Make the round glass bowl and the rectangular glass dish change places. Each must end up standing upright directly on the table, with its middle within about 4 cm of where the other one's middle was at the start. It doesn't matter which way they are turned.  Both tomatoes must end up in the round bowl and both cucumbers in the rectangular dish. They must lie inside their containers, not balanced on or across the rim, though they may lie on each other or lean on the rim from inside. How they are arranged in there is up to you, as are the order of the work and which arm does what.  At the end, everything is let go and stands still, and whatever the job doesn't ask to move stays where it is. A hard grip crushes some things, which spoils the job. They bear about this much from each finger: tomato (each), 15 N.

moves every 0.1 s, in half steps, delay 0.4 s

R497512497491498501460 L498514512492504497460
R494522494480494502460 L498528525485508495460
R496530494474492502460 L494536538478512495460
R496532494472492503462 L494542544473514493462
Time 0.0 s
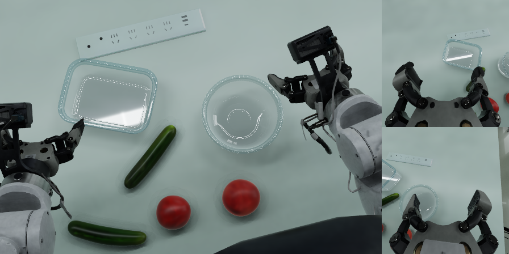C577 R549707336468557576591496541121e598703223 L435704305495557582600498508120e424689179

R496536492468492502474 L490542549473514493474
R494536494468492502488e520488553 L493542553473514493488
R493536496467492504500e530482556 L493546553471514492500
R496540492468492502500 L495546553472514491500
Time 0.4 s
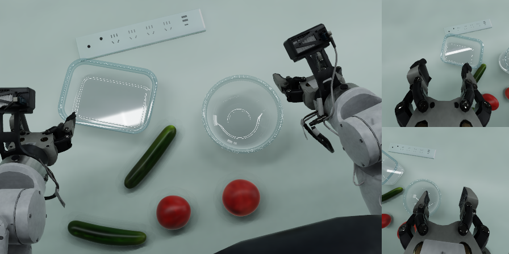C577 R547713334464568564589505545070e597703228 L434711310503568573600495501070e422688189

R499522497483496501500 L495524534485508495500
R496518499485496501500e529480533 L497520528487506496500e489472551
R492524493479494501500e537474542 L499530529481510494500e490466562
R501526496480494498500 L488528530482508498500
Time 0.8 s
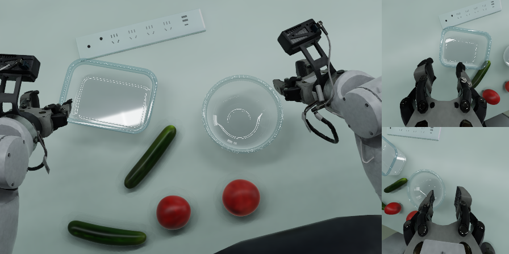C577 R546722332458580543586519548051e600700238 L433721319514582556599488491051e420686206

R499514497489496501500 L496512520490504499500
R498510499491496501500e527480521 L503512516492504497500
R497512497489496501500e533474528 L501516517491506497500
R504514499491498497500 L501514515491504497500e496472537
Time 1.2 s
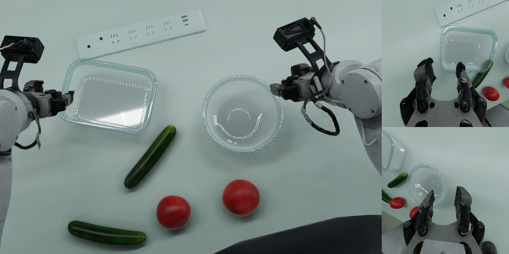C577 R545726330456585529584527547051e604697245 L432727325521587544598483487051e420681219

R499510497492498499500 L499508515492502497500e492472529
R499508497494498500500e521480520 L492510510494504500500
R497508497494498500500e529474522 L496510511494504500500
R504510499492498497500 L503510511494502498500
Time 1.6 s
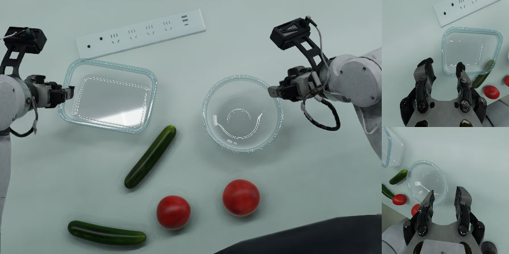C577 R544729329455587521582532547051e608694249 L433730328524589537597480485051e421677227

R500508500494498500500 L501508511494502498500
R500504500e520478515 L500504506e498480518
Re521480513 L503500505e493486508
R506502500 L496500501
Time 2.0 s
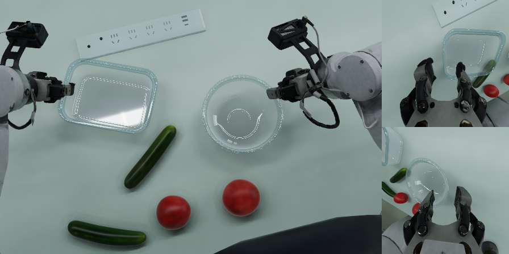C577 R544731329454587516582535546051e611691252 L432732330526591533596479484051e421673232

L496500499
hold
hold
hold
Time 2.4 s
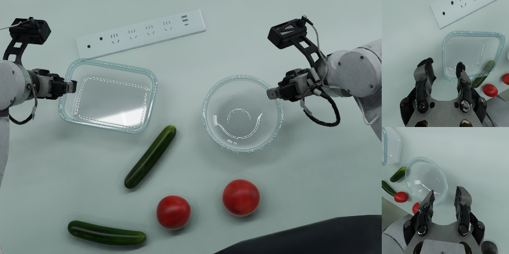C577 R544732329454588514581536546051e613688254 L432733332527591530596477483051e422671235

R492522497 L506522502
R487540494498498499500 L512540502500502500500
R489534490e509490505 L511534497
R492528493e515486507 L510532495
R499526497 L509532499
R494528494 L512534496
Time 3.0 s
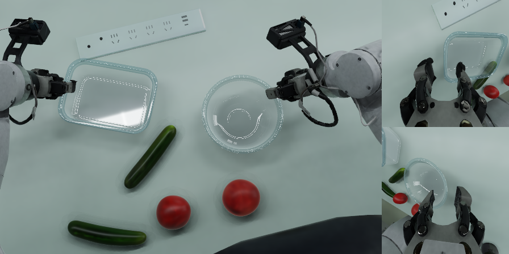C577 R543734329454588514581535546051e613688254 L432735332526591531596478483051e422671235

R494522494 L509526497
R492518493e508492503 L508522496
R494516494e511490506 L506520496
R501516498 L506520496
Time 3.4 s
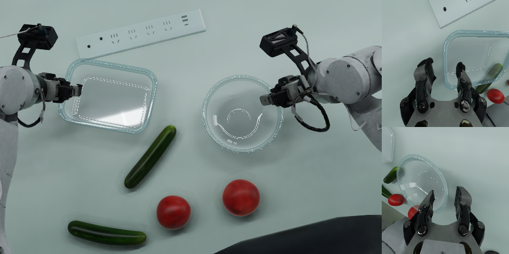C577 R542739328454588513581536546051e614687255 L434740332527591531596478483051e424672236

R499514497 L508518496
R495512496 L508518496
R495510496 L505514497
R497506497 L503510497
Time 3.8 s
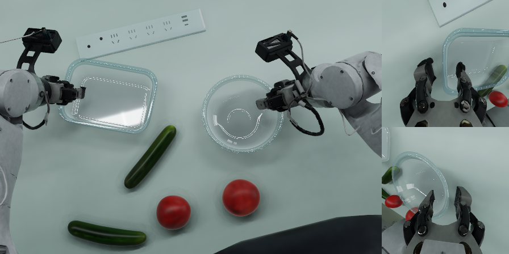C577 R540743327454588513581536546051e615687255 L434745332527591531596478483051e425672236

Re505494504 L505504497
Re505494504 L504502499
L504502499
L503502499
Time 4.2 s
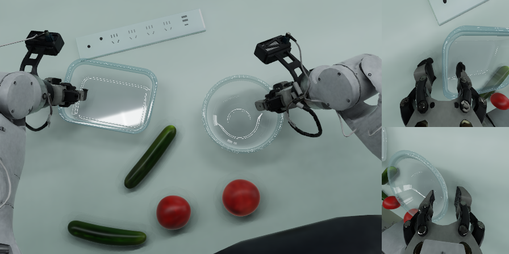C577 R540745327454588513581536546051e614687255 L435747332527591530596478483051e426673236

hold
hold
R500500500500500500460 L501502498500500500460
R500500500500500500460 L501502498500500500460
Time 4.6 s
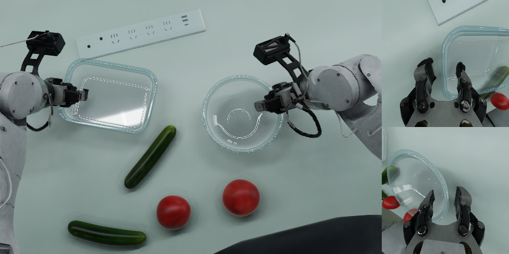C577 R539746326454588513581536546051e615687255 L435747332527591530596478483051e426673236

R500500500500500500463 L500500500500500500464
R500500500500500500482 L499498502500500500482
R500500500500500500495 L499498502500500500495
R500500500500500500495 L499498502500500500495
R500500500500500500495 L499498502500500500495
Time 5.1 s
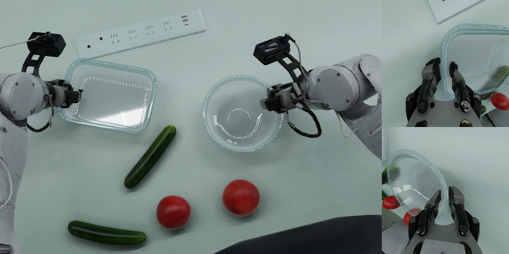C577 R539746326454588513581536546018e615686255 L436748331527591530596477483019e426673236

R500488500 L499488502
R500478500 L500478500
R497458503 L501456504
R496442505 L501442504
R496424507 L499424508
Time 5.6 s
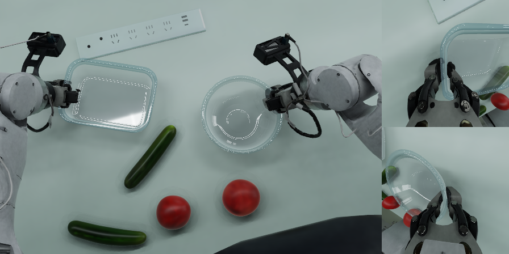C577 R540746326454588512581536546006e615686256 L436748331527592529596478483007e426673236

R498414506e525466521 L499412508
R498412506e528460524 L499408510
R503416505 L498408512
R499450504 L497444509e479476501
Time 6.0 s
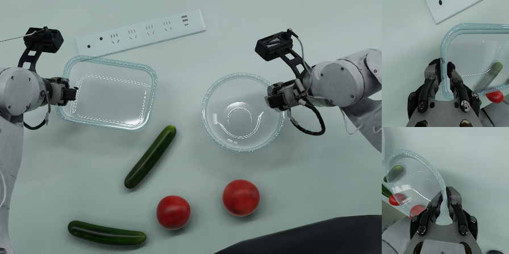C577 R540738325455588511581536546006e617684257 L436740330527592528596478483007e424672235

R496480505 L497474509e485484501
R499496502 L495494503
L499494502
L499494504
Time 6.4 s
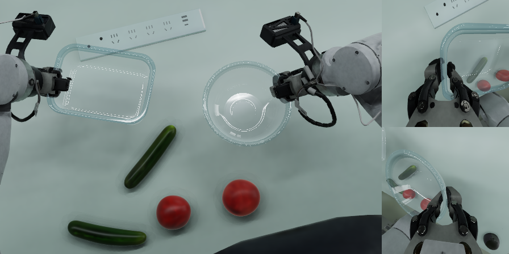C577 R540722326455588512581536546006e620678261 L436725331527592529596477483007e421670235

L499494504
L499496502
L499496502
L499496502
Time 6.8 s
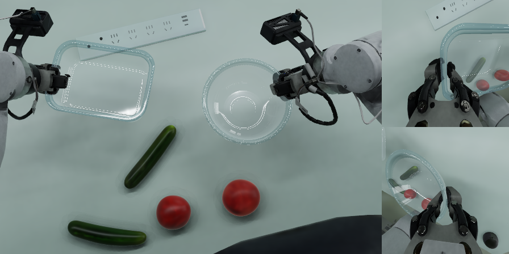C577 R540721326454588512581536546006e620678261 L436724331527592529596478482007e419668234

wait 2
L501498479
L501498458
L502504435
Re516476508 L504508423e452502434
Re520472509 L504506449e458488455
R506502502 L500508448
R499502497 L505506434
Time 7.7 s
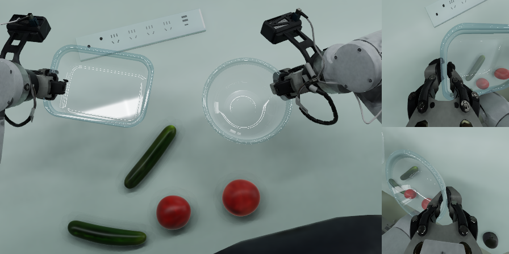C577 R540721326454588512581536546006e620678262 L436722326526592530596478483007e416669229

L505506426
Re515476507 L504506430e465480440
Re516474508 L504504436e466472444
R506500502 L500508435
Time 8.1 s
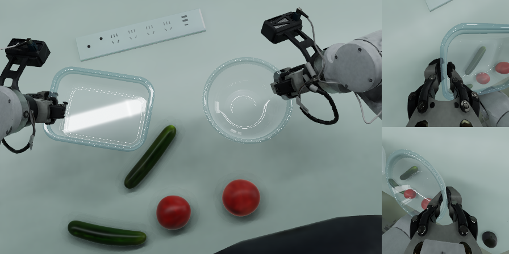C577 R540721326455588513581535546006e622675263 L436722315527591530596478483007e408668218

R476504503 L504510438
R451508507 L504506442
R432508507 L503504453
R430508508e459502535 L502504461
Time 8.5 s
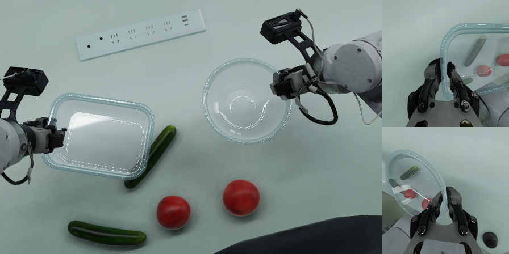C577 R540721326454588512581536546006e623673264 L437722302527591531596478483007e401665206

R430508508e460498533 L503504465
R432508509 L502504467e487476477
R429508510 L502504467e487474477
R427510510 L501506466
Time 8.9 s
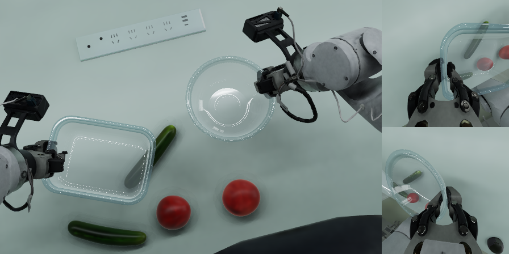C577 R530722328454588513581536546006e616675268 L437722292527592530596478482007e398662198

R451506507 L502506475
R451506507 L501506477
R441510514 L501504477
R425508511502500501495 L501504473
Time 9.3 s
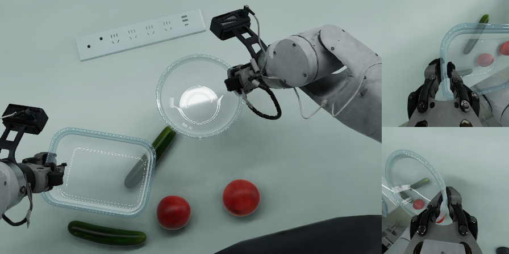C577 R518724329454588512581536546006e607677273 L437722287527591531596478482007e396658193

R451506509 L502504480
R453506508 L501504484
R443510513 L501504484
R427508512 L500504481
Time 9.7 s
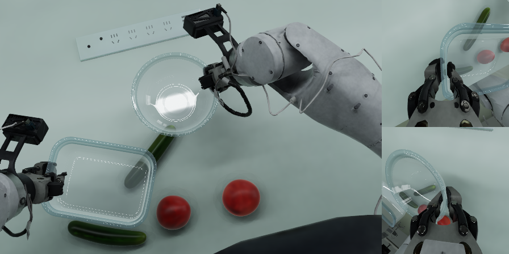C577 R504726331454588512581536546006e595678277 L438722282527591530596478482007e394655189

R450504511 L501504485
R454508512 L501504490
R444514515 L503502492
R430514513 L503502492
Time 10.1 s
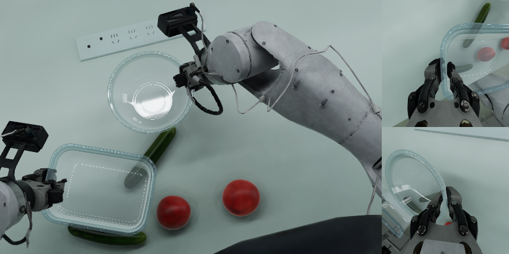C577 R492728333454588512581536545006e584678279 L438722279527591530596478482007e394653187

R456506511 L502504494
R468520513 L499504496
R470536515 L499504497
R465536510 L501504498
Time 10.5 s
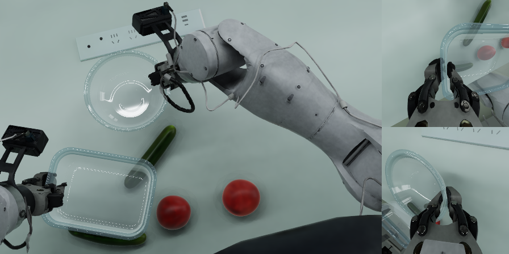C577 R480730334454588512581536545006e573676280 L438722277527592530596478482007e393651186

R482516511 L501504498
R496514511
R502522513
R501524511
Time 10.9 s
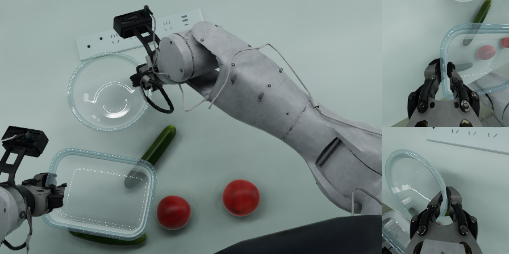C577 R471736335454588512581537546006e563675279 L438722277527592530596478482007e393651186

R501520509
R501514511
R503512511
R503512511
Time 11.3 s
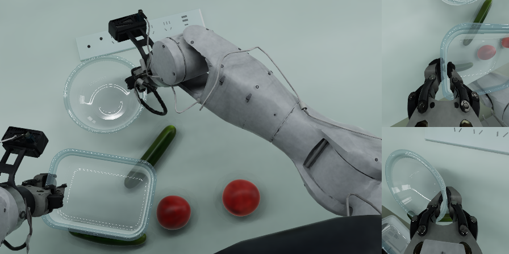C577 R469740335454588512581536546006e559674278 L438723277527592530596478483007e393651186

R505512510
R505512510
R504508512
R503500511
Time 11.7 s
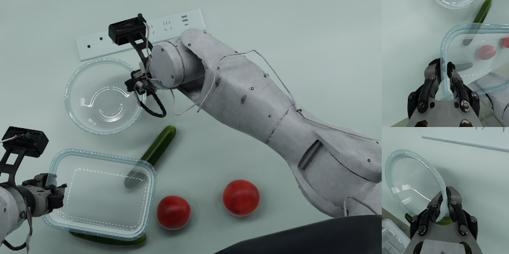C577 R469743335454588512581537546006e557674278 L438723277527592530596478483007e393651186

R503496511
R504496512
R504498512
R504498512
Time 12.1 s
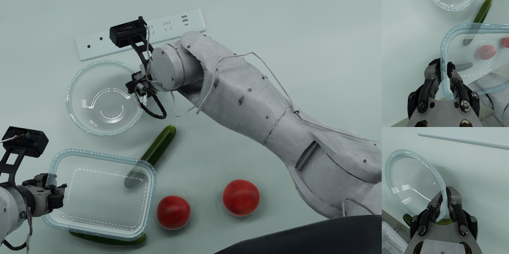C577 R469746335454588512581536546006e556674277 L438723277527592530596478483007e393651186

R505496510
R504498508
R503498505
hold
hold
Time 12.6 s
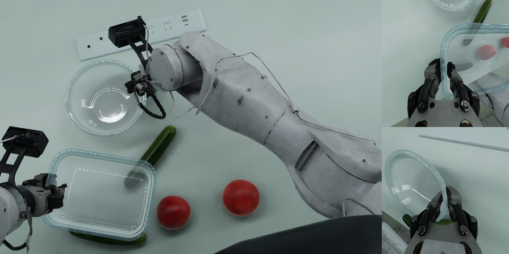C577 R469746335454588512581536546006e556674277 L438723277527592530596478483007e393651186

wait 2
R500500500499500502539
R500500500499500502539
R502502501500500500529
R503504499501500498509
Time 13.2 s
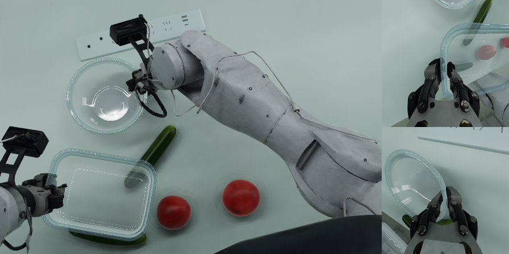C577 R469745336454588513581536546006e556674278 L438723277527592530596478483007e393651186

R503504499
hold
hold
hold
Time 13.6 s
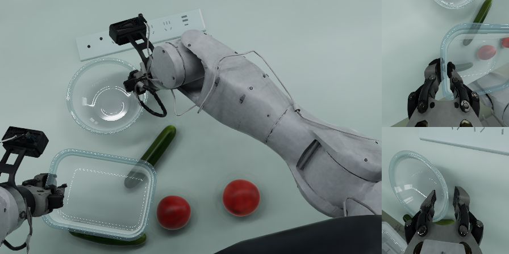C577 R469745336453587513581536546043e556674278 L438723277527592530596478483007e393651186

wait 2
R511472506 L520502511
R522444511 L539504523500496500495
R534436520504498501500 L554504533
R539440521504496501500 L560504537501498498495
R546446521504494499500 L560504537501496498495
R551456523508492501500 L559502538
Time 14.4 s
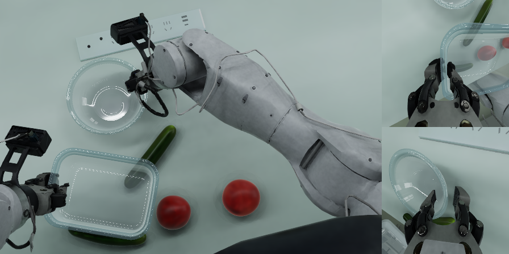C577 R471742336454588513581535546043e559674279 L440724278526592529596478484007e394654188

R560468524509488499500 L561504539501496498495
R568476523508488496500 L563504540
R547482518506494500500 L544502527500498500495
R545484517506492500500 L542502526502498501495
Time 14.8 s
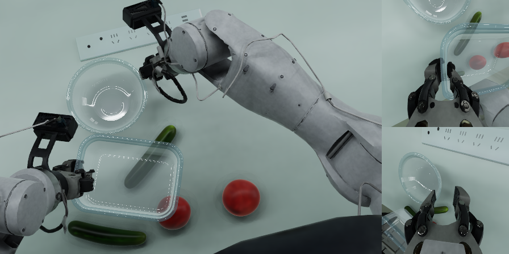C577 R478732339454588513580534549043e567673282 L450725284526592530596478486007e398663195

R556484514509488499500 L550504533502496501495
R570484523509488497500 L564504536501496498495
R549488516507492498500 L546502528
R547486516507492498500 L544502527500498500495e522502543
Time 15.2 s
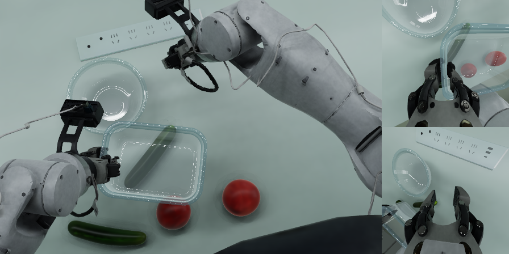C577 R491727344454588515576530558043e579672283 L462727291525592531597477489007e405670206

R556482516509486499500 L549504535e527504551
R570484523509488497500 L560502541502498501495
R549486518507494498500 L543502529
R547486516506492500500 L544504527500496500495
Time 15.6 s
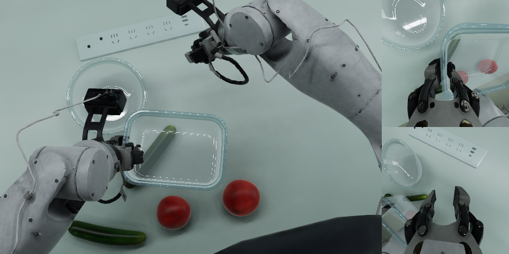C577 R502725347455588516571525566043e588671283 L472728297525592531597477491007e411675214

R558482517509488499500 L550504533
R572482524509490497500 L561502537502496501495
R547486516507492498500 L542502526
R547486518507492498500 L542506526
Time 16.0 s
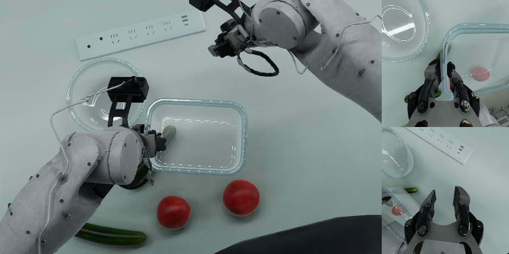C577 R514722350455588517566520573043e596669283 L482729303523592532597477494007e418676223

R557482519509488499500 L548510535500496500495
R572480526509488499500 L557510538
R547486518506492500500 L538506525
R547486518507494498500 L529520520502498501495
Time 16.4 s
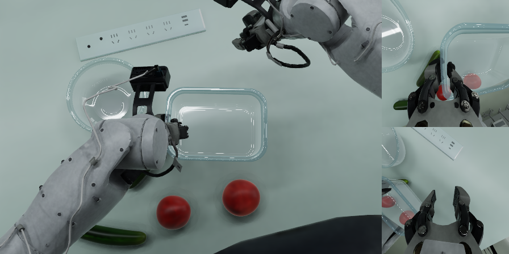C577 R525720353455587518560514579043e604667281 L492731309522592533597478496007e426678230

R553484518507490498500 L529534522502496501495
R554484520507492498500 L530536516
R543486516506494500500 L519534506
R535488514506494500500 L507530504
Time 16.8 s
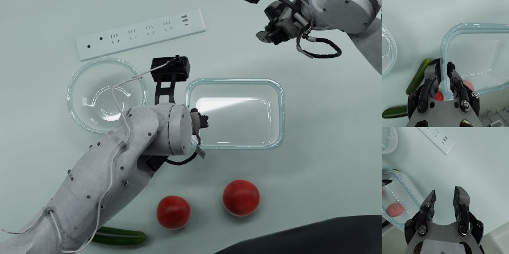C577 R537718357455587519553509584043e610664280 L501734315522592533597477498007e435679235

R534490513504496499500 L504528501e518516489
R526490511504496499500 L506522502e518516489
R514492509 L506510500
R510494508 L502506501
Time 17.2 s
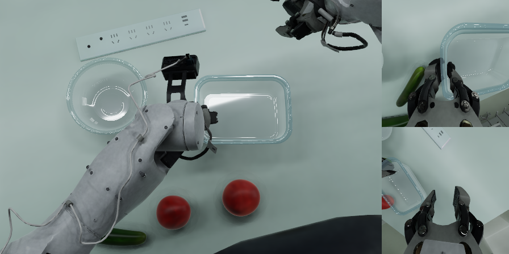C577 R546716359455587520547505588043e614662279 L505741318522592534597477499007e441681237

R511494506502498501500 L501506503
R515492507 L501508503
R515492507503498499500 L503506503
R515492507 L504506501
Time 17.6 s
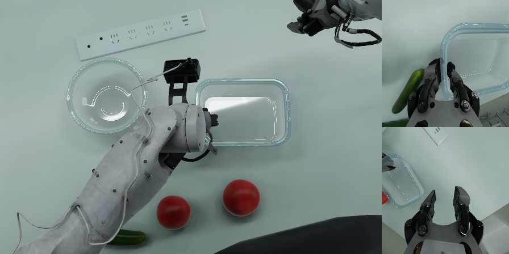C577 R551715361455587521545503589043e616661278 L505745318521592533597478499007e443683235

R513494506504498501500 L502506501
R509494505 L501502503
R503496503
L503496503
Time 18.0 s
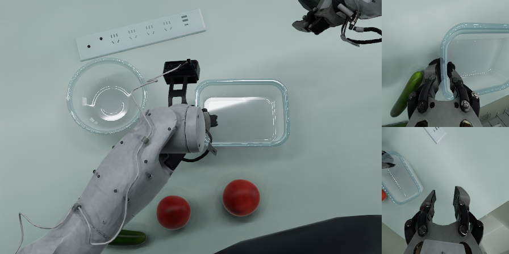C577 R553714361455587521544502590043e616660278 L505747318521592533598478499007e444683235

L501496503
L501496503
L501496503
hold
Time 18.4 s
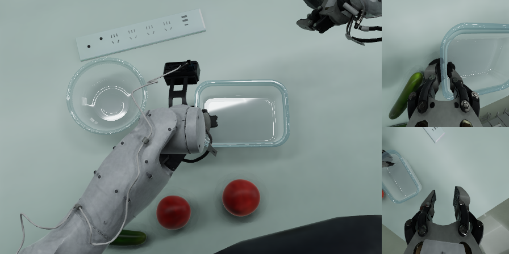C577 R555713362454586522543500590043e617660278 L505748318521592533597478499007e444684235

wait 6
L500500500500498500539
L500500500500498500539
L499504497500500500528
L496508494497500501509
L496508494
L497506497
L499504497
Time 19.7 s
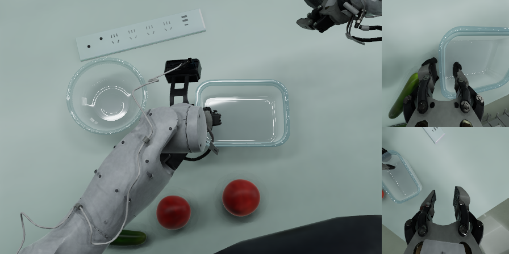C577 R555713362454586522543500590043e617660278 L506746319522591535597477499039e444684235

L499504497
L494476498
L490448499
L489418496504506501500
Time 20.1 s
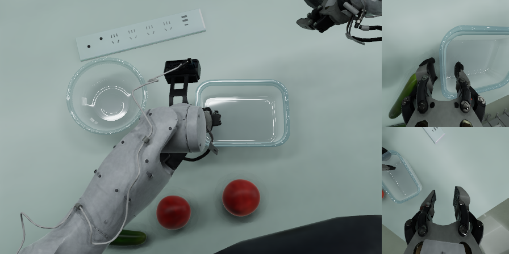C577 R555713362454586522543500590043e617660278 L506747318522592534597477500043e444684235

L492404487506510502500
L506426468507520504500
L519454449506528508500
L516480457503520505500
L520490458504522506500
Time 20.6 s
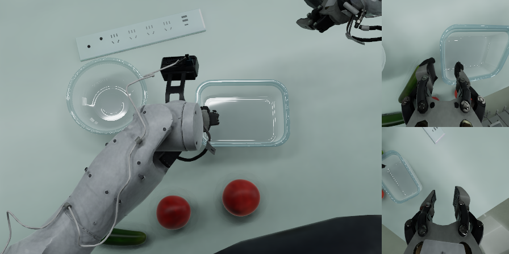C577 R555713362454586522543500590043e617660278 L504736316522592533597478498043e440681236

L525498445504528508500
L521498456503520505500
L518498458503520505500
L525498445504528508500e482480509
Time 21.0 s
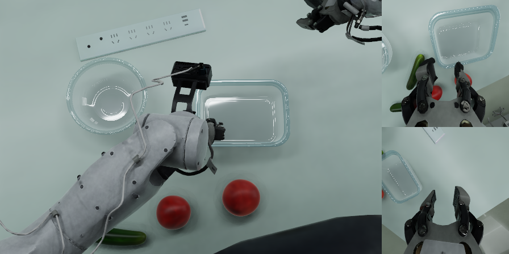C577 R555713362454586522543500590043e617660278 L507728307523592532597482482043e434678236

L520498458504522506500e485478514
L517496461504522508500
L522498446503526509500
L520498458503520505500
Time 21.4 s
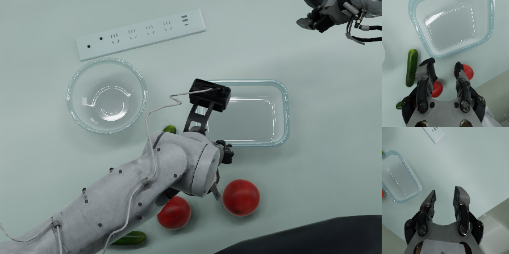C577 R555713362454586522543500590043e617660278 L512728297524592529593486466044e432678235

L519500460503520505500
L521502454504524506500e496476520
L521502454503522505500e495472522
L510508470504516506500
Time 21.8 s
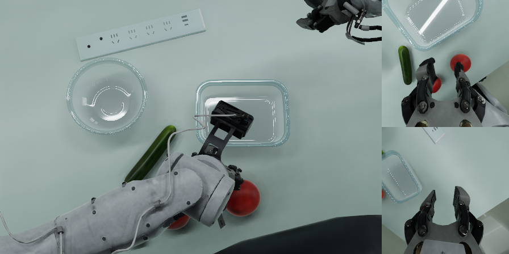C577 R555713362454586522543500590043e617660278 L515728289524593528587492452044e430675237

L510512476503514503500
L509512478501512503500
L510510482501508503500e502486513
L509506484501508503500e503484516
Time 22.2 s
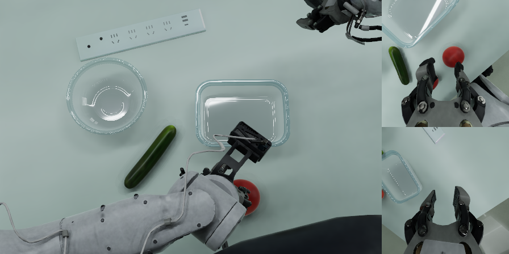C577 R555713362454586522543500590043e617660278 L520729279525593526579496439044e429671240

L506504489501508503500
L508504490502506501500
L508504488502506501500
L509506486502506501500e503488511
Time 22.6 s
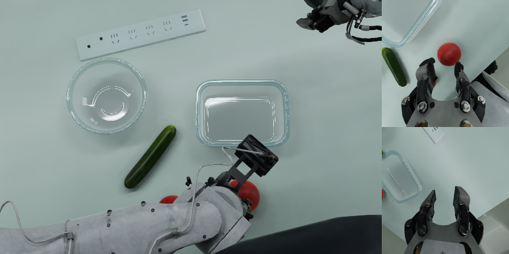C577 R555713362454586522543500590043e617660278 L521731275525594524575498434044e430671241

L507504492e503488511
hold
L502496501
L502496501
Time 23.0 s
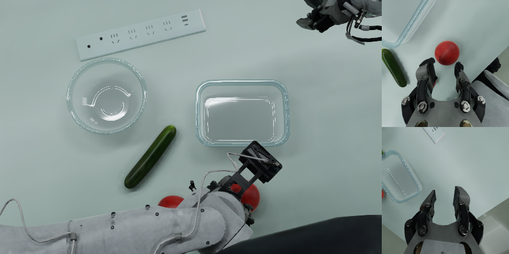C577 R555713362454586522543500590043e617660278 L522732273524594525572500431044e430670242

hold
hold
hold
L506520506500502500540
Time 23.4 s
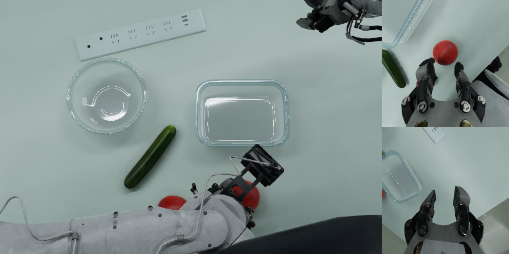C577 R555713362454586522543500590043e617660278 L522733272524594525571500430044e430668243

L511540510498502499540
L507536504497500501539
L506530502497500501521
L507530504499500502509
L503532505
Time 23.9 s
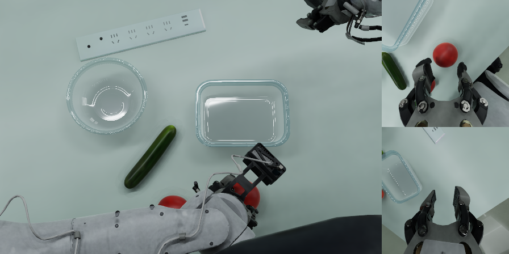C577 R555713362454586522543500590043e617660278 L524735273525593525570500429066e431669243

L503526503
L503520503
L504518501
L502518501
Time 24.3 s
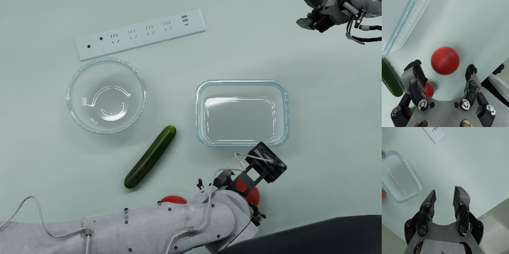C577 R555713362454586522543500590043e617660278 L525741275524594524570500429096e434671243

L502518501
L502518501
L503512499
L499508497
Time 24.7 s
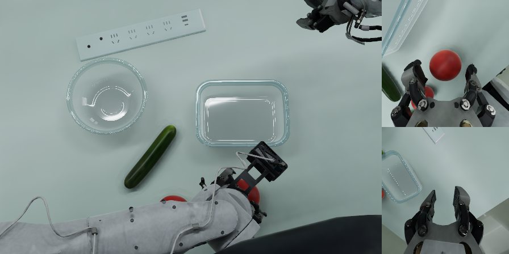C577 R555713362454586522543500590043e617660278 L526744276524594524570500429096e435672243

L499504497
L499504497
L498504499
L498504499
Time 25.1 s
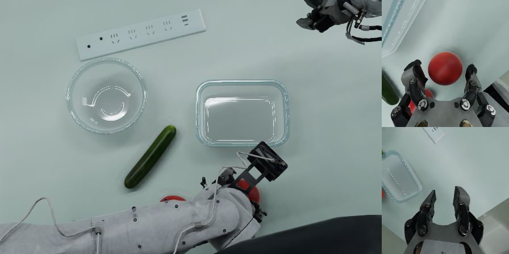C577 R555713362454586522543500590043e617660278 L527746276524594524570500429096e436673242

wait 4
L500500500500500500495
L500500500500500500495
L500500500500500500491
L500500500500500500491
L500500500500500500491
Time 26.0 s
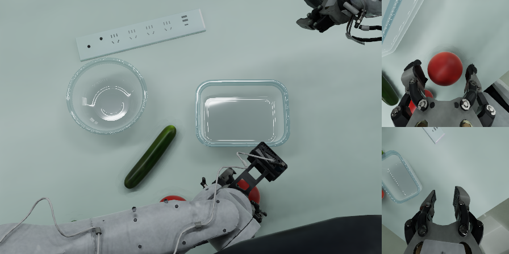C577 R555713362454586522543500590043e617660278 L526747276524594524570500429095e436673242

L500500500500500500491
L500500500500500500491
L500500500500500500491
L500500500500500500491
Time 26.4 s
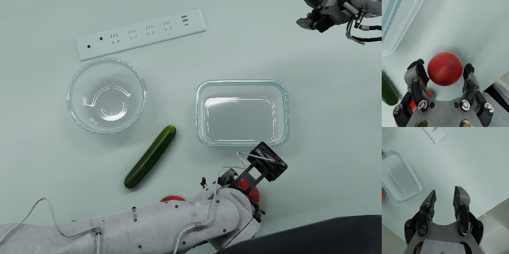C577 R555713362454586522543500590043e617660278 L526747276524594524570500429086e436674242

L500500500500500500491
L500500500500500500491
L500500500500500500491
L500500500500500500495
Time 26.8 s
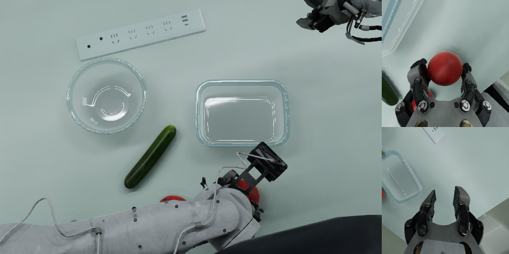C577 R555713362454586522543500590043e617660278 L526747276524594524570500429075e436674242

L500500500500500500495
L498480499500500500495
L498460499501500498506
L489434515
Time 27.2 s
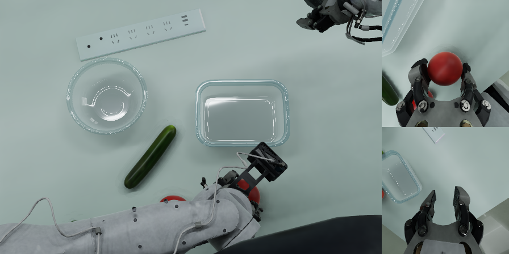C577 R555713362454586522543500590043e617660278 L526747276524594524570500429072e436673242

L477422530
L462420546
L449422553
L445430558
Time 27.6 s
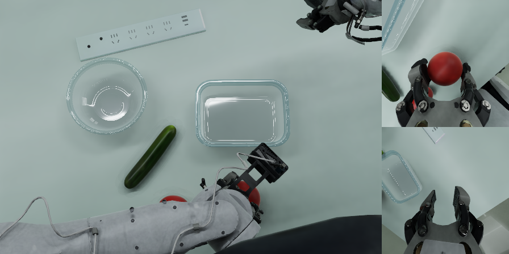C577 R555713362454586522543500590043e617660278 L526742275524594523570499429073e435672243

L448438555
L472462533
L491484516e494482506
L501494503e500488506
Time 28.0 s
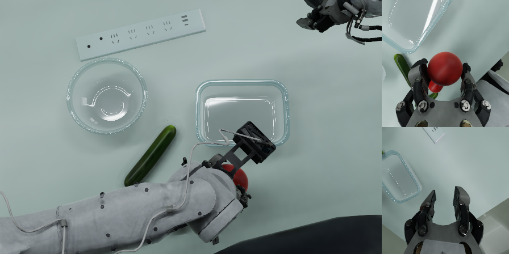C577 R555713362454586522543500590043e617660278 L517728283525594523570499429073e428665244

L499494504
L499496504
L499496502
L499496502
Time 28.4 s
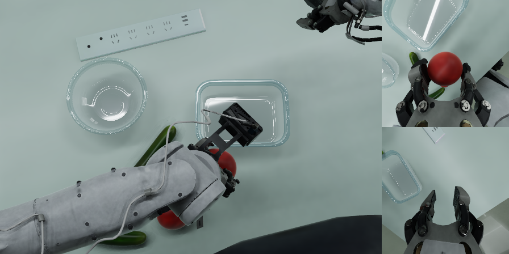C577 R555713362454586522543500590043e617660278 L512723288525594524570499429073e424660244

hold
hold
hold
hold
L479502520
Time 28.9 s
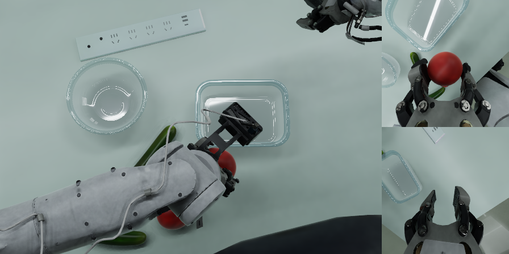C577 R555713362454586522543500590043e617660278 L512722288525594524570500429073e423659244

L455502540
L463500534
L463500534
L457502541
L440502554
L464500532
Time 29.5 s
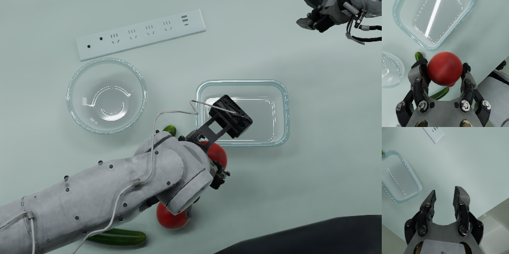C577 R555713362454586522543500590043e617660278 L507723292525594524570500429073e421658243

L464500532
L455500542e489482501
L439500556e489482501
L458500537
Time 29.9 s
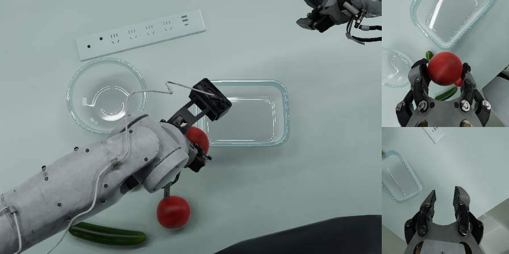C577 R555713362454586522543500590043e617660278 L499723299525594524570500429073e418656242

L462502532
L455502542
L440500554
L461498536
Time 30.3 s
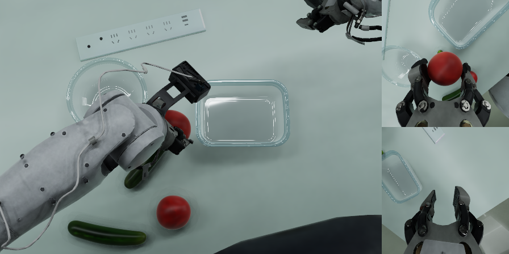C577 R555713362454586522543500590043e617660278 L490723307525594524570500428073e416654241

L461500536
L455502542
L443500553
L465498535
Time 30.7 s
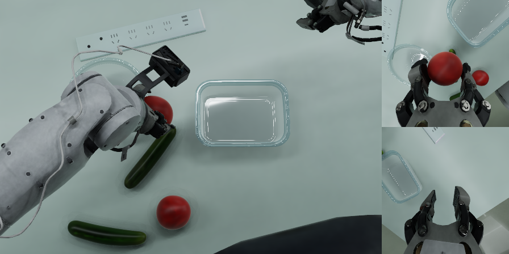C577 R555713362454586522543500590043e617660278 L482724314525594524569500428073e415653241

L466510533
L462522538
L450526543
L462540532
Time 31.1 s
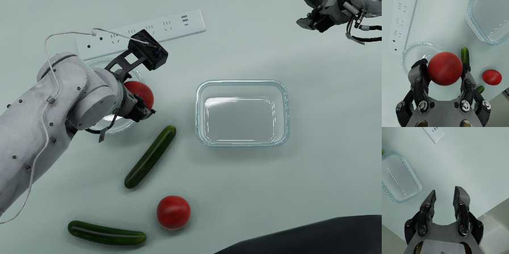C577 R555713362454586522543500590043e617660278 L471725323524594524570500429073e415652242

L476550522e528526511
L486552510e527528507
L497530501
L500524500
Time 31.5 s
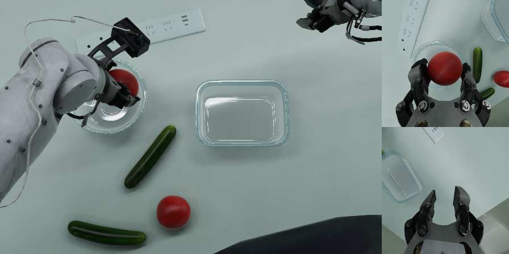C577 R555713362454586522543500590043e617660278 L463729330525594525570500429073e418652244

L504526501
L503530497
L501526496
L501522496
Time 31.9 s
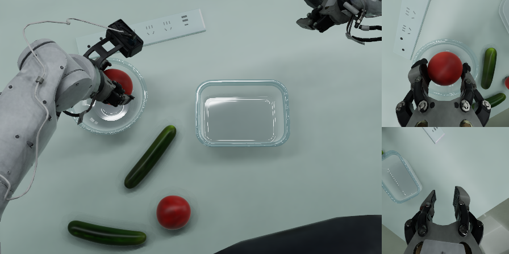C577 R555713362454586522543500590043e617660278 L460736333524594525570500429073e421656245

L501520496
L503518497
L503520497
L503520497
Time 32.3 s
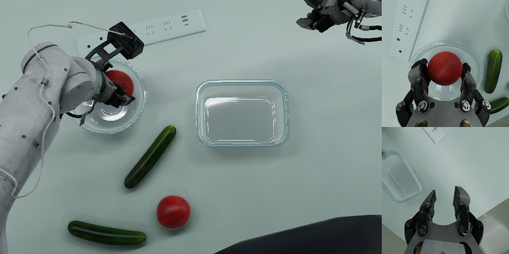C577 R555713362454586522543500590043e617660278 L460740333525594525570500429073e423657246

L502514494
L502506494
L501504496
L501504496
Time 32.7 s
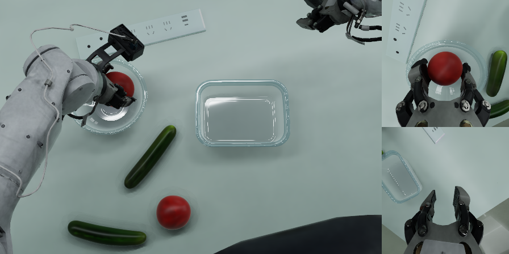C577 R555713362454586522543500590043e617660278 L460743333525594525570500429073e424658246

L501504496
L501504496
L501504498
hold
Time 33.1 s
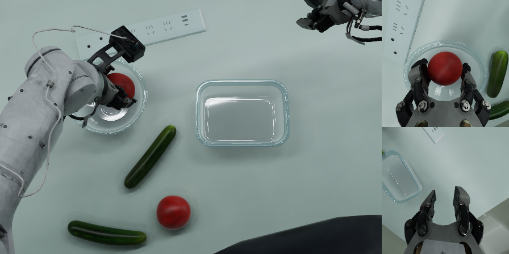C577 R555713362454586522543500590043e617660278 L461744333525594525570500429073e425659246

hold
hold
hold
hold
hold
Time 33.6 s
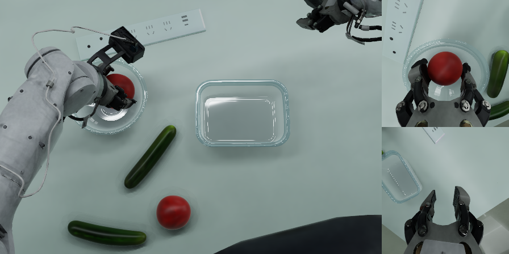C577 R555713362454586522543500590043e617660278 L461744333525594524570500429073e425659246

hold
L500500500497500501514
L500500500497500501513
L501498503500500500508
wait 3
L499472497
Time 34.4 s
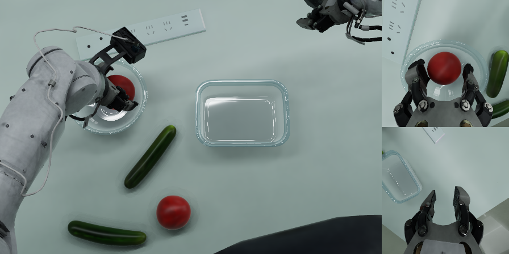C577 R555713362454586522543500590043e617660278 L461745333525594523570499429084e425659246

L499444497
L511424480
L520420458
L528450440
L530480436
L531498432
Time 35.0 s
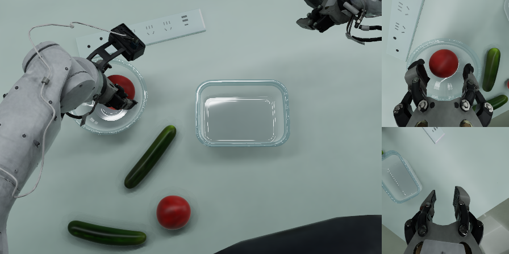C577 R555713362454586522543500590043e617660278 L461738331524594523570499429084e422656245

L530504430
L528508429e477522461
L528510427e482524460
L532508428
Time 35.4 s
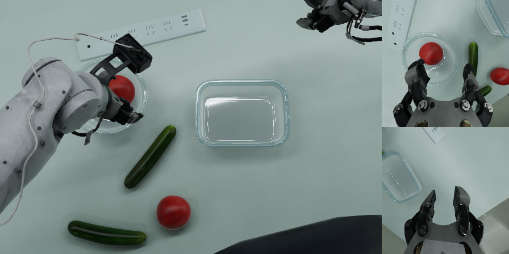C577 R555713362454586522543500590043e617660278 L466729320524594524571500429084e413654238

L530506430
L528508429
L528510427
L528508427
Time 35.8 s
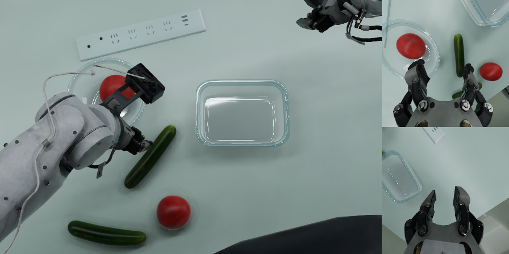C577 R555713362454586522543500590043e617660278 L472730306524594524570500429084e408657231

L528508427
L528508427
L528510427
L524508432e496518473
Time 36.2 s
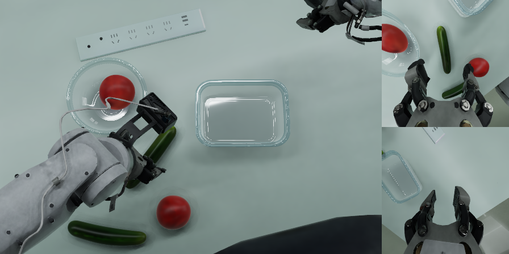C577 R555713362454586522543500590043e617660278 L477731293524594524570500429084e405659225

L518506453e499516479
L516504463
L513502466
L512504464
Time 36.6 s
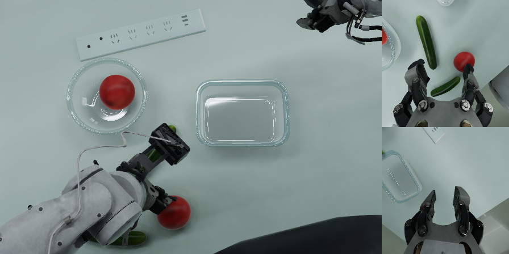C577 R555713362454586522543500590043e617660278 L482732279524594524570500429084e403660221

L510506470
L508504475
L507504479
L506504483
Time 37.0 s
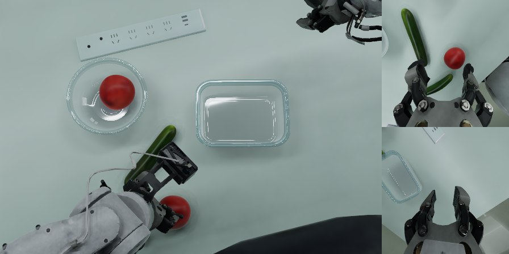C577 R555713362454586522543500590043e617660278 L486732272524594524570500429084e403662218

L504504482
L504502480
L506502483
L504502489
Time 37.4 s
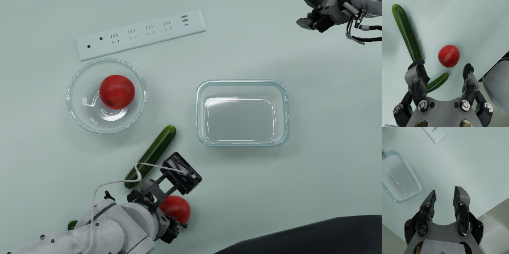C577 R555713362454586522543500590043e617660278 L487733268525594524570500429084e403663217

L502502494
L501502496
L499502496
L499502496
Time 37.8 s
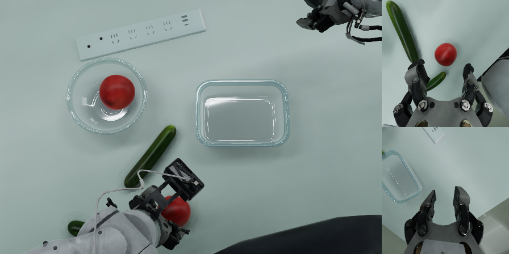C577 R555713362454586522543500590043e617660278 L488733266524594524570500429084e403663216

hold
hold
hold
hold
L504522506500498500507
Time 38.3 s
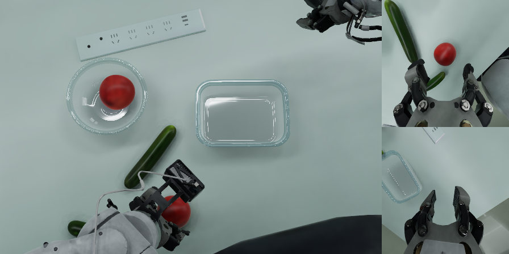C577 R555713362454586522543500590043e617660278 L488733265525594524570500429084e403663216

L510540509500498500507
L509532505500500500505
L507528504
L508528507
L509528505
L509522505
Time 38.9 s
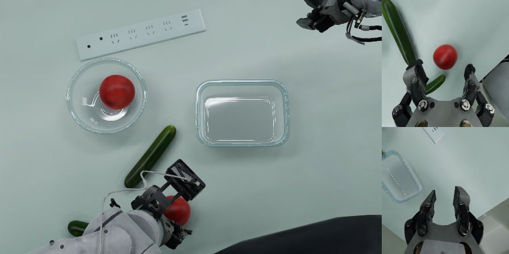C577 R555713362454586522543500590043e617660278 L489738266524594524571500429090e405665216

L507518504
L505516504
L505514504
L505514504
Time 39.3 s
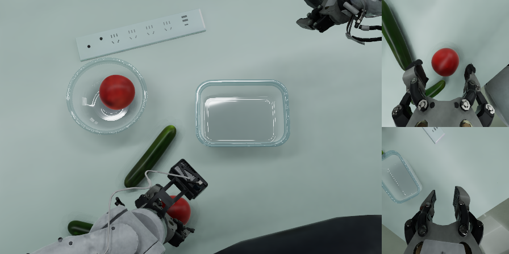C577 R555713362454586522543500590043e617660278 L490743267524594524571500429091e406667217

L505514504
L503510503
L504504501
hold
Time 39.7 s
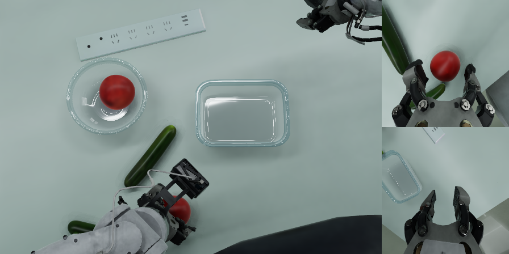C577 R555713362454586522543500590043e617660278 L491746268524594524571500429091e408669218

hold
hold
hold
hold
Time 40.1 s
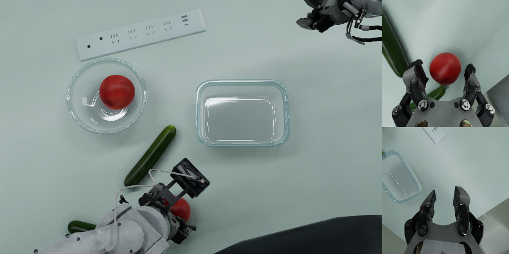C577 R555713362454586522543500590043e617660278 L491748268524594524571500429091e408669218

hold
L500500500500500500495
L500500500500500500495
L500500500500500500491
L500500500500500500491
L500500500500500500491
L500500500500500500491
L500500500500500500491
L500500500500500500491
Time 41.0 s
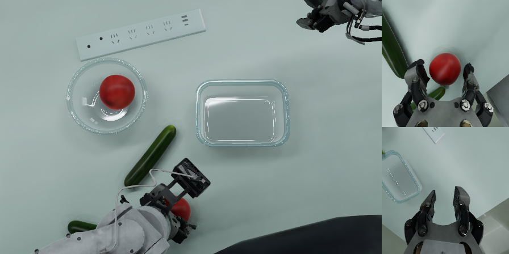C577 R555713362454586522543500590043e617660278 L491748268524594524571500429083e408670218

L500500500500500500491
L500500500500500500491
L500500500500500500491
L500500500500500500491
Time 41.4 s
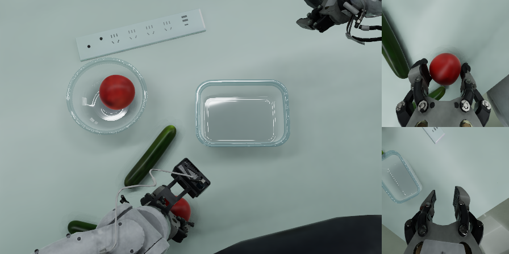C577 R555713362454586522543500590043e617660278 L491748268524594524571500429071e408670218

L500500500500500500491
L500500500500500500495
L500500500500500500495
L500480500500500500495
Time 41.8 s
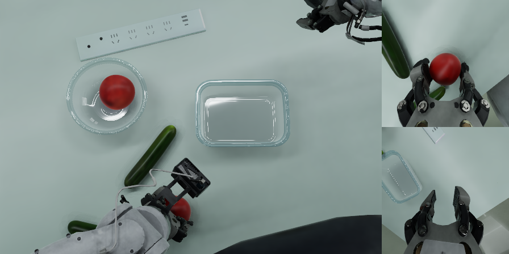C577 R555713362454586522543500590043e617660278 L491748268524594524571500429066e408670218

L499460502500500500506
L489434520
L479422537
L465420556
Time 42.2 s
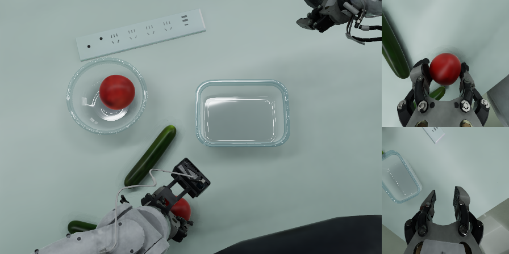C577 R555713362454586522543500590043e617660278 L491747268524594524571500429066e408669218

L455422565
L450430570
L452440568
L469464542
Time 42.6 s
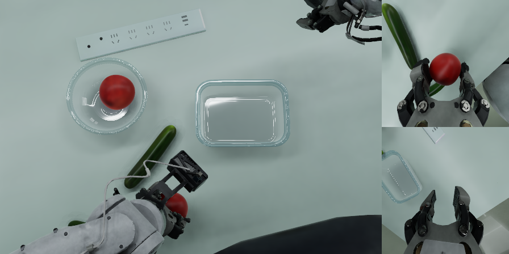C577 R555713362454586522543500590043e617660278 L489736271525594522570498429066e406665219

L487484519
L497496503
L497496503
L497496503
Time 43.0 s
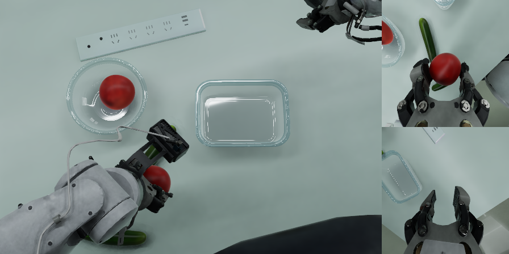C577 R555713362454586522543500590043e617660278 L481724282525594523570499429066e403659221

L497496503
L499496504
L499496504
hold
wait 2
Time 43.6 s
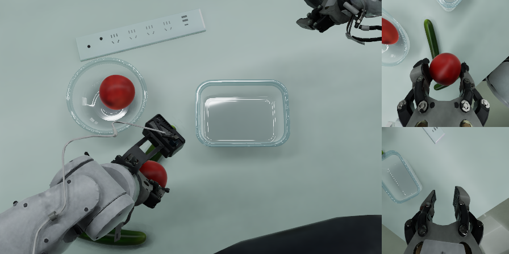C577 R555713362454586522543500590043e617660278 L480723283524594524571500429066e402658221

hold
L482500522
L464502545
L450502561
L450502561
L453502558
L456502557
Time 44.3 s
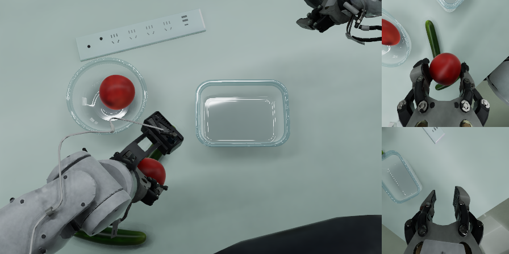C577 R555713362454586522543500590043e617660278 L478723285525594523570499428066e402657221

L457502560
L455502561
L473502537
L473504537
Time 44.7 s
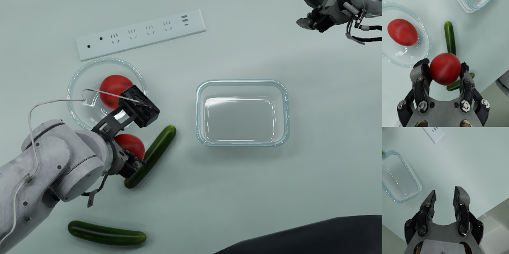C577 R555713362454586522543500590043e617660278 L468724297524594524570500429066e402656223

L467506548
L458504556
L463512549
L469520542
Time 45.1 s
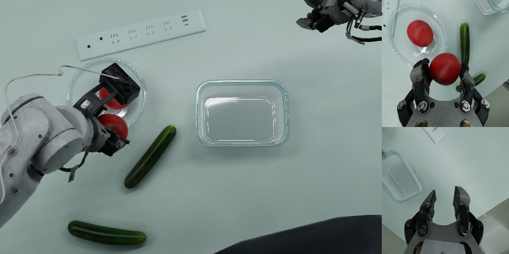C577 R555713362454586522543500590043e617660278 L460724306524594524570500429066e404655226

L474522534
L487514519
L495518509
L497524508
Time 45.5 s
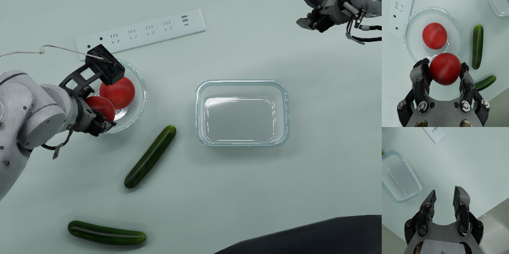C577 R555713362454586522543500590043e617660278 L453726316524594524570500429066e406655230

L497528503
L498526499
L500520500
L501520498
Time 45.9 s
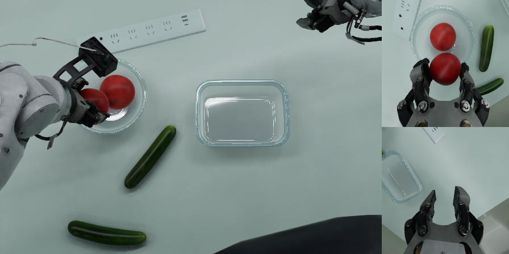C577 R555713362454586522543500590043e617660278 L450729320524594525571500429066e408655232

L503520497
L501522496
L503520497
L501514496
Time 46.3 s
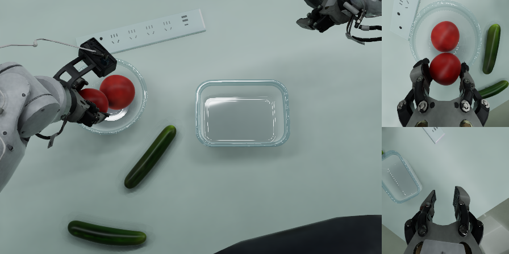C577 R555713362454586522543500590043e617660278 L449732321524594525571501429066e409656233

L503510497
L503506497
L503506497
L503506497
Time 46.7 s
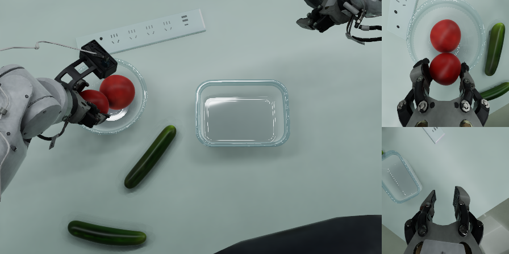C577 R555713362454586522543500590043e617660278 L449735321524594525571501429066e410657233

L503506497
L503504497
hold
hold
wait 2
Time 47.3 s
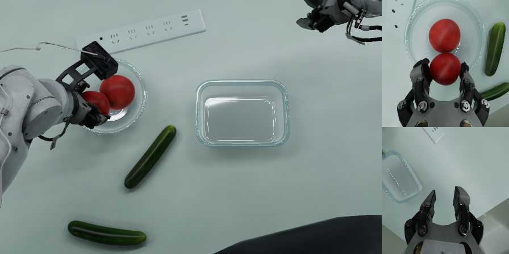C577 R555713362454586522543500590043e617660278 L449736321524594524571500429066e410658233

L500500500500500500514
L500500500500500500513
L500500500500500500508
hold
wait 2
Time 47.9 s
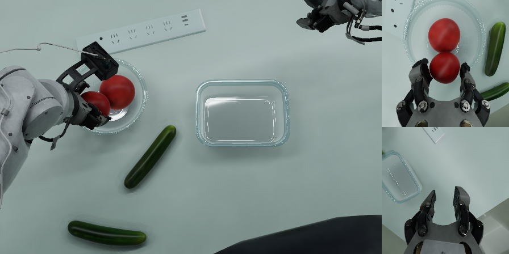C577 R555713362454586522543500590043e617660278 L449736321524594524571500429070e410658233

L501474498
L503446497
L521436480502496501500
L543442459502492501500
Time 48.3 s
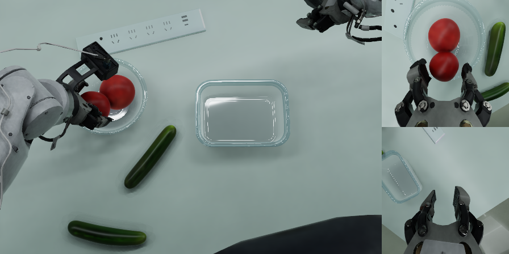C577 R555713362454586522543500590043e617660278 L449736321524594524571500429077e410657233

L554472446501494498500
L552500445501494498500
L545514445498494499500
L545518445498494499500
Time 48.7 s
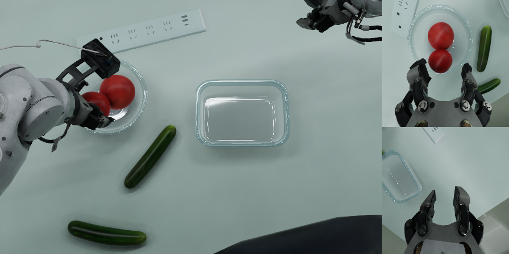C577 R555713362454586522543500590043e617660278 L451728319523594524572500431077e408655232

L543522447497494501500
L542524449497496501500
L528516467
L521518475500498500500
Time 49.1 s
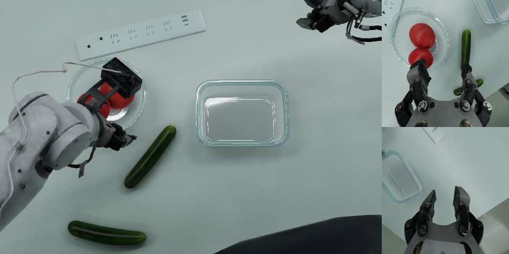C577 R555713362454586522543500590043e617660278 L463726307523594527576500435077e405657227

L518520478
L521522475498498499500
L516518482
L513514485
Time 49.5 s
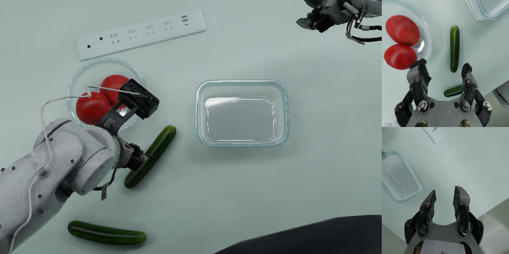C577 R555713362454586522543500590043e617660278 L470729300521594527579500438077e405659225

L511512487
L508512488498498499500
L508512488e504514493
L510510489
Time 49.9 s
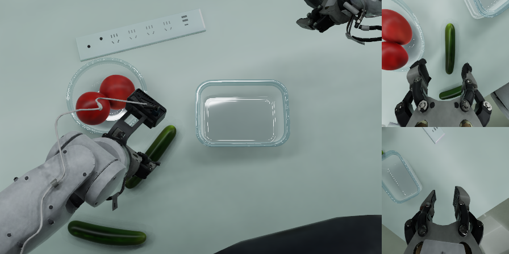C577 R555713362454586522543500590043e617660278 L473733296520594527580500440077e406661224

L509508490
L505504497
hold
hold
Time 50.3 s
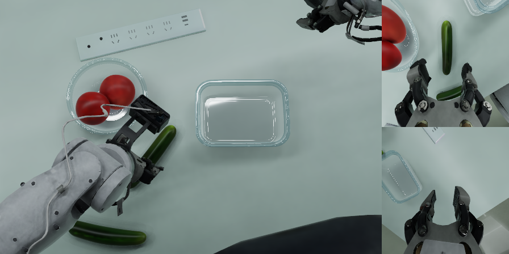C577 R555713362454586522543500590043e617660278 L475735294520594527580500440077e406663223

hold
hold
L503522505502498501495
L507540511502498501495
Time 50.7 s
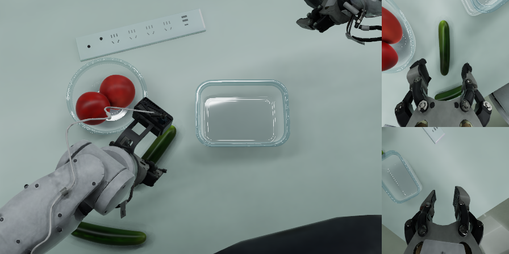C577 R555713362454586522543500590043e617660278 L476736293520594527580500440077e407664223

L506534502498500499491
L503528503498500499491
L504528508500500500491
L507528504500500500493
L505524504498500499495
L503520503
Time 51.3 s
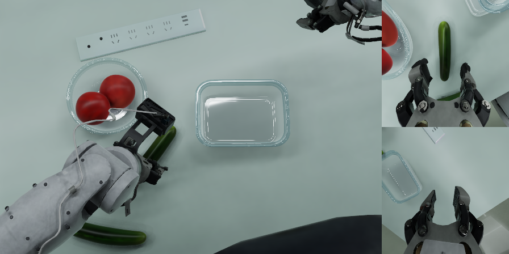C577 R555713362454586522543500590043e617660278 L477741295520594528581500441069e409666224

L501516503
L504514501
L504514501
L503516503
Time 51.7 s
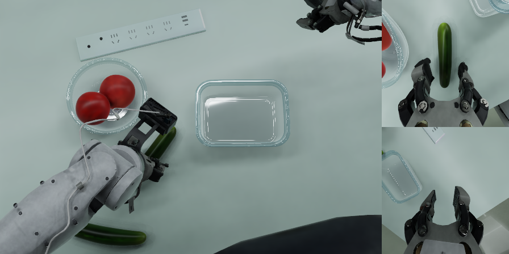C577 R555713362454586522543500590043e617660278 L478746296520594528581500441061e411668225

L502510501
L501504498
hold
hold
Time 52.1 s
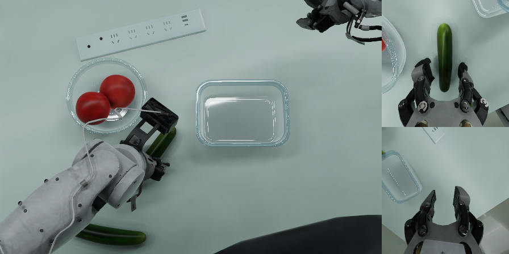C577 R555713362454586522543500590043e617660278 L479749297521594528581500441060e412669225

hold
L500500500500500500492
L500500500500500500492
L500500500500500500484
L500500500500500500484
L500500500500500500484
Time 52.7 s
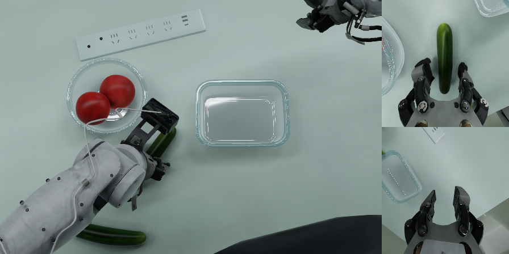C577 R555713362454586522543500590043e617660278 L479750297520594528581500441059e413670226

L500500500500500500484
L500500500500500500484
L500500500500500500484
L500500500500500500484
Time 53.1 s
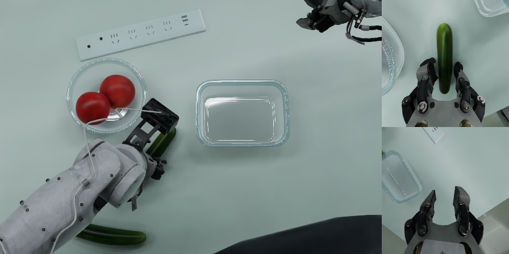C577 R555713362454586522543500590043e617660278 L479750297520594528581500441039e413670226

L500500500500500500492
L500500500500500500492
L500482500500500500492
L502462501
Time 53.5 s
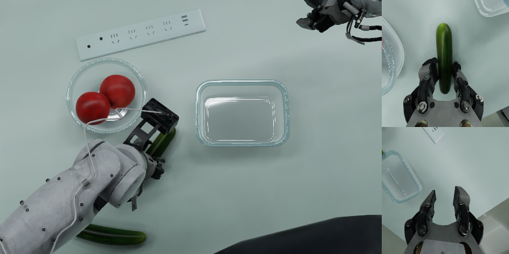C577 R555713362454586522543500590043e617660278 L479750297520594528581500441032e413670226

L511438512
L520422523
L539418534
L556418540
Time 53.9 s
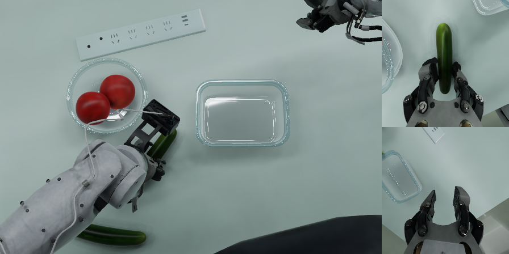C577 R555713362454586522543500590043e617660278 L479748296520594526581499441032e413669226

L560426541
L555436539
L529462526
L508484513
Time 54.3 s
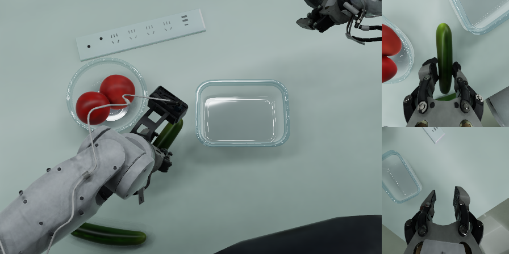C577 R555713362454586522543500590043e617660278 L485735299520594526581499441032e414666231

L496496505
L497496503
L497496503
L499496504
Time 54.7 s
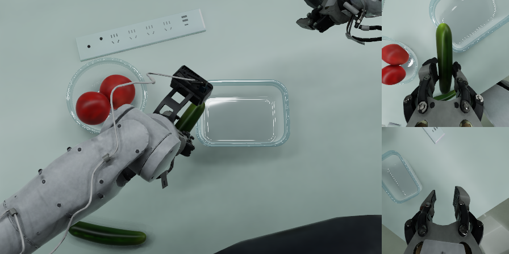C577 R555713362454586522543500590043e617660278 L494725305521594527580499441032e420664238

L499496504
L499496504
hold
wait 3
L513500506503510503490
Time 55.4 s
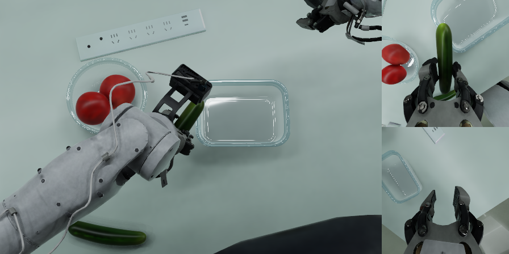C577 R555713362454586522543500590043e617660278 L493725305521594527581500441032e420664239

L525500514507522504490
L540500519509530505490
L545502523509534505490
L551500525509536505490
L548502526511536506490e531480533
L548500526511536506490e532478532
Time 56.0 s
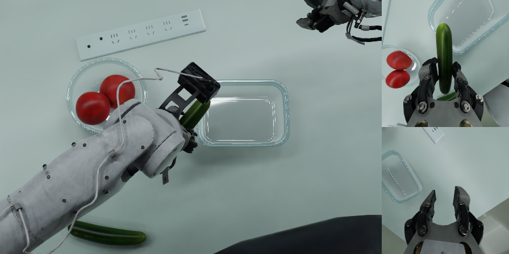C577 R555713362454586522543500590043e617660278 L496725307522593528574503433032e422663241

L546502528510536508490
L548502528511536506490
L548502526511536506490
L546502526511536506490
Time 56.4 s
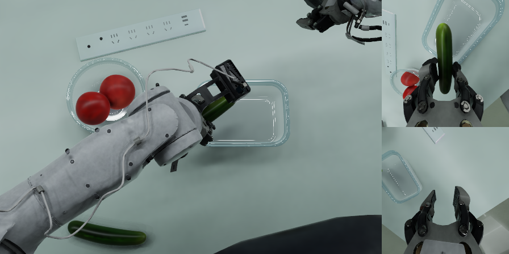C577 R555713362454586522543500590043e617660278 L505725312526592529557510418032e427661246

L548500526511536506490
L544520525510534508490
L543540523508534507490
L527560513504522506490
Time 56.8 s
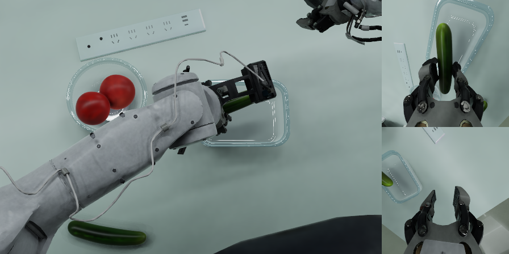C577 R555713362454586522543500590043e617660278 L516725318530591528529520406032e436658252

L510562508501510503490
L505558497
L502536494
L504528493
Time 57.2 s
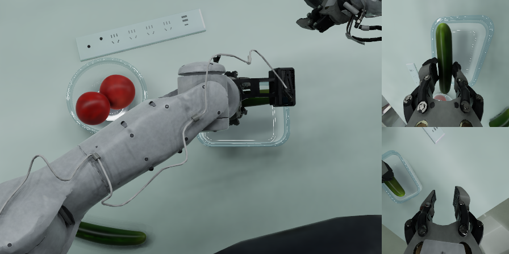C577 R555713362454586522543500590043e617660278 L526729324534590527505527404032e445656256

L504530495
L503534492
L502528494499502502490
L502522494
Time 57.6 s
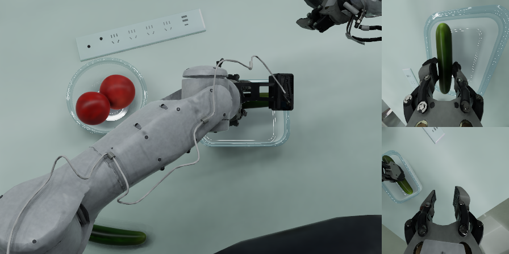C577 R555713362454586522543500590043e617660278 L526738325534590527502528404032e450659256

L502518494e504516493
L502520494e505518491
L504520493
L502520494
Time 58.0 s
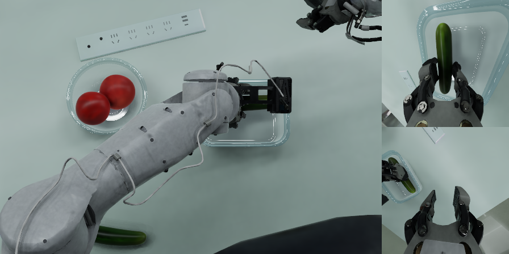C577 R555713362454586522543500590043e617660278 L526742325534590527502528404032e452660256

L501512496
L502508494
L502506494
L502506494
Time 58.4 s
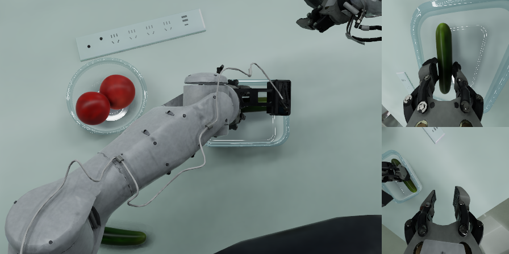C577 R555713362454586522543500590043e617660278 L527745325534590527501528404032e453662255

L502506494
L502506494
L501504496
L501502496
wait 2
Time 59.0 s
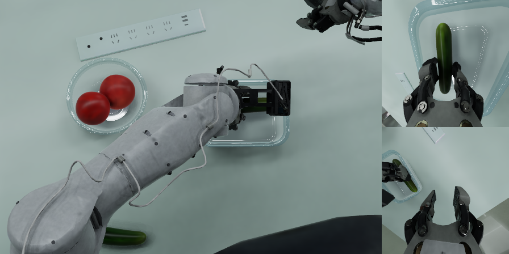C577 R555713362454586522543500590043e617660278 L527746325534590527501528404032e454663255

L501500498500500500514
L501500498500500500513
L500500500500500500509
hold
hold
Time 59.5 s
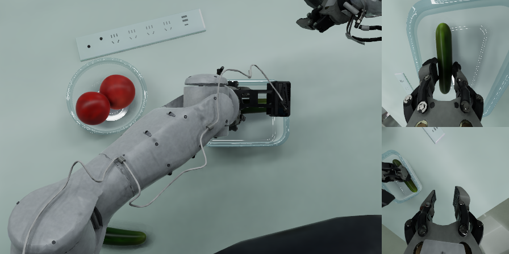C577 R555713362454586522543500590043e617660278 L527746325533590526501528404033e454663255

hold
hold
L497470501
L498440499
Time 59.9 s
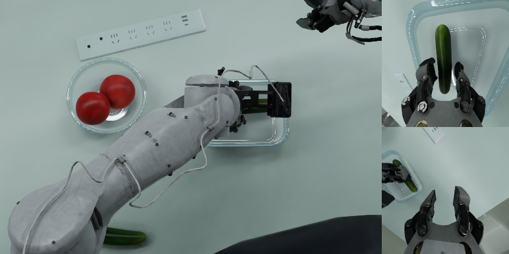C577 R555713362454586522543500590043e617660278 L527746324534590526501527404043e453663255

L485412489
L467406472498502499500
L453438463
L452470459498502499500
L449492451494502500500
L470494469
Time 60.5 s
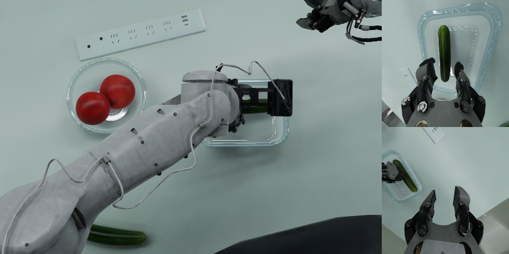C577 R555713362454586522543500590043e617660278 L524735321533591525501526403043e446660255

L468498468497500501500e466510476
L459502457496502501500e456512469
L449506450494502500500
L466502468
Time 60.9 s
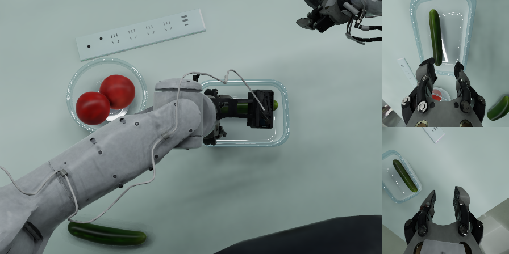C577 R555713362454586522543500590043e617660278 L514730313533592522500523403043e433658251

L466500468497500501500
L457502456496502501500
L447506451493500502500
L467504466
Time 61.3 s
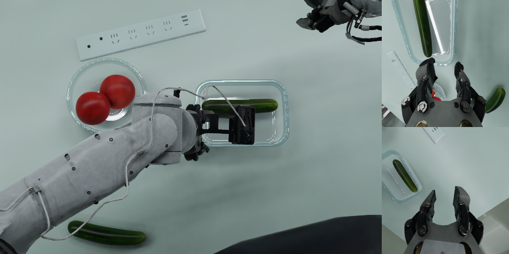C577 R555713362454586522543500590043e617660278 L506730305532593519499520402043e424659245

L468502464497502501500
L456504454496502501500
L445508448493502502500
L467504466
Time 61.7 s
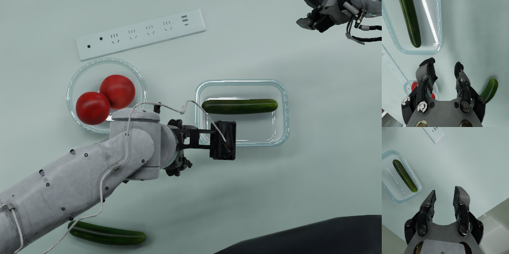C577 R555713362454586522543500590043e617660278 L497731297531594516499517401043e416658240

L467504466496500501500
L458504455496502501500
L446506446495502503500
L467504466
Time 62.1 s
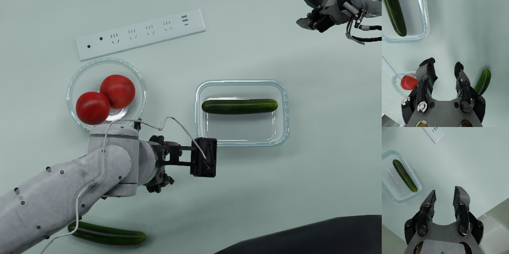C577 R555713362454586522543500590043e617660278 L488732289530595512497514401043e409656233

L467504466496500501500
L458504455494502500500
L445506448493500502500
L467504466
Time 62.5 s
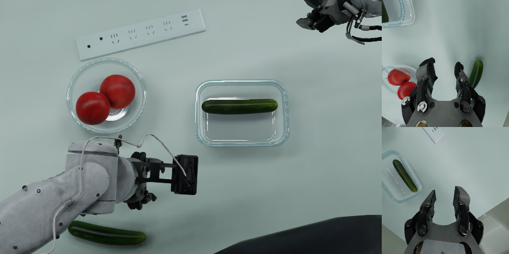C577 R555713362454586522543500590043e617660278 L480733281528595509496511401043e403654225

L467504466497502501500
L458504455496502501500
L449506451493500502500
L467504466
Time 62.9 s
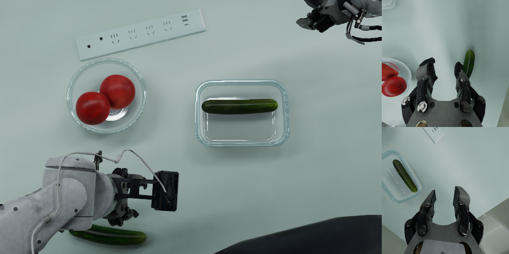C577 R555713362454586522543500590043e617660278 L471734273528596506496507400043e398651218

L473502472
L474502470496502501500
L473502472
L482502479
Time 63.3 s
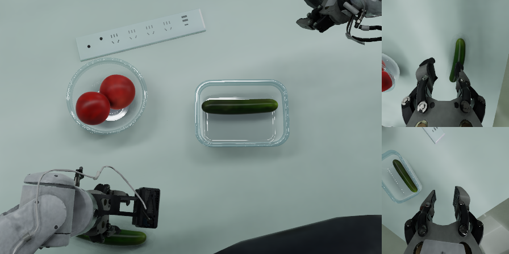C577 R555713362454586522543500590043e617660278 L463735265527596503495504400043e394648210

L485502482
L489502484e496484494
L489500488497500501500e496482499
L487498494
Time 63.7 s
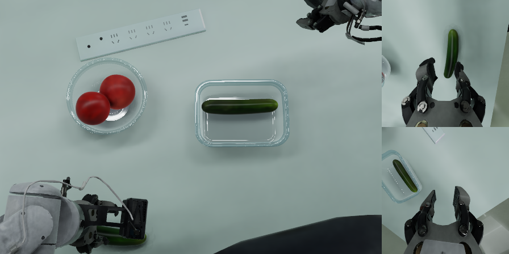C577 R555713362454586522543500590043e617660278 L457735260526596501494502400043e393645205

L489498494
L489500490
L494500492
L499500496
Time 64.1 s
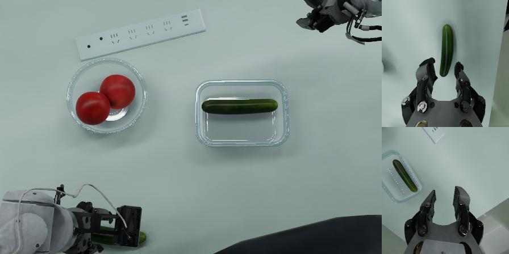C577 R555713362454586522543500590043e617660278 L455736257526597499494501400043e392643203

hold
hold
hold
L507520498498500499522
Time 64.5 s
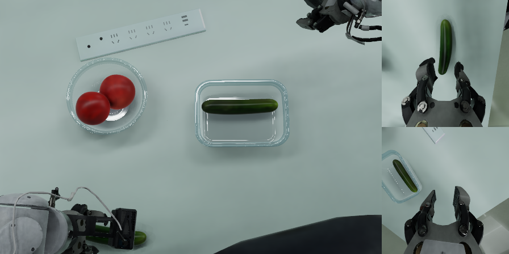C577 R555713362454586522543500590043e617660278 L453736256525597500495501400043e391642201

L511540497498500499522
L509532497498500499513
L507526498
L508528503
L507528498
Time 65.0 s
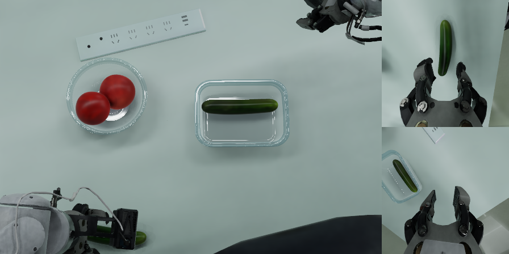C577 R555713362454586522543500590043e617660278 L453737256526597499495501400052e391642201

L507522498
L504518499
L506516500e503498516
L504516499e503496518
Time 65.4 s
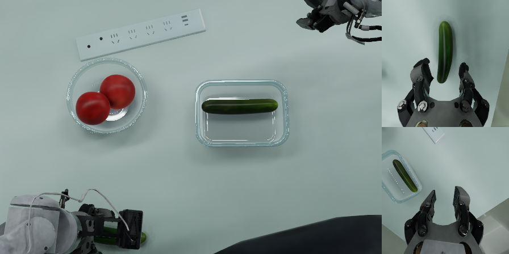C577 R555713362454586522543500590043e617660278 L455744256526597499494500400065e393646204

L503512505
L503512505
L503508505
L499504502
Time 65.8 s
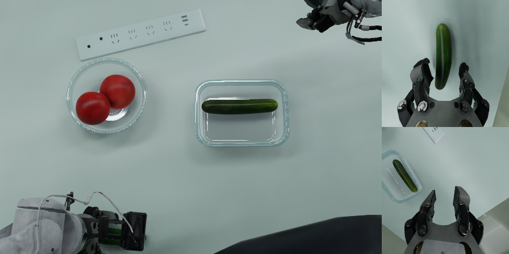C577 R555713362454586522543500590043e617660278 L457748255526596498495499400065e393647206

hold
hold
hold
L500500500500500500492
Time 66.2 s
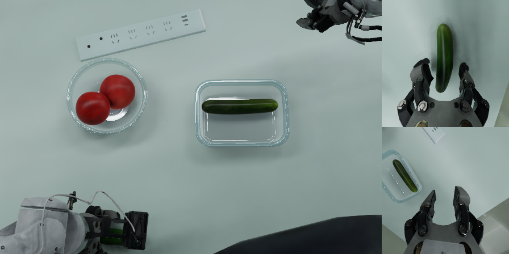C577 R555713362454586522543500590043e617660278 L457750255526597498494500400065e394647208

L500500500500500500492
L500500500500500500484
L500500500500500500484
L500500500500500500484
L500500500500500500484
L500500500500500500484
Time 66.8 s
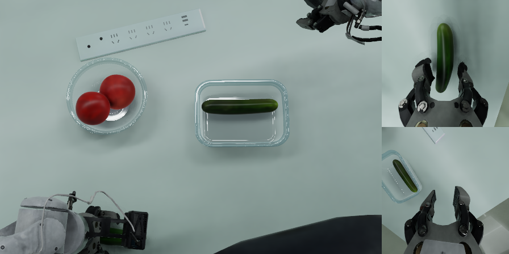C577 R555713362454586522543500590043e617660278 L457750255526597498494500400056e394647208

L500500500500500500484
L500500500500500500484
L500500500500500500492
L500500500500500500492
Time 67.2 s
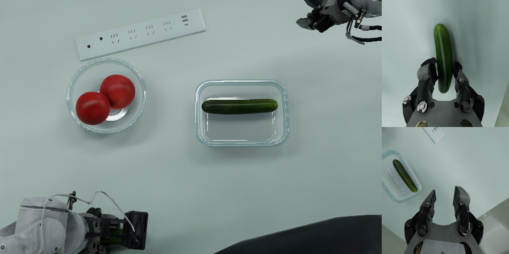C577 R555713362454586522543500590043e617660278 L457750255526597498494500400037e394647208

L502480501500500500492
L501460503
L513436517
L523424531
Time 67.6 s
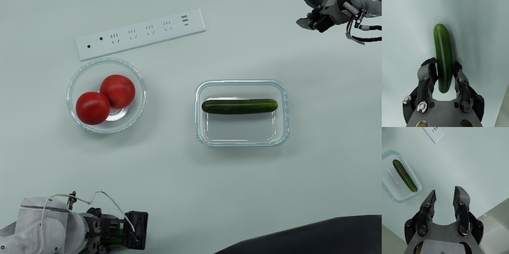C577 R555713362454586522543500590043e617660278 L457750255526597498494500400037e394647208

L542420545
L554424554
L558432555
L554442554
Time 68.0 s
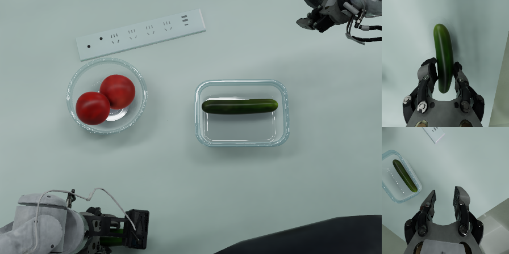C577 R555713362454586522543500590043e617660278 L458742256526597497495498400037e393645208

L530466535
L509486518
L498496506
L499496504
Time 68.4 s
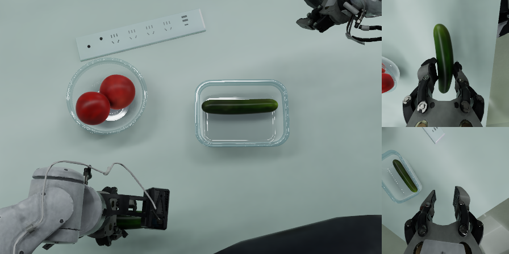C577 R555713362454586522543500590043e617660278 L469728264526597497495498400037e395643216

L499496504
L499496504
L501496504
L499498502
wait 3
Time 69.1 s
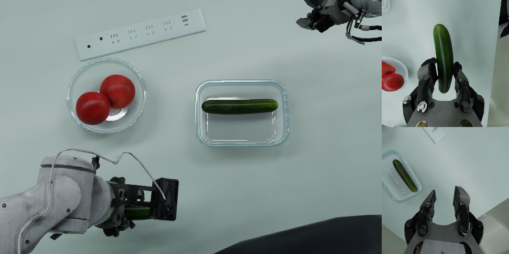C577 R555713362454586522543500590043e617660278 L471725267526597498494499400037e397642220

L523500520
L546500538
L539498530
L536498531500498500490
L548500541
L560498549
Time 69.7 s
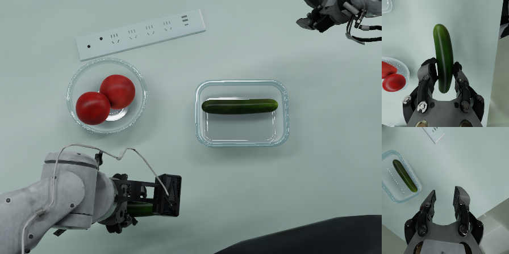C577 R555713362454586522543500590043e617660278 L474725270526597498495499400036e398643223

L538500532
L536500531500498500490
L546500540
L558498549503498499490
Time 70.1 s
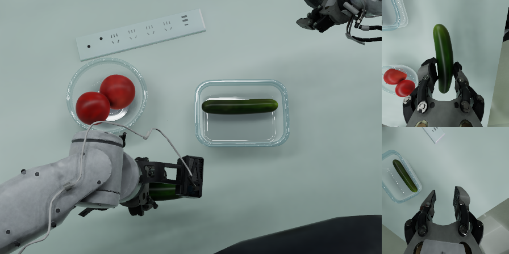C577 R555713362454586522543500590043e617660278 L483725277526597498496499400036e405645233

L539498534e535516528
L540500532
L551504538498498499490
L560500543
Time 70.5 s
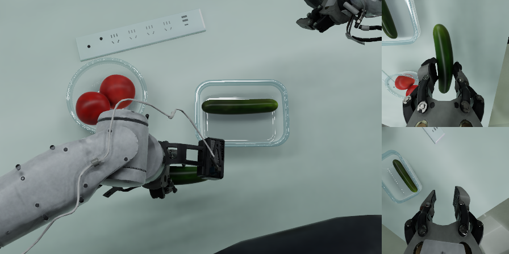C577 R555713362454586522543500590043e617660278 L492725285526597499497499400036e413647242

L541500530
L540498532
L548500541500498500490
L558498547
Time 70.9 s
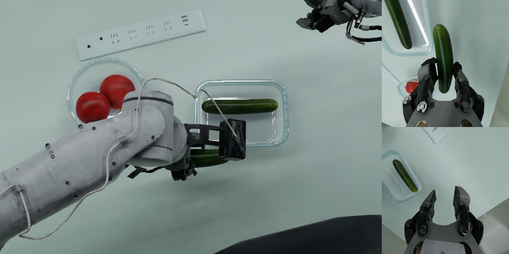C577 R555713362454586522543500590043e617660278 L501725293526596499498500400036e422649248

L540500532
L540506532500498500490
L548512539
L560514543
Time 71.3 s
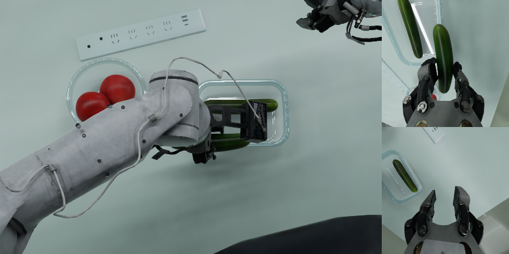C577 R555713362454586522543500590043e617660278 L511725301526596500499500400036e432649254

L535510526
L522530516500498500490
L520548517
L522550509
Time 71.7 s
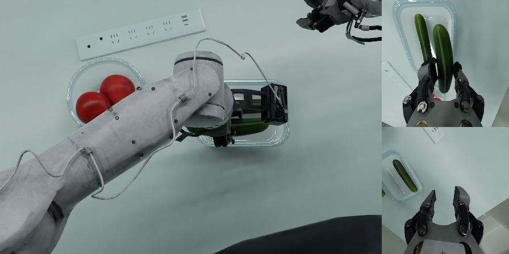C577 R555713362454586522543500590043e617660278 L520726308526596500500500400036e444650258

L514528502
L505526497
L503530497
L502532494
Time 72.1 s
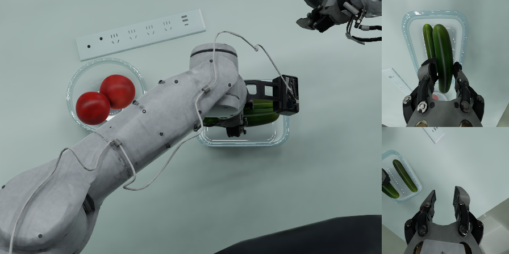C577 R555713362454586522543500590043e617660278 L525731313527596501501501400036e453652259

L504526495
L503522497
L501520496
L502518494
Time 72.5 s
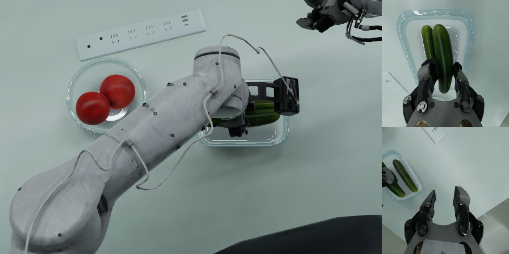C577 R555713362454586522543500590043e617660278 L526737314527596501501501400036e457654259

L502518494
L502520494
L502514494
L502508494
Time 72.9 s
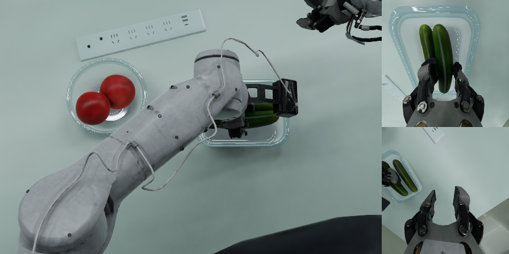C577 R555713362454586522543500590043e617660278 L526741315527596501501501400036e459656258

L504504495
L502504494
L502504494
L502504494
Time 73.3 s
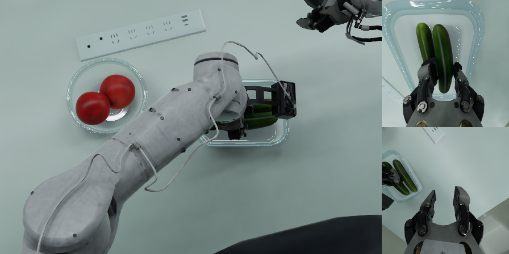C577 R555713362454586522543500590043e617660278 L526743314526596501501501400036e460657258

L503502497
hold
hold
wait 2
L498500499499498502514
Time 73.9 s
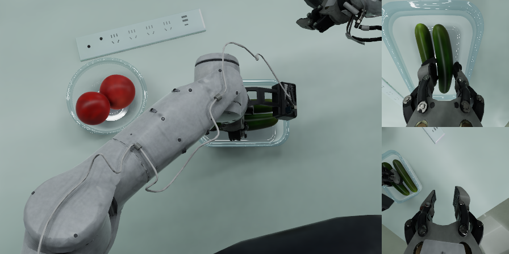C577 R555713362454586522543500590043e617660278 L527743314526596500501500400036e460657258

L498500499499498502513
L502500501500500500509
hold
hold
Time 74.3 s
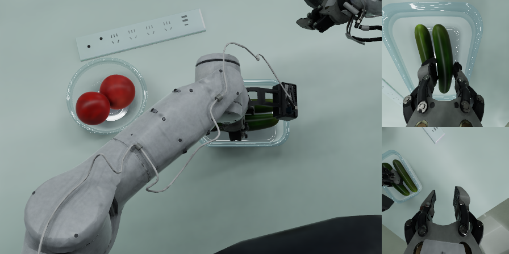C577 R555713362454586522543500590043e617660278 L527743314526597500501500400037e460657258

hold
hold
L498472499
L496442499
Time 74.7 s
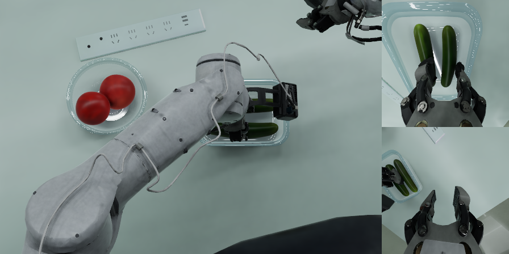C577 R555713362454586522543500590043e617660278 L527743314526597500501500400047e461657258

L481418487
L466414470
L454438460
L456462456
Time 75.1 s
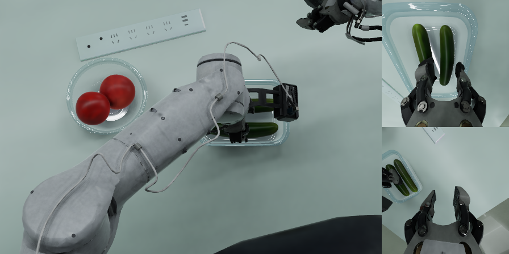C577 R555713362454586522543500590043e617660278 L527740313525597499501499400047e458656258

L453474451
L473482472
L471486472
L459484459
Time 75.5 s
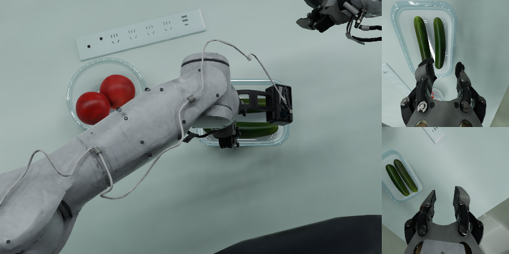C577 R555713362454586522543500590043e617660278 L519727306526597500501500400047e444651258

L449482451
L471488472
L471488472
L459484459
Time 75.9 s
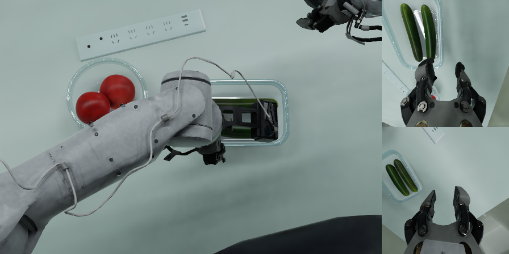C577 R555713362454586522543500590043e617660278 L512724298526597500501500400047e433650254

L447482451
L470488469
L470488469
L462486462
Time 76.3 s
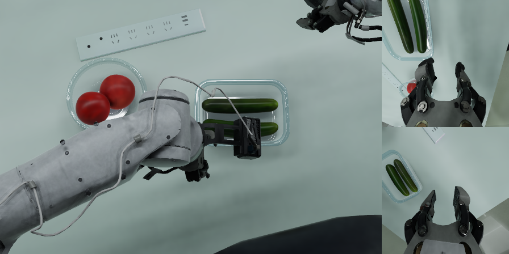C577 R555713362454586522543500590043e617660278 L504722290526597500501500400047e423649249

L459486463
L471490472
L478492478
L479492480e478482482
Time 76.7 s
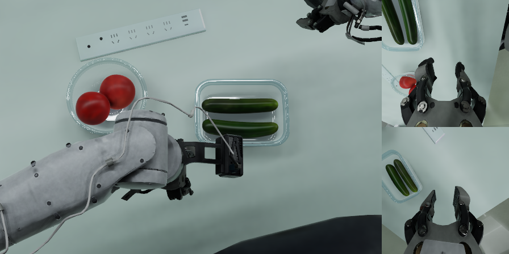C577 R555713362454586522543500590043e617660278 L497720282526597500501500400047e414647243

L482494484e482480484
L485494487
L487494489
L489494490
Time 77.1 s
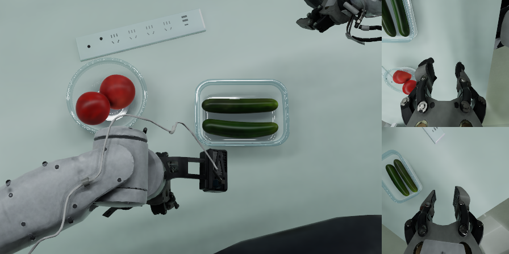C577 R555713362454586522543500590043e617660278 L491718276526597500501500400047e408645237

L489496490
L489496488
L490496491
L495496496
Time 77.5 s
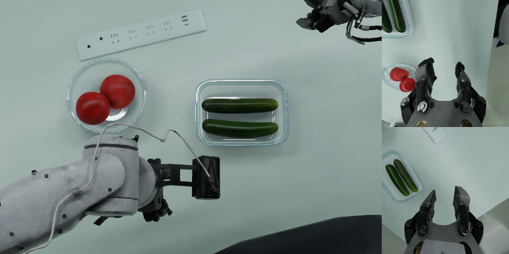C577 R555713362454586522543500590043e617660278 L488717274526597500501500400047e405643234

hold
hold
hold
hold
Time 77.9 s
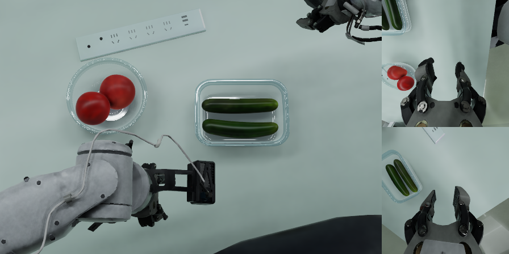C577 R555713362454586522543500590043e617660278 L486717272526597500501500400047e404642232

hold
hold
hold
hold
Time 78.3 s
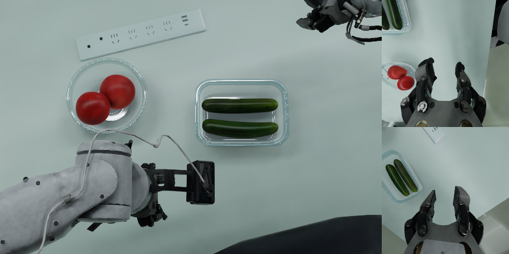C577 R555713362454586522543500590043e617660278 L486717272526597500501500400047e403642232

hold
hold
hold
hold
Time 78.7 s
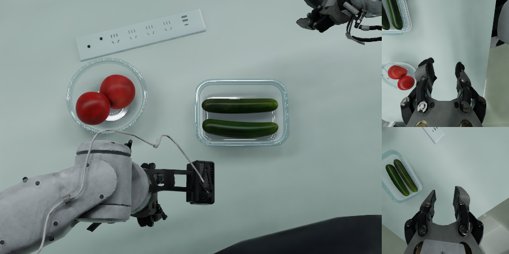C577 R555713362454586522543500590043e617660278 L486716272526597500501500400047e403642232

hold
hold
hold
hold
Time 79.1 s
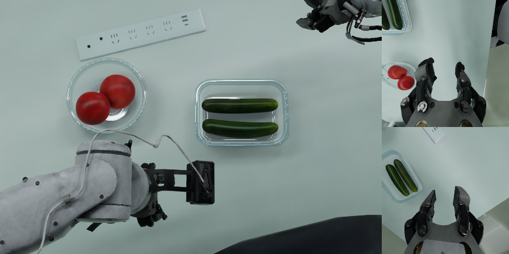C577 R555713362454586522543500590043e617660278 L486716272526597500501500400047e403642232

done
